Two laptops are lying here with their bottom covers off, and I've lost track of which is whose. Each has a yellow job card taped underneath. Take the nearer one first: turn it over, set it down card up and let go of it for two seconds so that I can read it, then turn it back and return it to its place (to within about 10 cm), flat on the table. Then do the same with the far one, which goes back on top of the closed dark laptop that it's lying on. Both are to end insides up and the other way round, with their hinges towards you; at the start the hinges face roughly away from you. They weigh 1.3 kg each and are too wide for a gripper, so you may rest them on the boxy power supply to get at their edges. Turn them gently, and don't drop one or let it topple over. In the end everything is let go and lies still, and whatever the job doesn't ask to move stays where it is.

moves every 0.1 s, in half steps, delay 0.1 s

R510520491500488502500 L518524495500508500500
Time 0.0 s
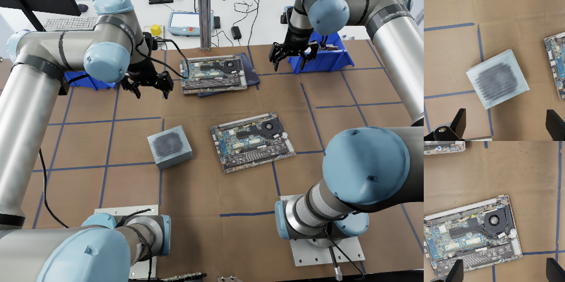C562 R569655407503600494600497502088 L453651373504600502600496493087

R521538483500476504500 L539546488500518500500
R533564472502448506500 L567582479502540502500
R544582462503424510500 L590612470502562502500
R552600455505402512500 L608636465502580502500
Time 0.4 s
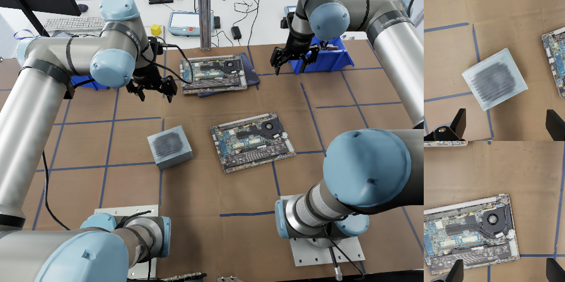C562 R571659405502600494599499512088 L457655372504600502599496486087

R557612451505386514500 L618650460504592502500
R559618449507378514500 L622658458504596502500
R559622449507374514500 L622660458504598502500
R559622449509376514500 L620662458502596502500
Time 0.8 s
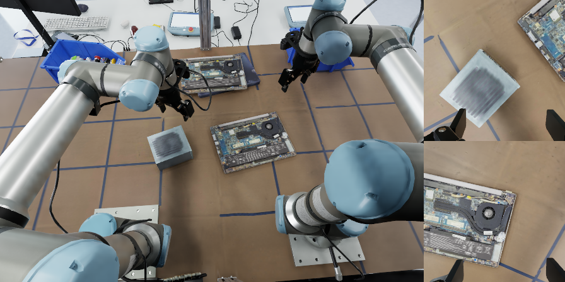C562 R577672400499600496584503554088 L470672368504600502588497452087

R559624449511376513500 L620662458502596502500
R559626449513378513500 L618666458502592502500
R557630449513380511500 L618670458502590502500
R557636449513384511500 L612674460502580502500
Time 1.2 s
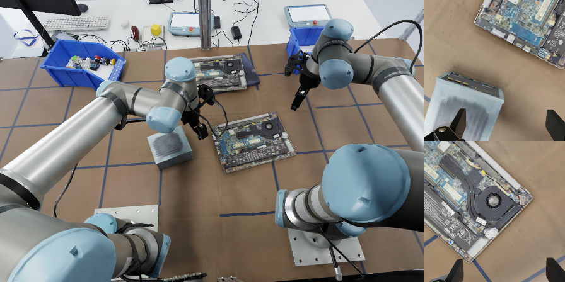C562 R584687394494600498546504588088 L485692364504600501563498422087

R557640449516388509500 L608676459502572502500
R555646451514400509500 L584650468502550502500
R552650453514412507500 L561624475502528500500
R540632462510442504500 L535584484500514500500
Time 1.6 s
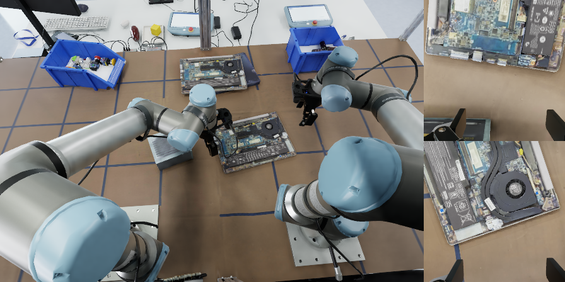C562 R591704388490600500501500600088 L497712359504600501537500407087

R527612473506468502500 L516554491
R515576485502488500500 L506530494
R506548492 L504516496
R502526496 L502508498
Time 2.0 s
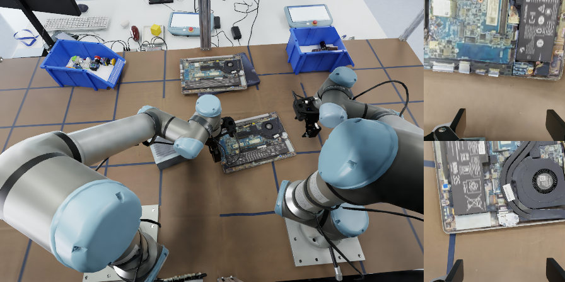C562 R595718384489599501483497599088 L500719358504600501534500406087

R502514498 L502504498
R500506500
hold
hold
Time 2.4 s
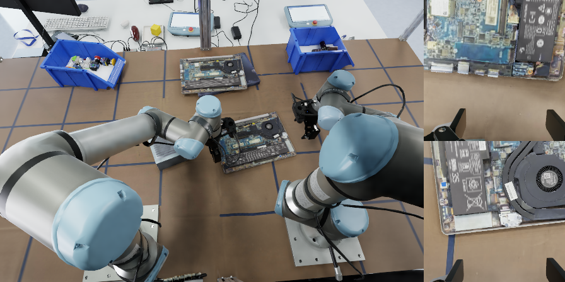C562 R595720384489599501484497599088 L500720358504600501533499406087

hold
hold
R500528500 L502528500
R498556498 L504558500
R496584498 L506584502
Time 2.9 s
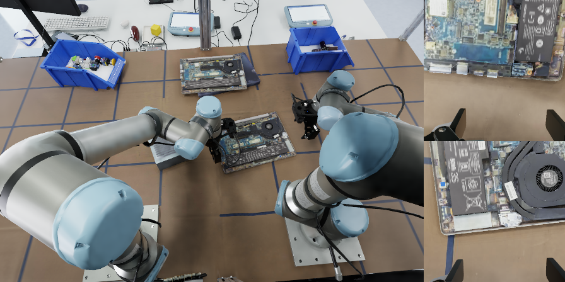C562 R595721384489599501484497599088 L501721358504600501533499406087

R494602498 L508602502
R492592496 L510592503
R490580496 L510580503
R490556496 L512558503
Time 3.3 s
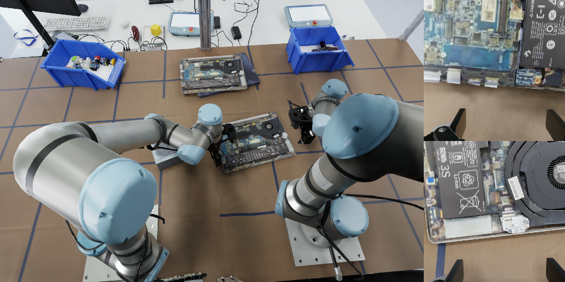C562 R595732384489599501484497599088 L501732358504600501533499406087

R488540495 L512540503
R488524497 L512524503
R488514497 L510512503
R490506497 L510506504
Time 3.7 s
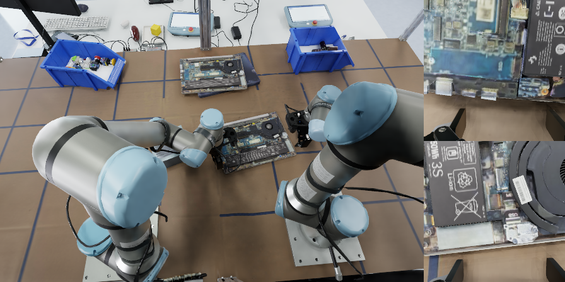C562 R593738383489599501484497599088 L503738358504600500533499406087

R492502498 L510502506
R492500498 L508500506
R492500498 L508500504
R494500498 L508498504
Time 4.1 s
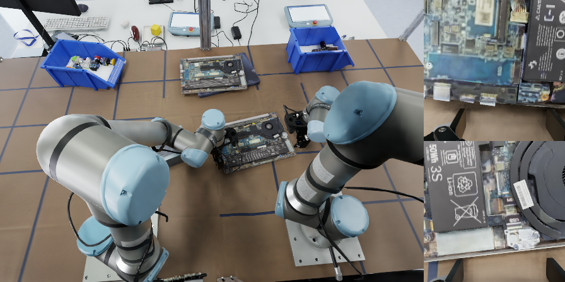C562 R592738383489599501484497599088 L504738358504600500533499406087

R494500498 L506498504
R494500498 L504498504
R494500498 L502498502
R494500498
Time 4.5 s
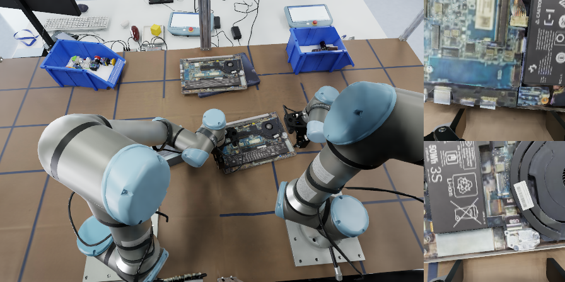C562 R592738383490599501484497599088 L504738359504600501533499406087

R494500498
R494500498
R494500498
R494500498
R494500498
R494500498
R494500498 L502498502
R494500498
R494500498
R494500498
R494500498
R494500498
R494500498
R494500498
R492492498497500510500 L506500502
R492486498495500516500 L508500504
R490480496489500527500 L508500504
R488478495484500535500 L508498502
R486480495480500543500 L508498502
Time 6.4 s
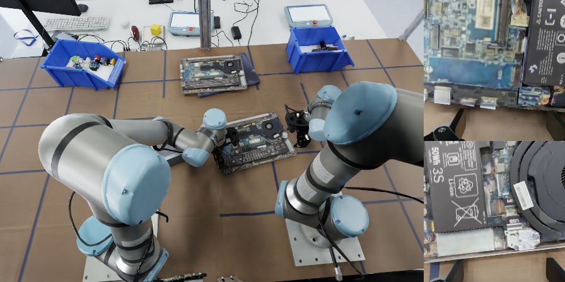C562 R592737383485599499484498599087 L504738359503600500533499406088

R486482495476500547500 L506498502
R486484495474502549500 L506498502
R486486493472504549500 L506498502
R486486493470506547500 L506498502
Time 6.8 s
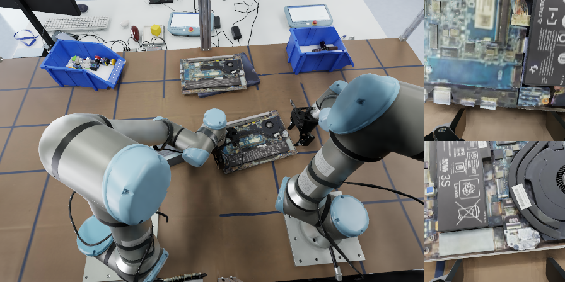C562 R591735382468594490484505599087 L504738359503600500533499406088

R486486493468506546500 L506498502
R486486491468506546500 L506498502
R486486491468506546500 L506498502
R484486491466506544500 L506498502
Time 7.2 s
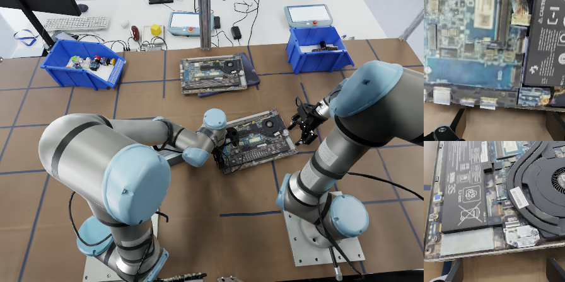C562 R590734381451585479484514598088 L504738359502600500533499406087

R484484493466504544500 L508498504
R484484493470498537500 L508498504
R482484493475492529500 L508498504
R482484491481488523500 L508498504
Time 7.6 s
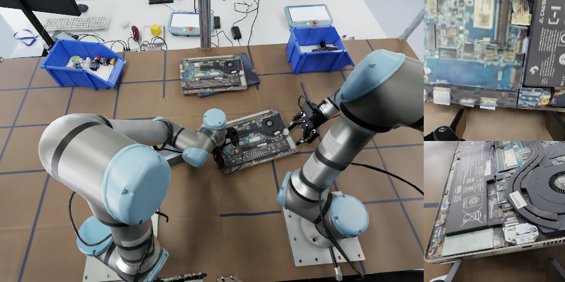C562 R588733381437572470481524595088 L504738359502600500533499406087

R482486493485486517500 L506498502
R484488493489484513500 L508498502
R484488493494484510500 L506498502
R486488493496486508500 L506498502
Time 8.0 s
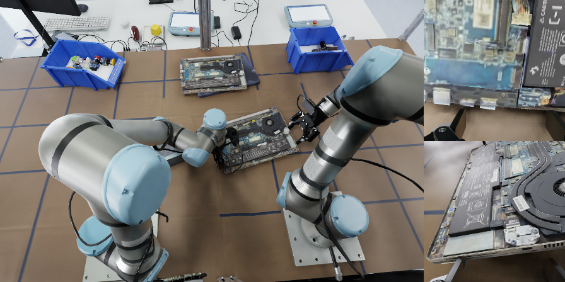C562 R587731380434565462474529592088 L504738359502600500533499406087

R486490493498486506500 L506498502
R488490493498488506500 L506498502
R488490493498488506500 L506498502
R488490493498488506500 L504498502
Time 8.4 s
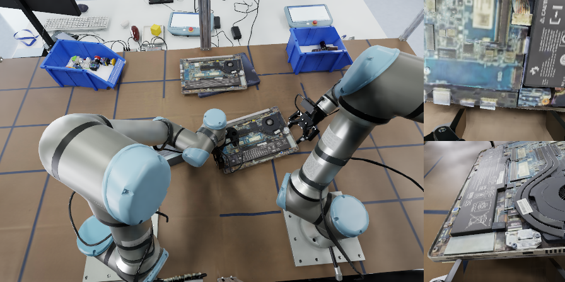C562 R586730380435563457468529590088 L504738359502600500533499406088

R488492495500490504500 L504498502
R490492496500490504500 L504498502
R490492496500490504500 L504498502
R490490496502490506500 L502498502
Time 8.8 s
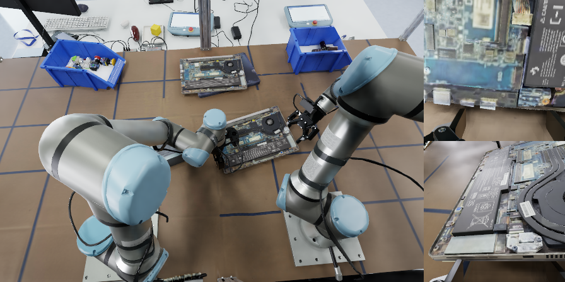C562 R586730380437562455464528589088 L504738359502600500533500406088

R490490496502490506500
R490490496502490506500
R490490496502490506500
R490492496500494504500
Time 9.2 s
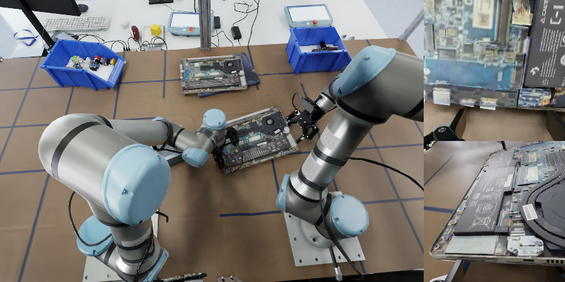C562 R585729379437562453460526588088 L504738359503600500533500406088

R492494496
R492496498
R494496498
R494498498
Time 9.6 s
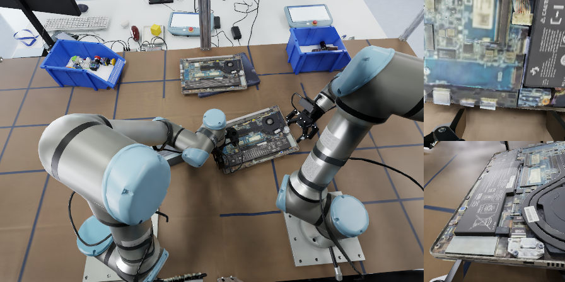C562 R585728379438562451457526587088 L504738359503600500533499406088

R494498498
R494498498
R494498498
R494498498
R494496498
R494496498
R494496498
R498496498500498502500 L496498500
R504494500 L490498497
R508490498492490496500 L469486514502496498500
R514486497485482489500 L448474531502492496500
R508480496469496472500 L432456575504478490500
R500474496458510460500 L422442612507464482500
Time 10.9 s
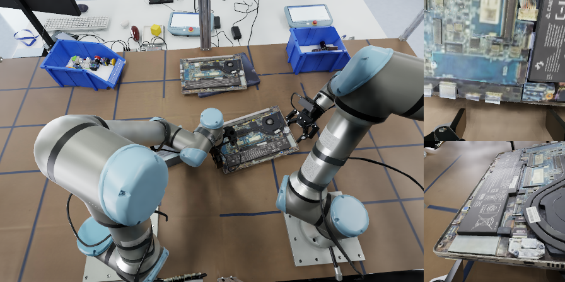C562 R586728379441561448455529585088 L502737360504600501534500406087

R478466497448546449500 L423432646509448474500
R460458498447574443500 L423424670512436467500
R446450503445598443500 L429420683510430462500
R435444509445612443500 L432420687510428460500
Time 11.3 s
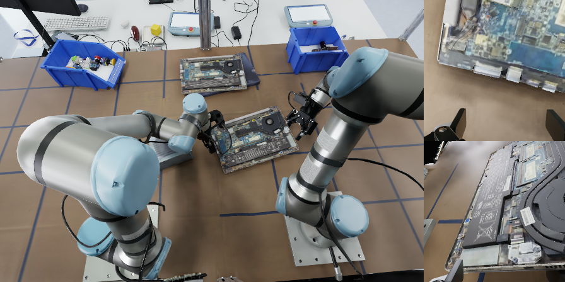C562 R584724378445561444475552581088 L493730375513599506551498414087

R433438517445620447500 L434420687506428458500
R431434523442624451500 L438422687504430456500
R432426531442624457500 L439424685500430454500
R434418535442622461500 L441426685498432452500
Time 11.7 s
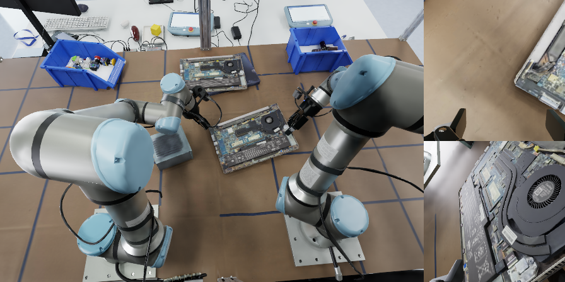C562 R576717380436564458526570567088 L486721397527595514573490433087

R434398535448614465500 L443424685495432450500
R432382533451608470500 L442424687493434450500
R425348514471572471500 L442424687491436449500
R416322496491538472500 L444426687487436447500
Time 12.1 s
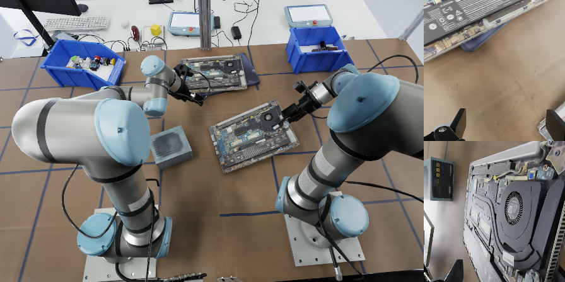C562 R568706384430568476562573528088 L480712420540589522585473455087

R413328484502516470489 L444426687485440447500
R413340478508504470489 L444426687483442445500
R423370478509500472474 L444426689483444447500
R431396480509500476474 L444426689481446447500
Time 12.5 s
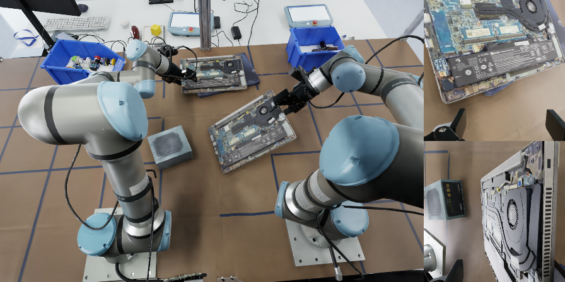C562 R558687383437575483573566519083 L474703442552580529585452480087

R433418481507500482468 L447428686480452451500
R437432483507500484470 L447430682482458453500
R435452483505500486467 L456442650486472465500
R433466483505500488470 L464454618491482478500
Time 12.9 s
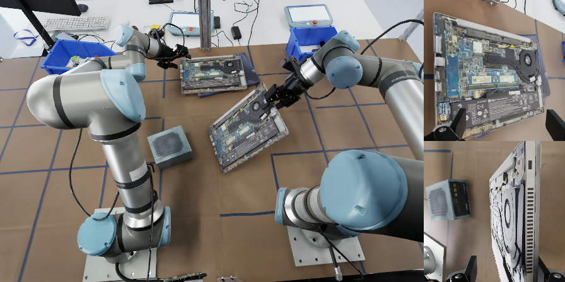C562 R550677381444581485579558520055 L469694464562570535575434500087

R449486485502500492475 L474470577495492490500
R462500490502500496478 L482484547
R478504495502500498466 L487492525
R488506495500500500469 L489498513
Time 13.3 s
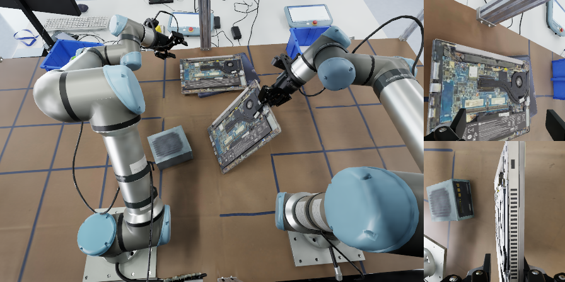C562 R544674379447583486581555521029 L466689476564567536570429506087

R494502498500500500475 L492500506
R498500498500500500476 L492500504
R498500498500500500485 L492500502
R498500498500500500484 L494502502
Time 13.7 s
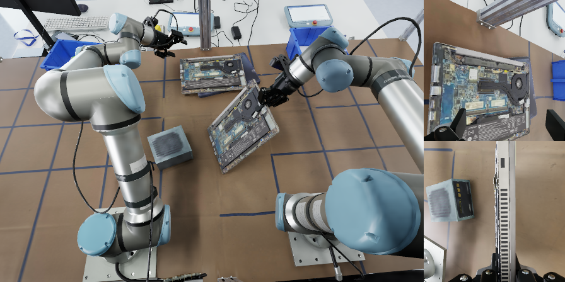C562 R543675379447584486581555521016 L466689477564567536570429506087

R498500498500500500484
hold
hold
hold
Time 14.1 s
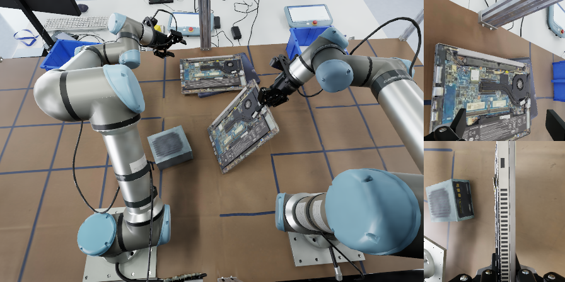C562 R543675379447584486581555521016 L465689477564567536570429507087

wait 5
R498472498
R498444498
R494388496502500494490
R492340498505500488490
R474306491507514476490
R457286482510526466490
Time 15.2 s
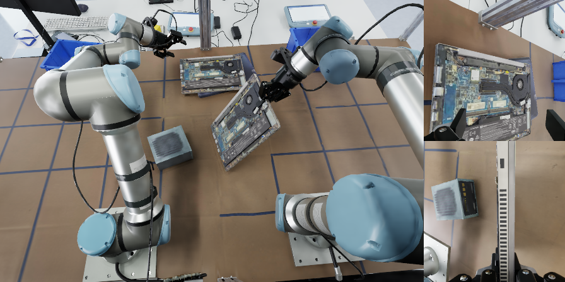C562 R542665379449585486582553521017 L465689477564567537570429507087

R431298474508548456490
R410314467509568448490
R389348468505586446490
R375376470501598444490
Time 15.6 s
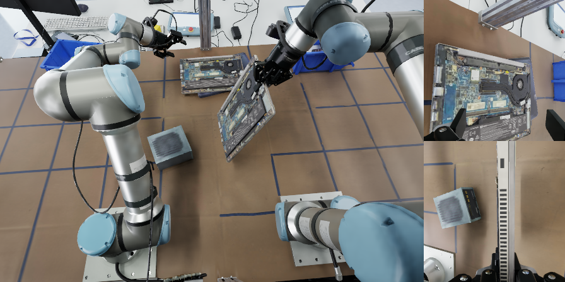C562 R535642376464593494593537507017 L465689477564567536570429507087

R363412477497610448490
R353438483492618452490
R346460486488626457490
R340476490484634463490
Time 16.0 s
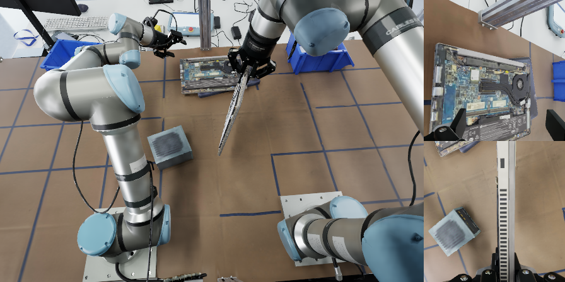C562 R522631373484599503594516470017 L465689477564567536570429507087

R338486492482640469490
R338492494479646473490
R340496496477650479490
R344500498475652483490
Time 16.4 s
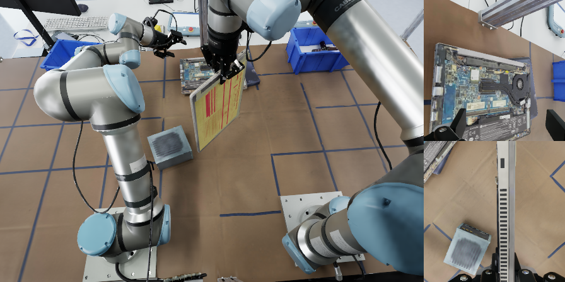C562 R505629373498600500568501427016 L465689477564567536570429507087

R350502502471652487490
R356506503466652490490
R366512505462650496490
R378516506458646500490
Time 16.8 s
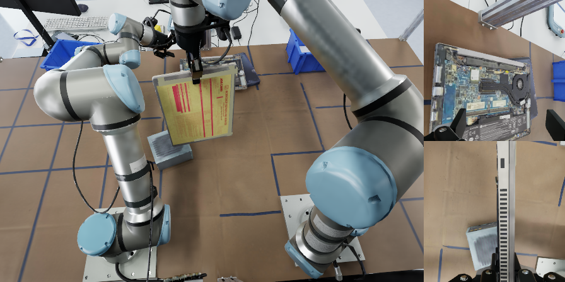C562 R487630373501599489513489402016 L465689477564567536570429507087

R390526504451644510490
R400534505449642517490
R412552500448638529490
R420570494448634537490
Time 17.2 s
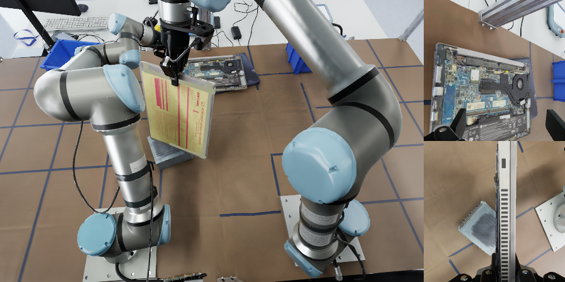C562 R473633374486595474456470415016 L465689477564567536570429507087

R433590483456626546490
R441610473461618550490
R469634478474584541490
R493650484487554527490
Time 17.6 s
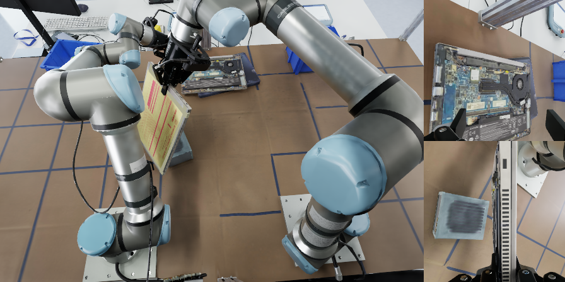C562 R464645373456585472427448455017 L465689477564567536570429507087

R524626497493526516490
R546598510500508506490
R547562514
R543536516
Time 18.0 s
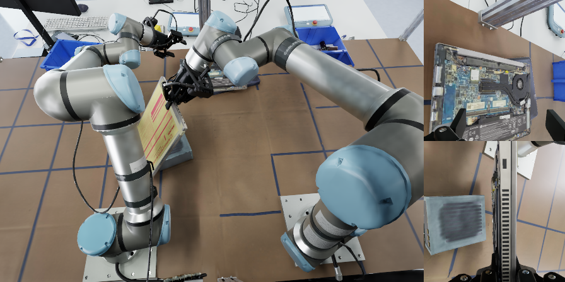C562 R465661372445580477425440470017 L465689477564567536570429507087

R531516512
R522506509
R516502507
R510498504
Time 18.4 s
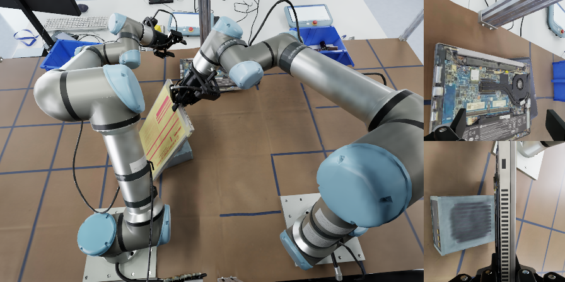C562 R469665373445580477426440470016 L465689477564567536570429507087

R506496502
R504494502
R502494502
R502494502
R502492502
R502492502
R514512507497500512490
R525530511493500520490
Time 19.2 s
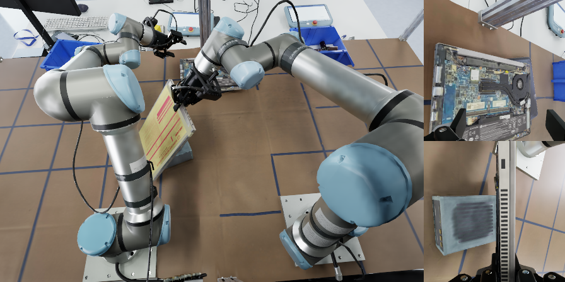C562 R470666374445580477426440469016 L465689477564567536570429507087

R539568518486500537490
R551600523479500551490
R551622523475500561490
R545638520473500567490
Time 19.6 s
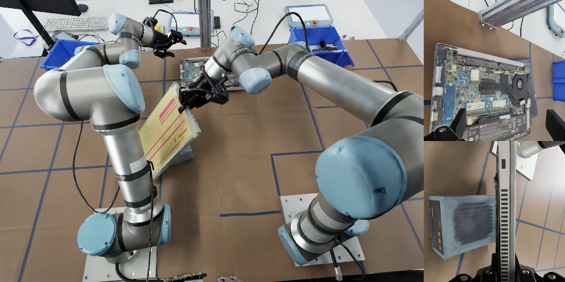C562 R474673375435571472434430473016 L465689477564567536570429507087

R533630514475502563490
R524616509477502559490
R524592509484502541514
R525570511491502526512
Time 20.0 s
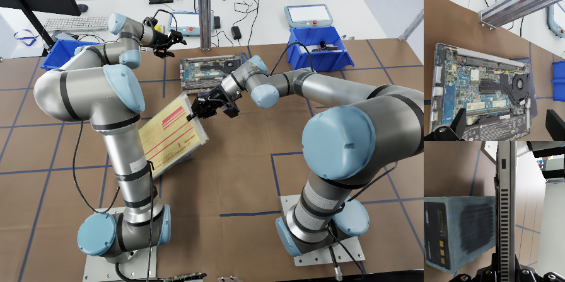C562 R479689377420549466455413481016 L465689477564567536570429507087

R527576511495502512525
R527590511498502502525
R522602509500500500529
R516608507500500500522
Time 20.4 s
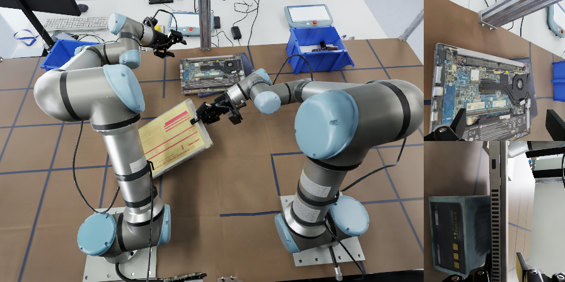C562 R482698378416542465461409484034 L465689477564567536570429507087

R510598504500500500516
R504584502500500500514
R502568502500500500508
R502554500500500500507
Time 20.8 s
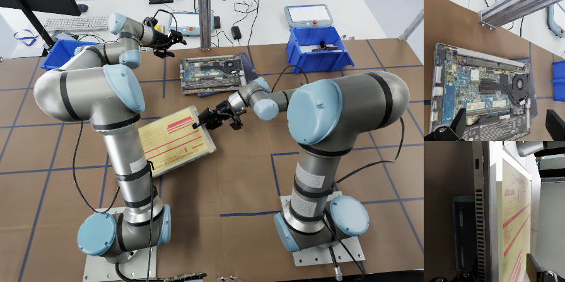C562 R483710379416542465461409484053 L465689477564567536570429507087

R527538511
R553524523
R571512530
R578504532
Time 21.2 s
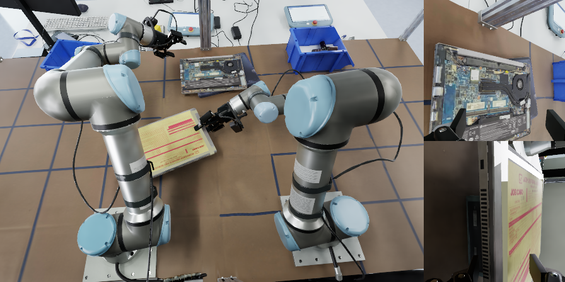C562 R486715380416542465461409484057 L465689477564567536570429507087

R563498527
R545496520
R527496511
R516496507
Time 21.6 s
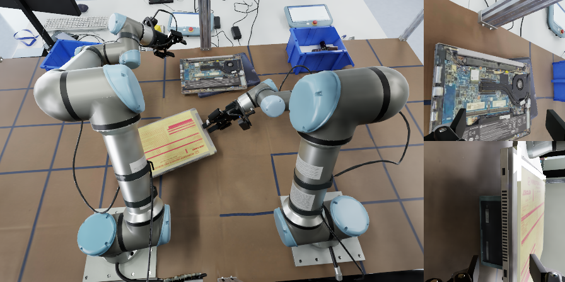C562 R493715383416542465461409484057 L465689477564567536570429507087

R508496504
R504496504
R502498502
hold
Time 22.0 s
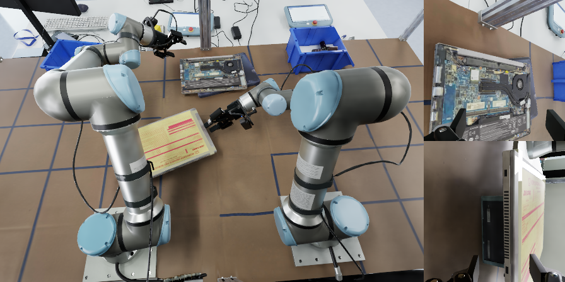C562 R495715384416542465461409484057 L465689477564567536570429507087

hold
hold
hold
hold
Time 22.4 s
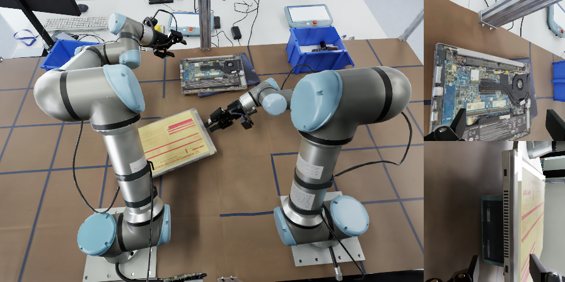C562 R495715384416542465461409484057 L465689477564567536570429507087

hold
hold
hold
hold
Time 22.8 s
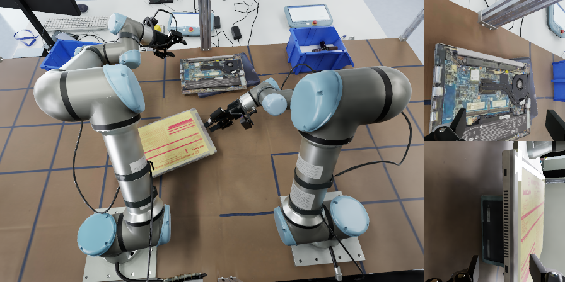C562 R495715384416542465461409484057 L465689477564567536570429507087

hold
hold
hold
hold
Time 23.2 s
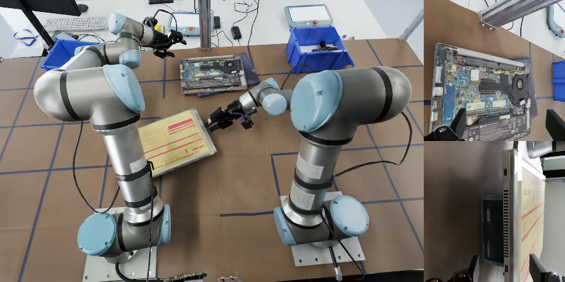C562 R495715384416542465461409484057 L465689477564567536570429507087

hold
hold
hold
R471502488
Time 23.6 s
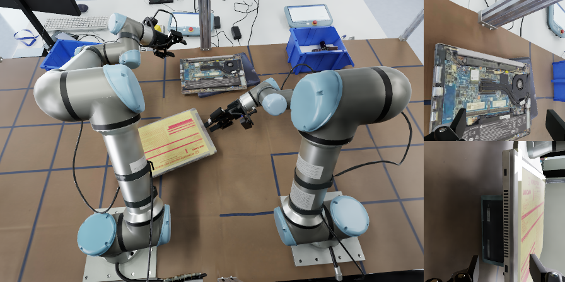C562 R495715384416542465461409484057 L465689477564567536570429507087

R441504475500496500500
R414506464
R394510455
R414498462
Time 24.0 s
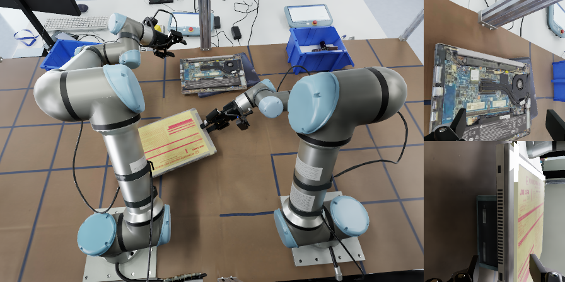C562 R489715382417542464461409483057 L465689477564567536570429507087

R437486471
R467460484
R490438494
R496404498500502500488
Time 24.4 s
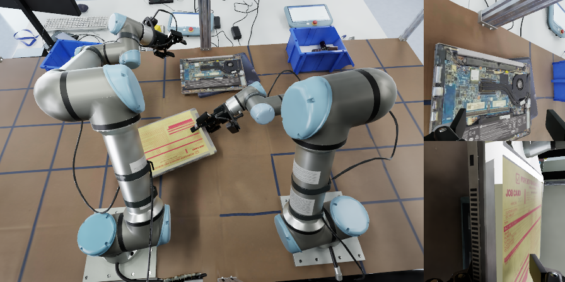C562 R481714378417542464461409483058 L465689477564567536570429507087

R496376500500502500488
R490376497500502500473
R484384495500500500473
R484414493500500500477
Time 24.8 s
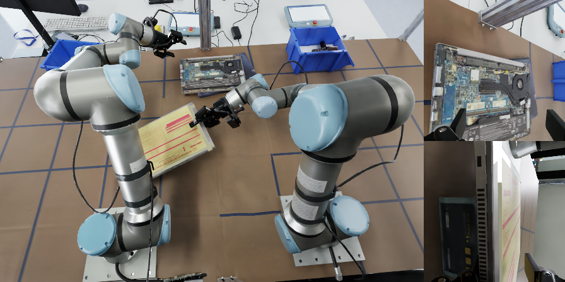C562 R480702378417542464461409484047 L465689477564567536570429507087

R488442495502500500479
R492466498502500500467
R494482500502500500470
R496490502500500500475
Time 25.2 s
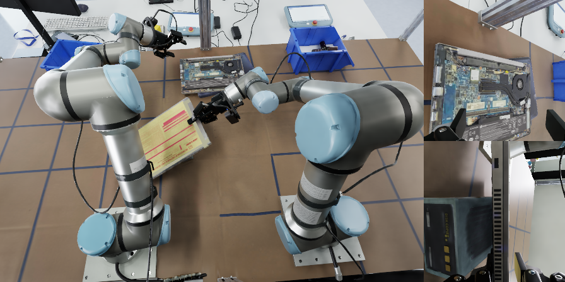C562 R479694377417542464461409483026 L465689477564567536570429507087

R498494502500500500476
R498494502500500500484
R500496502500500500484
R500498502500500500484
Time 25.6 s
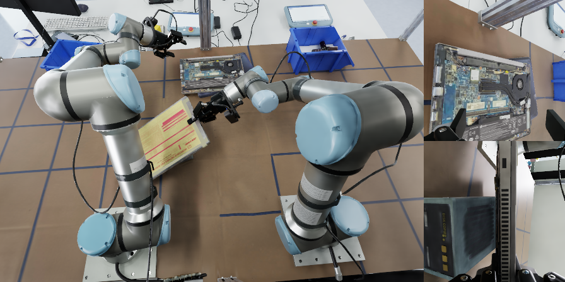C562 R478693377417543464461410483016 L465689477564567536570429507087

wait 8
R490474496502500496490
R478448491504500490490
R478410491513500471490
R484380493522500453490
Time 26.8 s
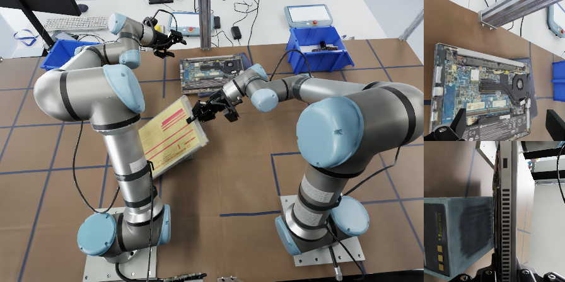C562 R477690376418544464459410483017 L465689477564567536570429507087

R475362489527500441490
R465354484529502435490
R453368480527502441490
R443382475525502447490
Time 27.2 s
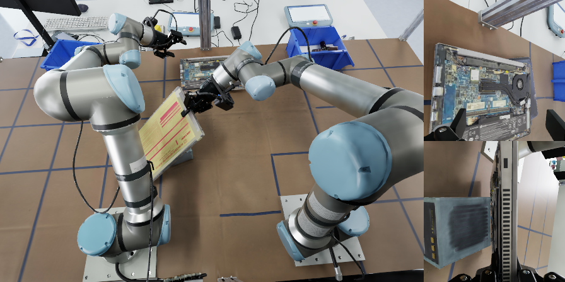C562 R474675375430565469441424474017 L465689477564567536570429507087

R437382473518502465490
R431376471511502479490
R461340476511502477490
R493306484516502469490
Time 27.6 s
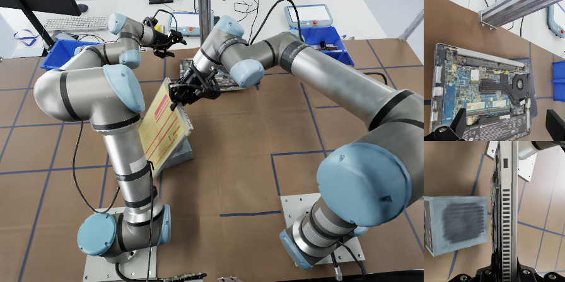C562 R467661372443578475428438469017 L465689477564567536570429507087

R552304495520504453490
R602312503527506439490
R642352509527506433490
R667388514530508429490
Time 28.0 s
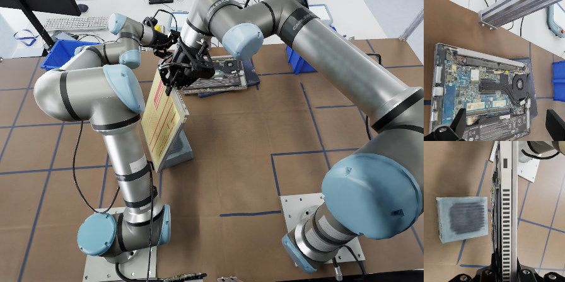C562 R470639371457588482418453466017 L465689477564567536570429507087

R679424517528508431490
R683450521527508433490
R683470523525508435490
R681484523523506435490
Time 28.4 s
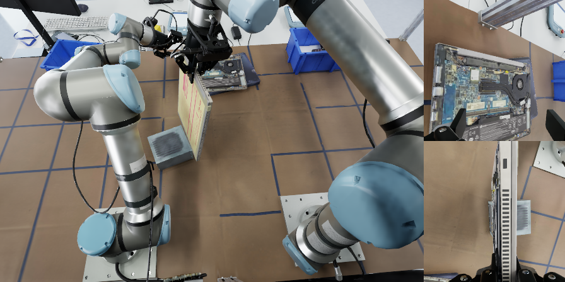C562 R491628373484598494408483466017 L465689477564567536570429507087

R681498523523508435490
R681508525521508435490
R681524525521508435490
R681536525521508435490
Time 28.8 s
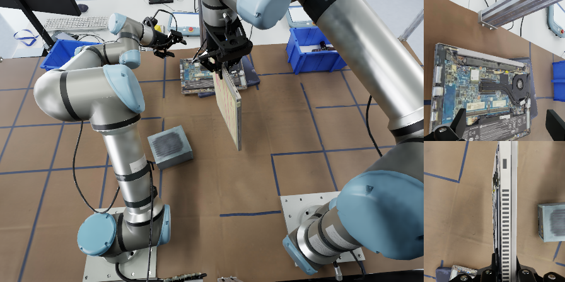C562 R512627376510599504406511468016 L465689477564567536570429507087

R683552525521508435490
R685566527519508433490
R685594529519508435490
R685618529519508435490
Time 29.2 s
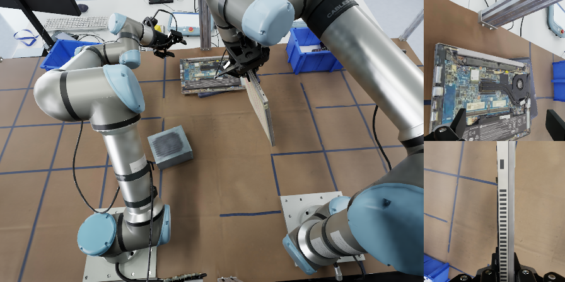C562 R534633379537592511411538474017 L465689477564567536570429507087

R659654526515506445490
R635682521512504453490
R570702510508502470490
R512712499503500486490
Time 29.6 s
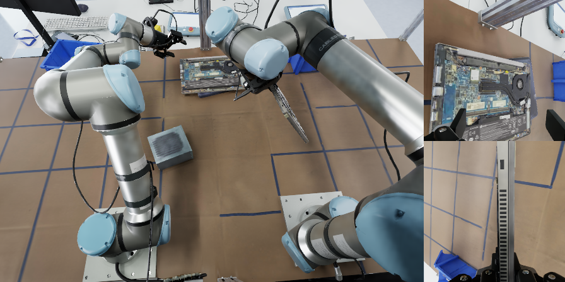C562 R553650382557580515422559479017 L465689477564567536570429507087

R465672488
R433632481
R429588478
R435558481
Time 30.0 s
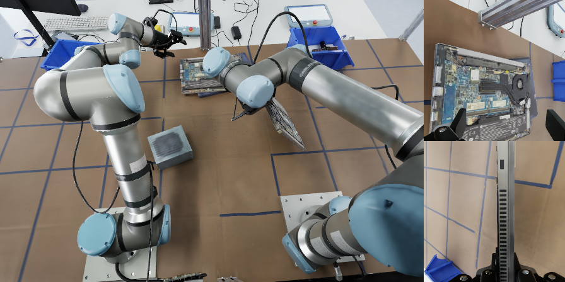C562 R551671381560578516425563480017 L465689477564567536570429507087

R451538485
R466524492
R476516495
R482512497
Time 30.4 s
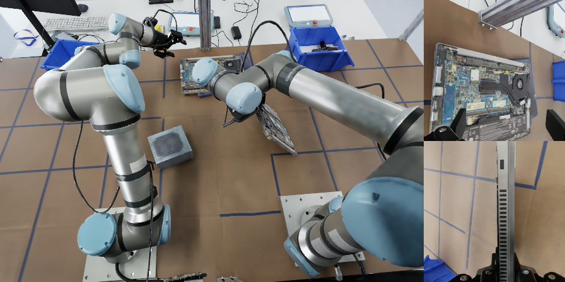C562 R544676379560578516424562480017 L465689477564567536570429507087

R488510497
R492508498
R496506500
R498506500
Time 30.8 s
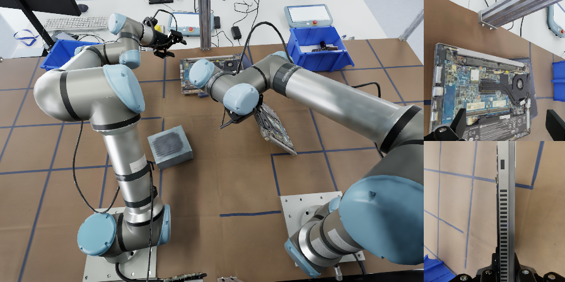C562 R543677379560578516425563480016 L465689477564567536570429507087

R498506500
R500504500
hold
hold
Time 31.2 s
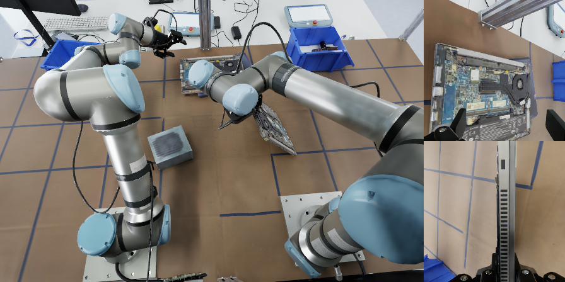C562 R542677378560578516425563480016 L465689477564567536570429507087

hold
hold
R502500500500500498514 L498526498
R500500500500500498510 L496554498
R480512495503500490512 L494598498
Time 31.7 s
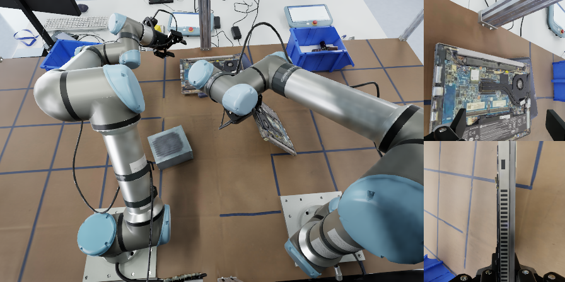C562 R542677378561578516425563480016 L465690477564567536570429506087

R460526490505500480512 L494638500
R427566480505500486515 L494632500
R401600475502500492510 L496618500
R395636473500500502524 L498582500
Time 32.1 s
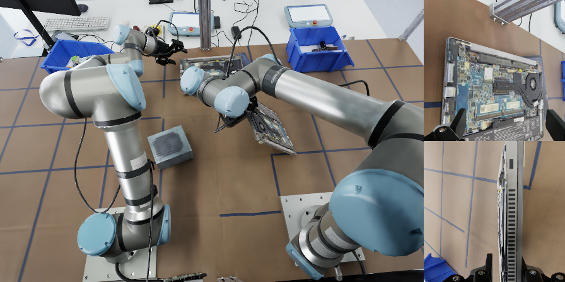C562 R538680377564575517428567481028 L465703477564567536570429506087

R395662473497500510523 L498552500
R413678476497500510530 L498530500
R431690478498500506528 L498518500
R449686483498500502527 L498510500
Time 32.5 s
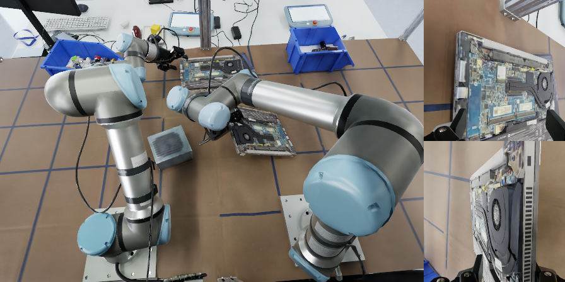C562 R525698375563576517427565480051 L465710477564567536570429506087

R465680486500500500525 L498506500
R474656491500500500517
R482636491500500500514
R484604493500500500506
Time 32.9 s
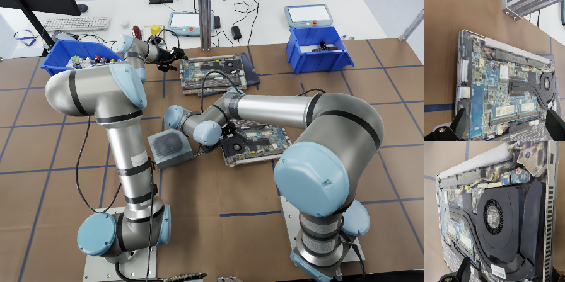C562 R520719373562577517426564480076 L464711477564567536570429506087

R486580493
R474548491
R467522488
R457502488
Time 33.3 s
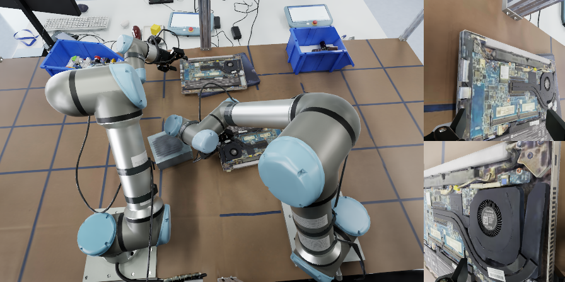C562 R517730372562577517426564480080 L464711477564567536570429507087

R453488488
R462442490
R472402493
R519376527498502508500
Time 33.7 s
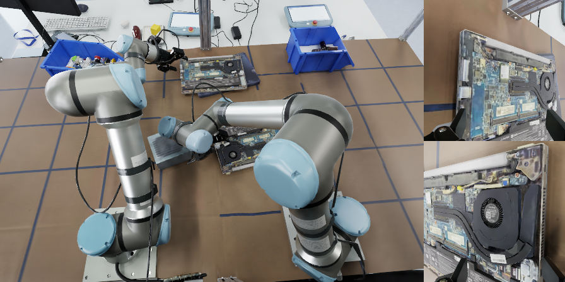C562 R512728371562576517426564480080 L464711477564567536570429507087

R561360563495500518500
R603372599490500534500
R632390625488500547500
R645406636485500555500
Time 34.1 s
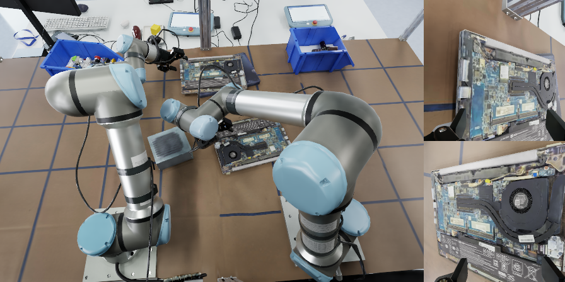C562 R517713377557581515422559479080 L464711477564567536570429507087

R649416640485500559500
R649420640487500559500
R649424640487500559500
R649424640487500559506
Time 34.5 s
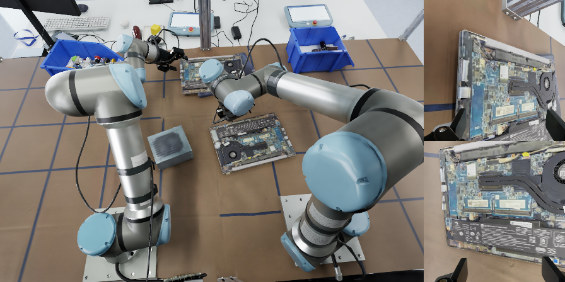C562 R534703394536593508410537476080 L464711477564567536570429507087

R651426640487500559506
R647428640489500556507
R643430635489500552507
R619442610492500538500
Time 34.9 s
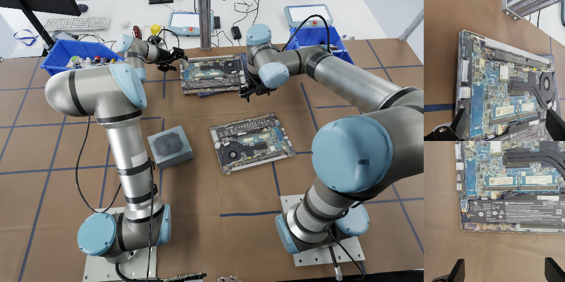C562 R551694410513599502404513475086 L464711477564567536570429507087

R594454587495500526500
R561472555497500514500
R538484532
R521494517
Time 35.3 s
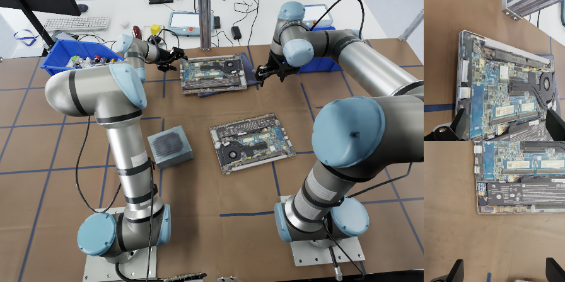C562 R563688422500600500403500475087 L464711477564567536570429506087

R512498507
R506500502
hold
hold
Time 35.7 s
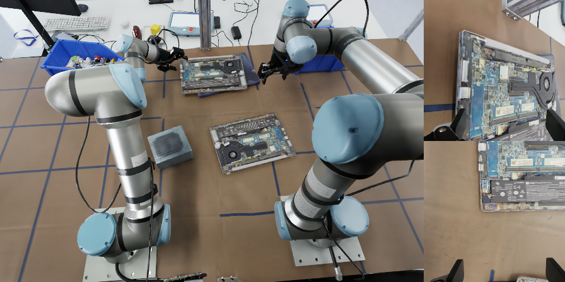C562 R565688423500600500403500475087 L464711477564567536570429506087

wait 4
L502532500
L502564500
L508594500
L512616499
L524600499
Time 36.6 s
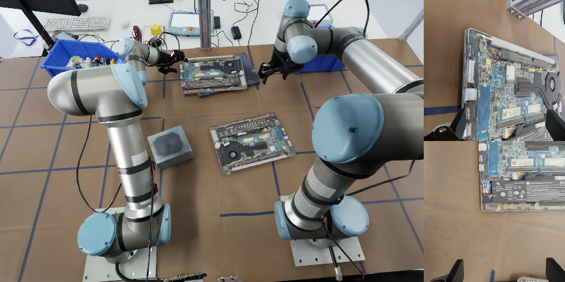C562 R565688423499600500403499475087 L464716477564567537570429506087

L536578500
L544546500
L548520500
L536490502
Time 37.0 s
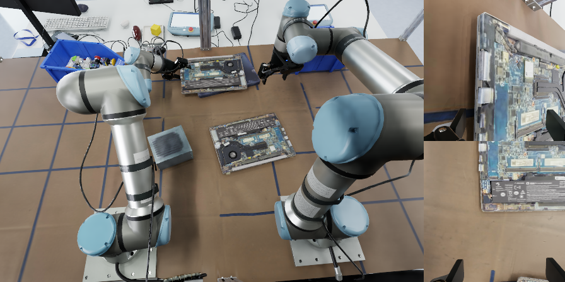C562 R565688423499600500403499475087 L468726477564567537570429506087

L522466501
L514432501
L510398501
L522352503
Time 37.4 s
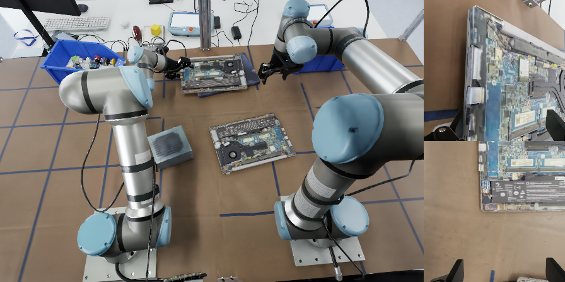C562 R565688423499600500403499475087 L471724477564568536570429507087

L532320502
L552298503502500502500
L568286503
L588286504502500508500
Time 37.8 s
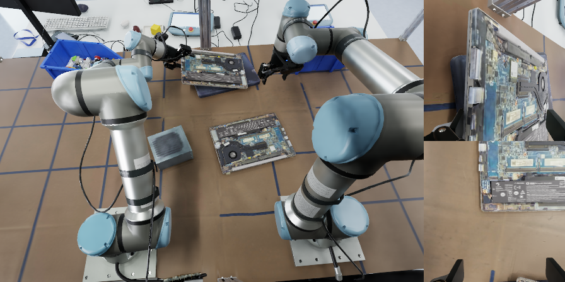C562 R565688423499600500403499475087 L474705478564568536571430507088

L602292505501500512500
L600324503499500520486
L592354501499500526486
L580384498499500526472
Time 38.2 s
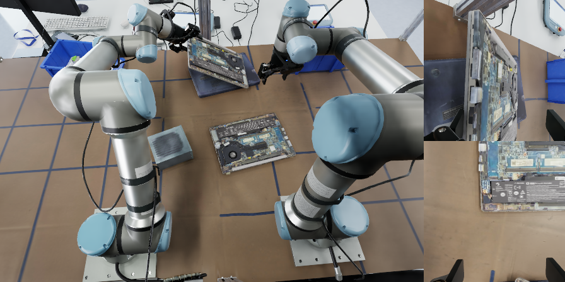C562 R565688423499600500403499475087 L484681479561571537574433507088

L572404498499500524472
L572424498499500518469
L570436500499500516471
L574456500499500512468
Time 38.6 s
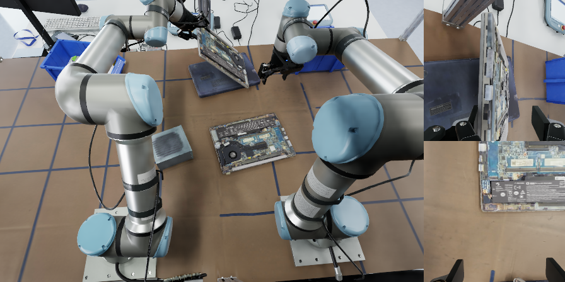C562 R565688423499600500403499475087 L493669479553577536580441508060

L574476502499500512470
L558498501498500508477
L540512500498500504479
L524516499498500502468
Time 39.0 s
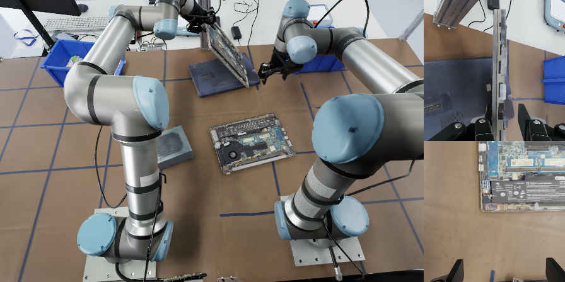C562 R565688423499600500403499475087 L501665479549579536583445508031

L514514499500500500471
L508510498500502500475
L506506498500502500476
L506506498500502500484
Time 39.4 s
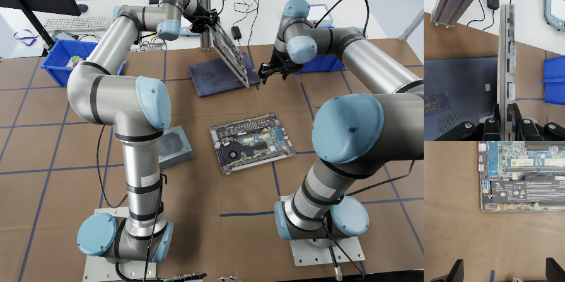C562 R565688423499600500403499475087 L502666479549579536583445508016

L506506498498502500484
L506506498498500500484
L504506498
L504506498
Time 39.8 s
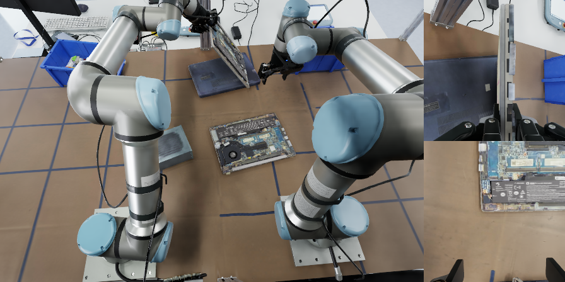C562 R565688423499600500403499475087 L503666480549579536583445508016

L504506498
L504506498
L504506498
L504506498
L504506498
L504506496
L504506496
L504506496
L504506496
L504506496
L506476496
L506446496500502502490
L510390493498500508490
L510336491499500516490
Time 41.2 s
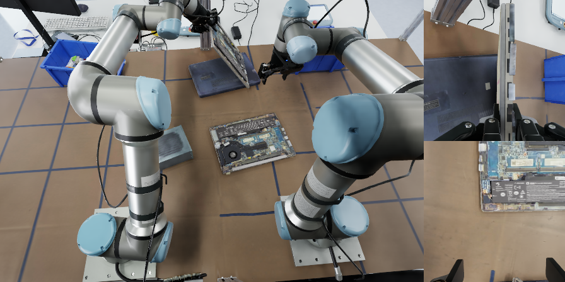C562 R565688423499600500403499475087 L503665479549580535583445508016

L500304454498498530490
L492286417498494542490
L475310369495492552490
L460334334495488560490
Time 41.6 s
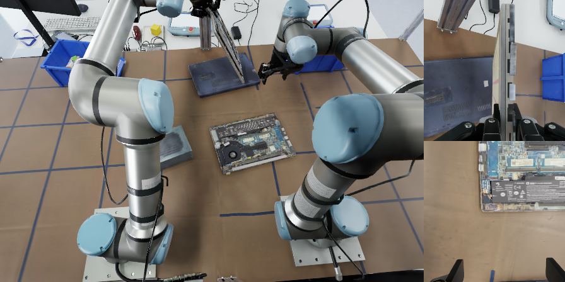C562 R565688423499600500403499475087 L503645475539585534589455510016

L446380305493486564490
L434416290493484566490
L425448282491484566490
L419470280491484564490
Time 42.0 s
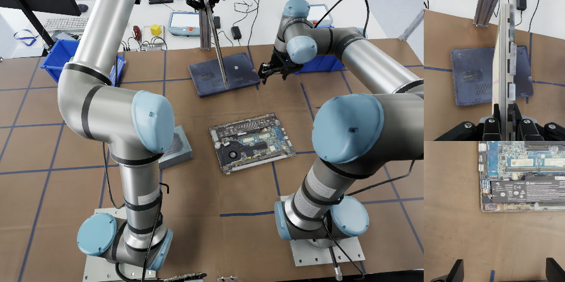C562 R565688423499600500403499475087 L497630454514593533596479516016

L415484279489484562490
L413494279489484562490
L411506281487484561490
L411516283487484559490
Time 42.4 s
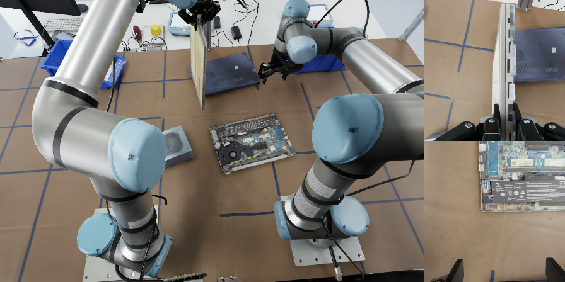C562 R565688423499600500403499475087 L488628428487595528597506523016

L409528287485484559490
L409538289483484559490
L406552293483484559490
L406564297481484559490
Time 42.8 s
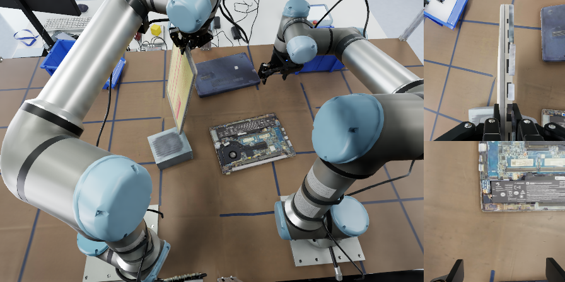C562 R565688423499600500403499475087 L477632402463591520591531529016

L408586307481484557490
L411606315481486553490
L439634365486490539490
L466658412491494528490
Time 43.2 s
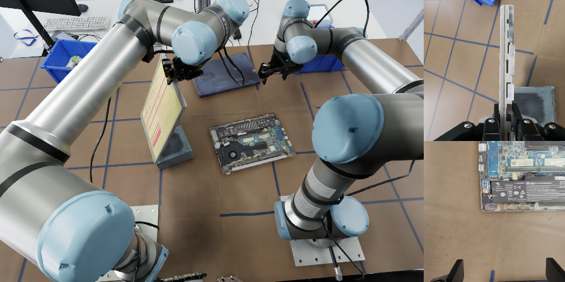C562 R565688423499600500403499475087 L466642379442581509579553531017

L504638464495498514490
L536612504
L543576516
L543550520
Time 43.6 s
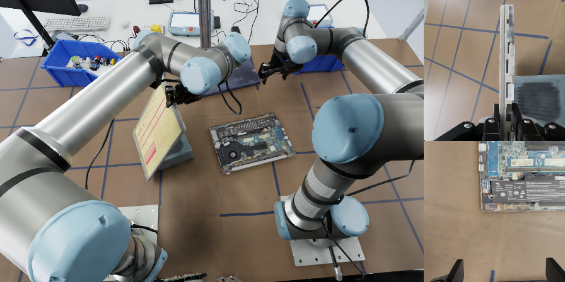C562 R565688423499600500403499475087 L465658372435576506574560531017

L533530516
L523516511
L516508507
L510504504
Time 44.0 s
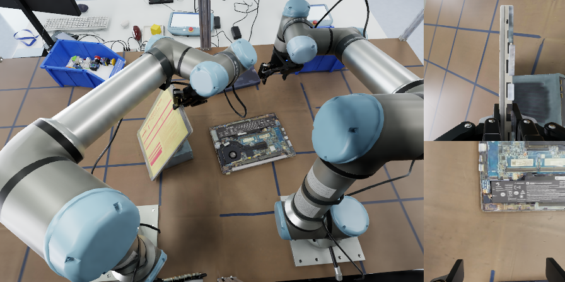C562 R565688423499600500403499475087 L469663374435576506573561531016

L506500502
L504500502
hold
hold
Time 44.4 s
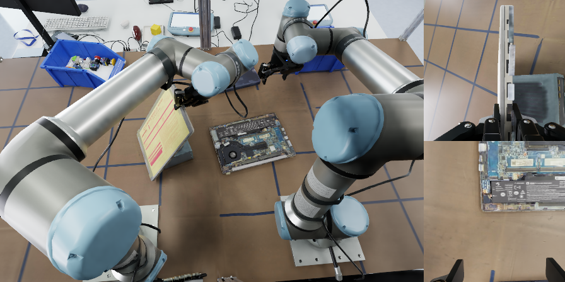C562 R565688423499600500403499475087 L470664374435576506573561531016

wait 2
L514520507497500510490
L527542511493500520490
L543582518486500539490
L555616523477500555490
L551638521473500565490
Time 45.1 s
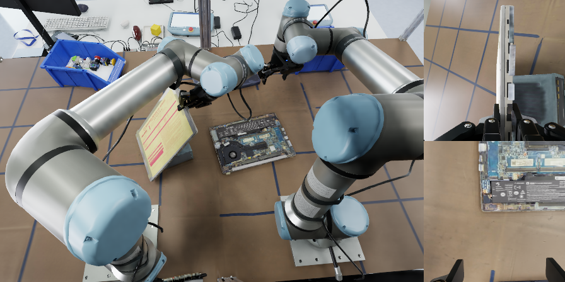C562 R565688423499600500403499475087 L473668376430571504569567529016

L545652518471500569490
L531634514473502563514
L522614509477502555500
L522596509486502535516
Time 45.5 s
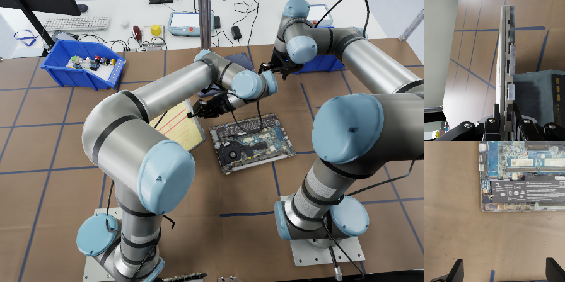C562 R565688423499600500403499475087 L479685378413550496548585521016

L525584511493502518516
L525592511498500508523
L521602511498500502514
L516608509500500500521
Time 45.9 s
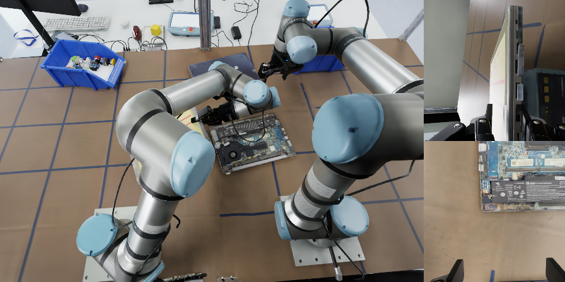C562 R565688423499600500403499475087 L482696380409540495539591517032

L508608506500500500521
L502590502500500500513
L498572498498500500511
L510554503498500500506
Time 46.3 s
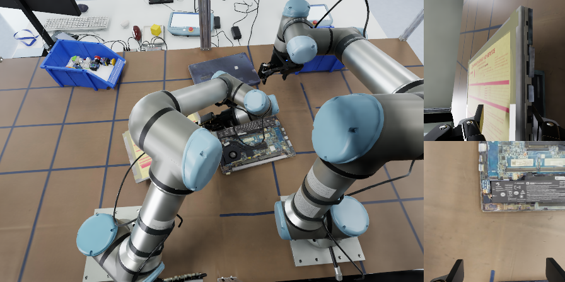C562 R565688423499600500403499475087 L484709381409540495539590517052

L522542509498500500505
L559524523
L590510539
L604474507
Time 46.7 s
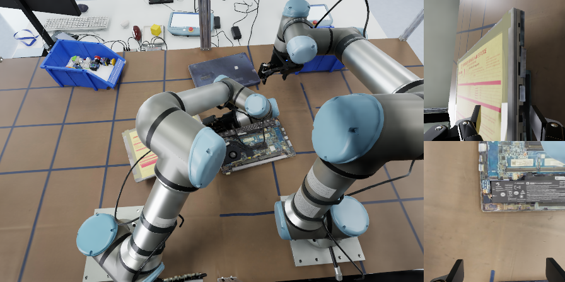C562 R565688423499600500403499475087 L487714382409541495539590517058

L609442475
L572392422492500500500
L534350382486500499500
L454352382481498475500
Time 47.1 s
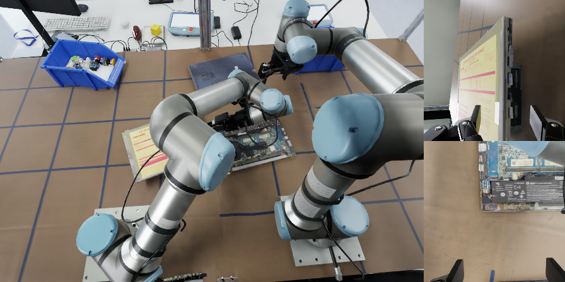C562 R565688423499600500403499475087 L499708381409541495540590516058

L385364396481498449500
L344402420484494421500
L323434445487492401500
L322460459494488388500
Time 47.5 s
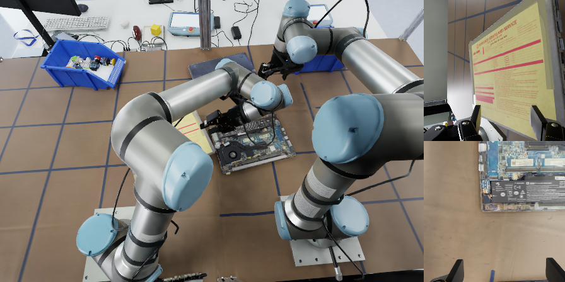C562 R565688423499600500403499475087 L490692368417556490555583510058

L327476469498488382500
L333486476502486380500
L339492480506486378500
L343496482508484378500
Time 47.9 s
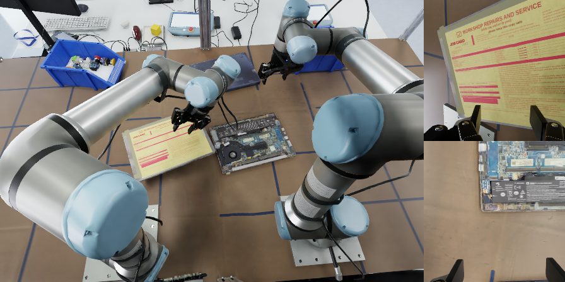C562 R565688423499600500403499475087 L468688364453587483586549512058

L345500484512484376500
L346504486514482377500
L348508488516482377500
L348514488520482377500
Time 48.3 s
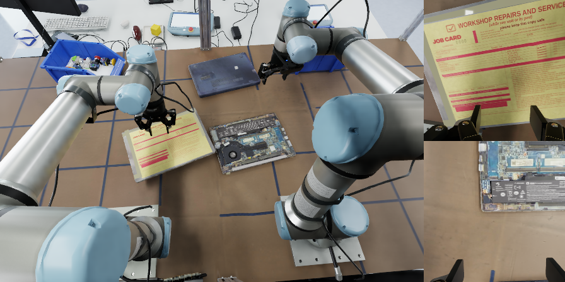C562 R565688423499600500403499475087 L449688362504598483598500520058

L348518488520482375500
L350524486524482375500
L351530484526482375500
L353546477528482377500
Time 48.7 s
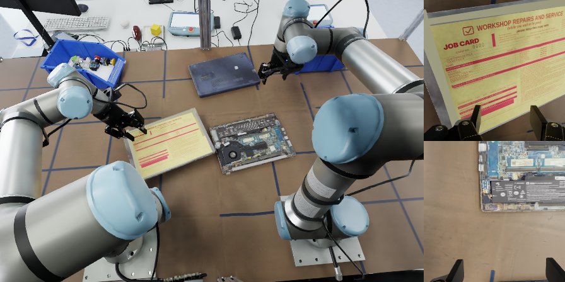C562 R565688423499600500403499475087 L431690360553584490583451524058

L355560469528484381500
L384598448529488403500
L413632430528492425500
L465624430520494457500
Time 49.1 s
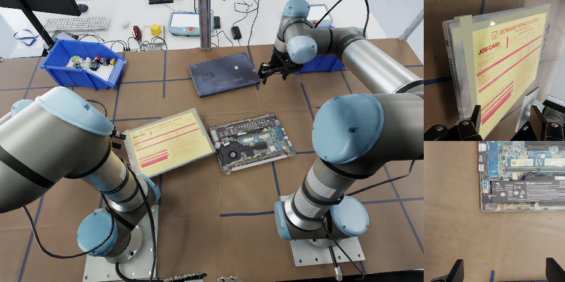C562 R565688423499600500403499475087 L414698357586551501550416521058

L511608434511496483500
L528574453504498496500
L532546470
L523524481
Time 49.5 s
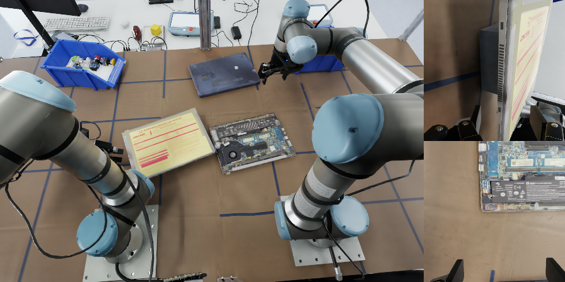C562 R565688423499600500403499475087 L412712349592540505539409516058

L515512489
L508506494
L504502496
hold
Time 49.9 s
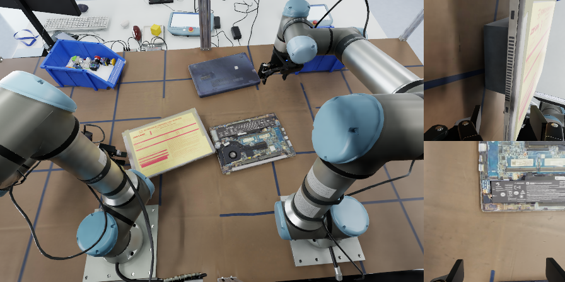C562 R565688423499600500403499475087 L414714348591541505539409516058

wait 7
L527502513
L555504529
L580506540
L598506545
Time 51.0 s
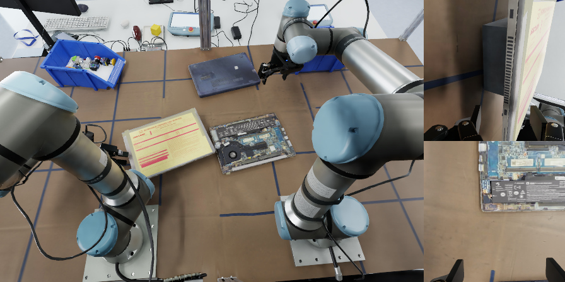C562 R565688423499600500403499475087 L417714349591540505539409517058

L578492534
L553478523
L527452511
L510430504
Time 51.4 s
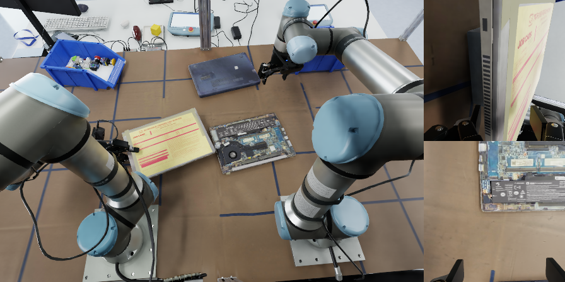C562 R565688423499600500403499475087 L426713353591540505539409517058

L504402502500502500486
L506380504500502500486
L512382507500502500472
L518390509500502500472
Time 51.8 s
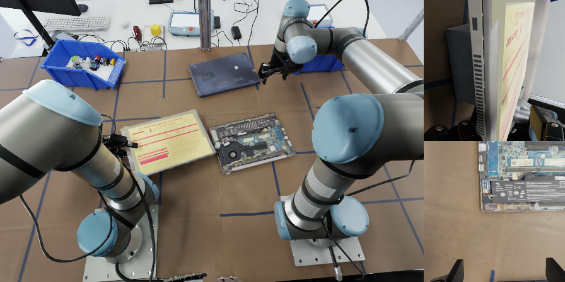C562 R565688423499600500403499475087 L427703354591540505539409517052

L518420509500500500478
L514446507502500500480
L510470504502500500468
L506484502502500500470
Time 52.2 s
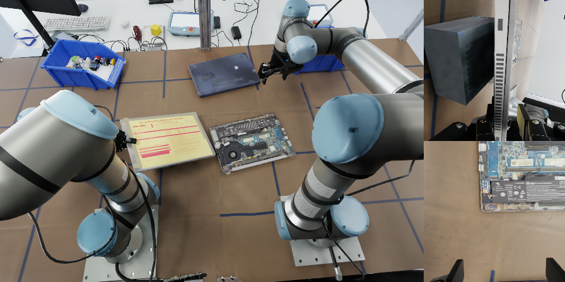C562 R565688423499600500403499475087 L429693354591540505539409517027

L504492502500500500475
L504496502500500500476
L502498502500500500484
L502500502500500500484
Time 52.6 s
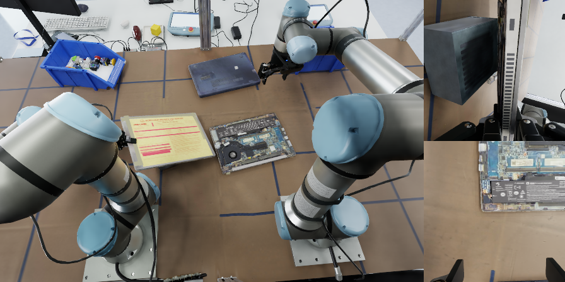C562 R565688423499600500403499475087 L429691355591540505539409516016

L500500500500500500484
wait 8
L512474505498500506490
L525446511496500510490
L529406513487500529490
L531374514480500549490
L539358516475500561490
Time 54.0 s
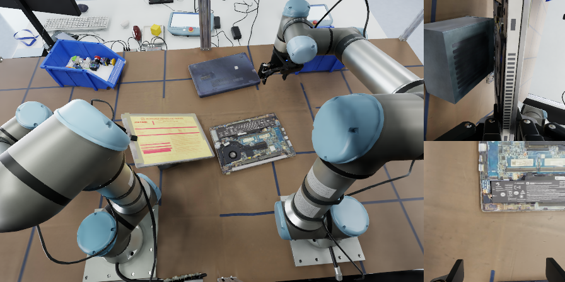C562 R565688423499600500403499475087 L431686356589545504544412518016

L551352519473500567490
L561364523477500561490
L567380525479500553490
L571376528486500539490
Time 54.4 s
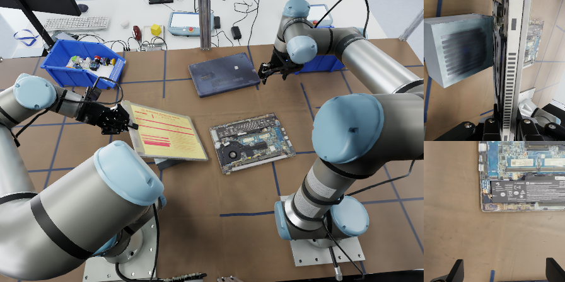C562 R565688423499600500403499475087 L436670358575566497564429527017

L575368530491500528490
L570344540490520536490
L565324551486540547490
L567336569487568557490
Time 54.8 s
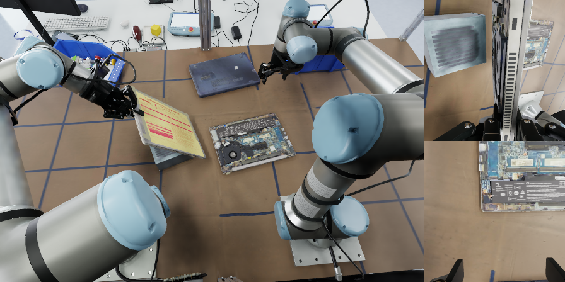C562 R565688423499600500403499475087 L444654361563577491575441529017

L570354586489588564490
L579386598497606564490
L587414605503616562490
L595440609509624557490
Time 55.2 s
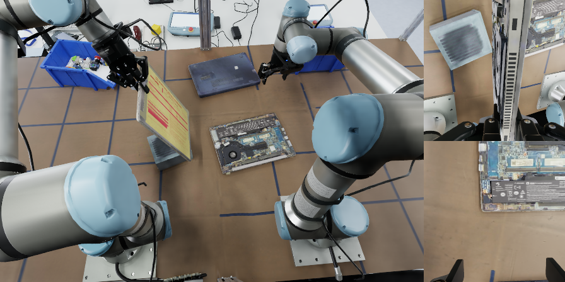C562 R565688423499600500403499475087 L451636370536589470593464503017

L601460609515628551490
L603474611520632541490
L604484613522634535490
L602490617523636527490
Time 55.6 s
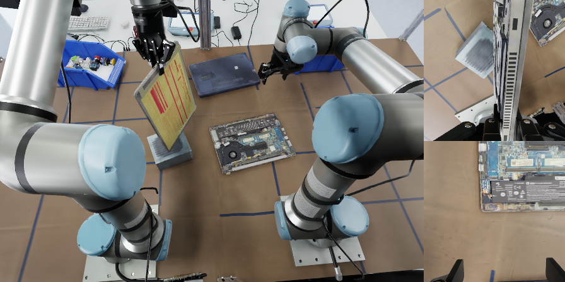C562 R565688423499600500403499475087 L462630383498594466587485453016

L602494621523636521490
L602496625523636515490
L602498627523634511490
L599498633524632509490
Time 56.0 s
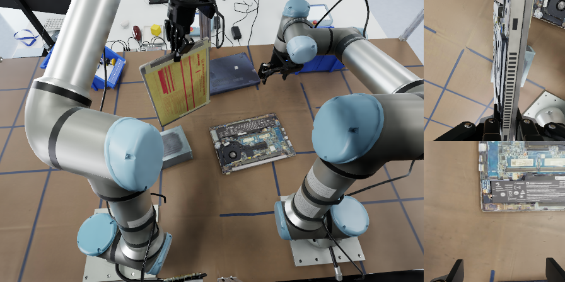C562 R565688423499600500403499475087 L473630398474595484549498413016

L599500635526632505490
L597502641530630504490
L595506643532628500490
L589512647536626494490
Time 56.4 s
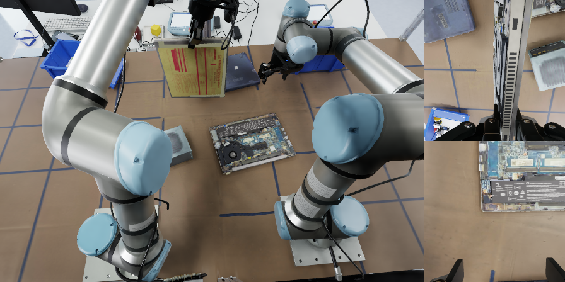C562 R565688423499600500403499475087 L485630414470595510496509400016

L585512650539624488490
L578516654541620480490
L570522660541616476490
L560532665540612470490
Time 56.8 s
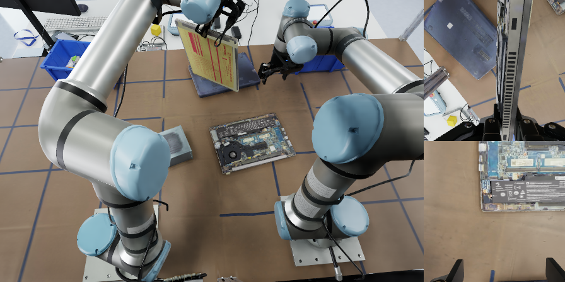C562 R565688423499600500403499475087 L495633432487593535448524418016

L556540667538608466490
L551554673534602462490
L549566675528598459490
L549578677522592457490
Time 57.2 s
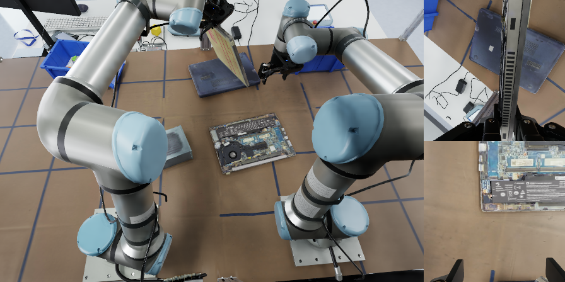C562 R565688423499600500403499475087 L503639452519587546423542452016

L547586677518586457490
L536606660514572461490
L525630641510560466490
L484630585507534480490
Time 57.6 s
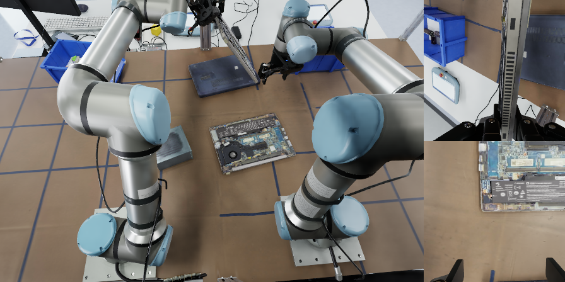C562 R565688423499600500403499475087 L508651473549578539420558484016

L444624533504514490490
L428592504
L422566490
L438536489
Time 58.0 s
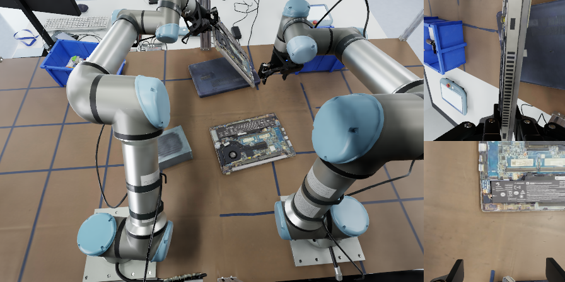C562 R565688423499600500403499475087 L504666480557574535423563493016

L454516492
L466510496
L476504499
L484500499
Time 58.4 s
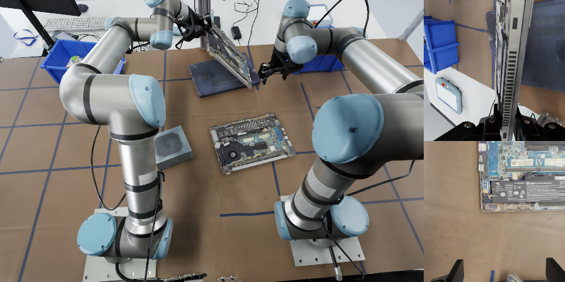C562 R565688423499600500403499475087 L498670479557574536423563492016

L490496499
L494494502
L496492502
L496492502
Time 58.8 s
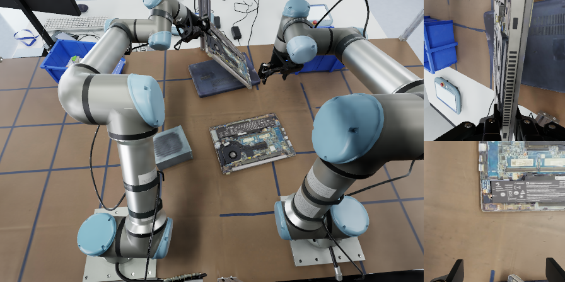C562 R565688423499600500403499475087 L497671478557574536423563492016

L498492502
L498494500
L500496500
hold
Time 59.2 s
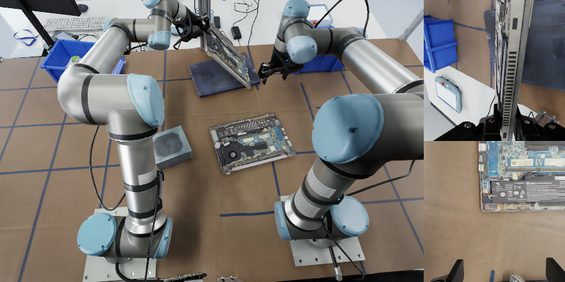C562 R565688423499600500403499475087 L496670479557574536423563493016

hold
hold
hold
L500500498500500500514
L498498498500500500510
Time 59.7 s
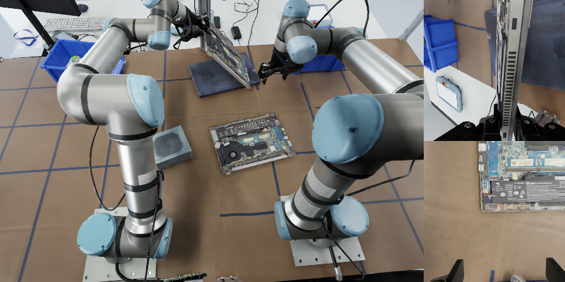C562 R565688423499600500403499475087 L496670479557574536423563493016

L476514497500500492511
L452530496501500482511
L420572494501500476511
L396606493501500472507
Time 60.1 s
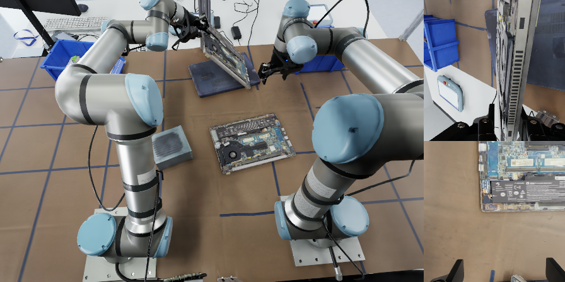C562 R565688423499600500403499475087 L494671478559572537425565493027

L386640490501500474517
L384668490501500478517
L396684491501500486522
L408692491500500494521
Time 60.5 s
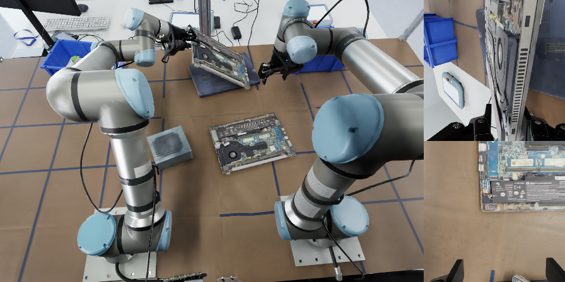C562 R565688423499600500403499475087 L481685478566565537432573494038

L426688492500500498519
L444682493498500500517
L460668494498500500510
L474654497498500500508
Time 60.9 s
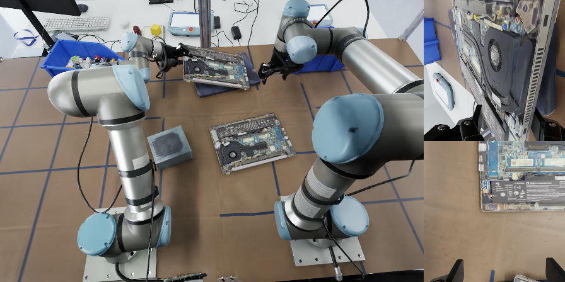C562 R565688423499600500403499475087 L471706477567563538433574494058

L482632497
L488616497
L488592497
L486574495
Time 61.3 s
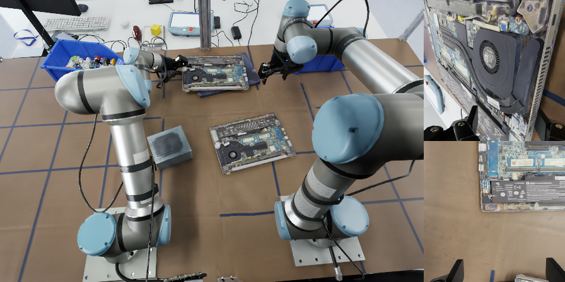C562 R565688423499600500403499475087 L469722477567563538433574494063

L472546495
L460524494
L452502492
L450482491
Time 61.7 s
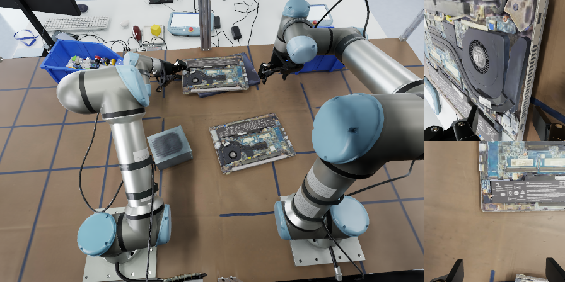C562 R565688423499600500403499475087 L466728477567563538433574495063

L462428492
L474382493
L481340471489500517500
L484312451480500533500
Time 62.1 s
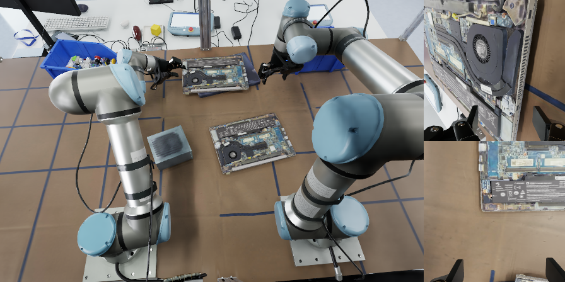C562 R565688423499600500403499475087 L461720476567564538433574494063

L483310433472500549515
L488314419467500558515
L490352425471502551523
L491388435476502541523
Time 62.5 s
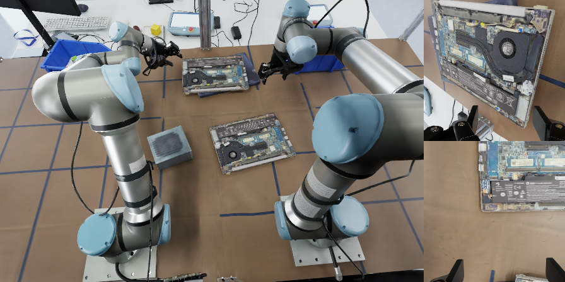C562 R565688423499600500403499475087 L459698470555577531422561487070

L494428454485502525511
L500460470491500514509
L501480482496500506500
L503492490
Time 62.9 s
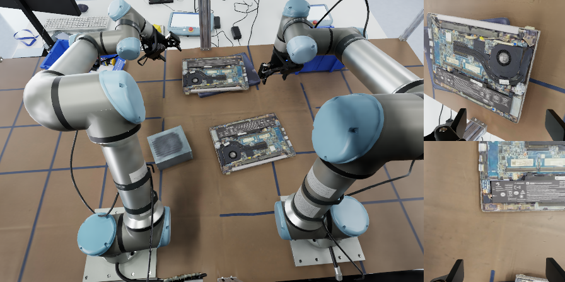C562 R565688423499600500403499475087 L457687464545586525415549483087

L504498494
L504502496
L504504496
L504506498
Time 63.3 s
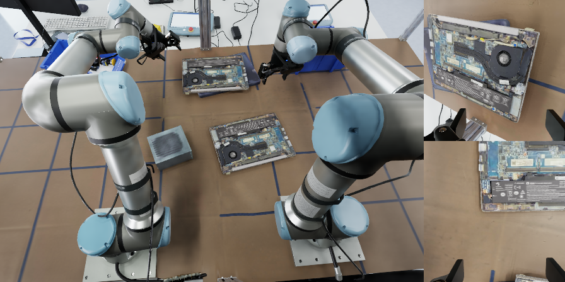C562 R565688423499600500403499475087 L457686463544586525414549483087

L502504498
hold
hold
hold
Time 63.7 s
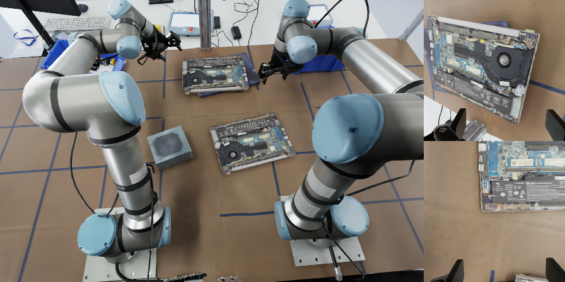C562 R565688423499600500403499475087 L458686463544586525414549483087

hold
hold
hold
hold
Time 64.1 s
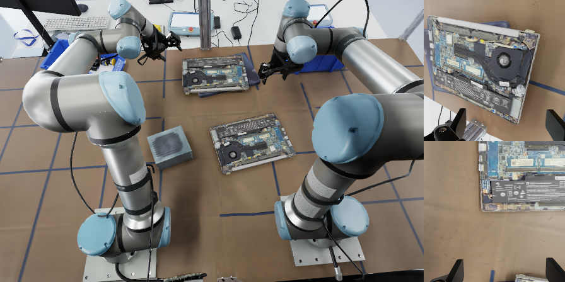C562 R565688423499600500403499475087 L458686463544586525414549483087

hold
hold
hold
hold
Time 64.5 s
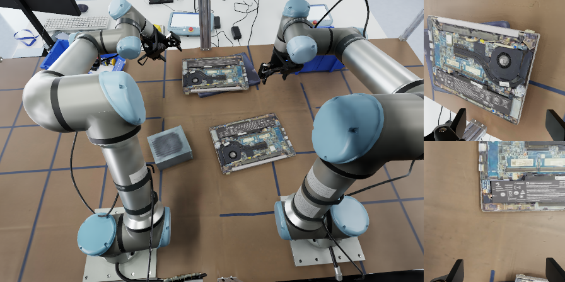C562 R565688423499600500403499475087 L458686463544586525414549483087

hold
hold
hold
hold
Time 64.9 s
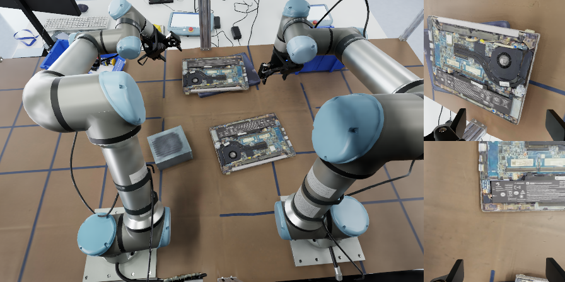C562 R565688423499600500403499475087 L458686463544586525414549483087

done
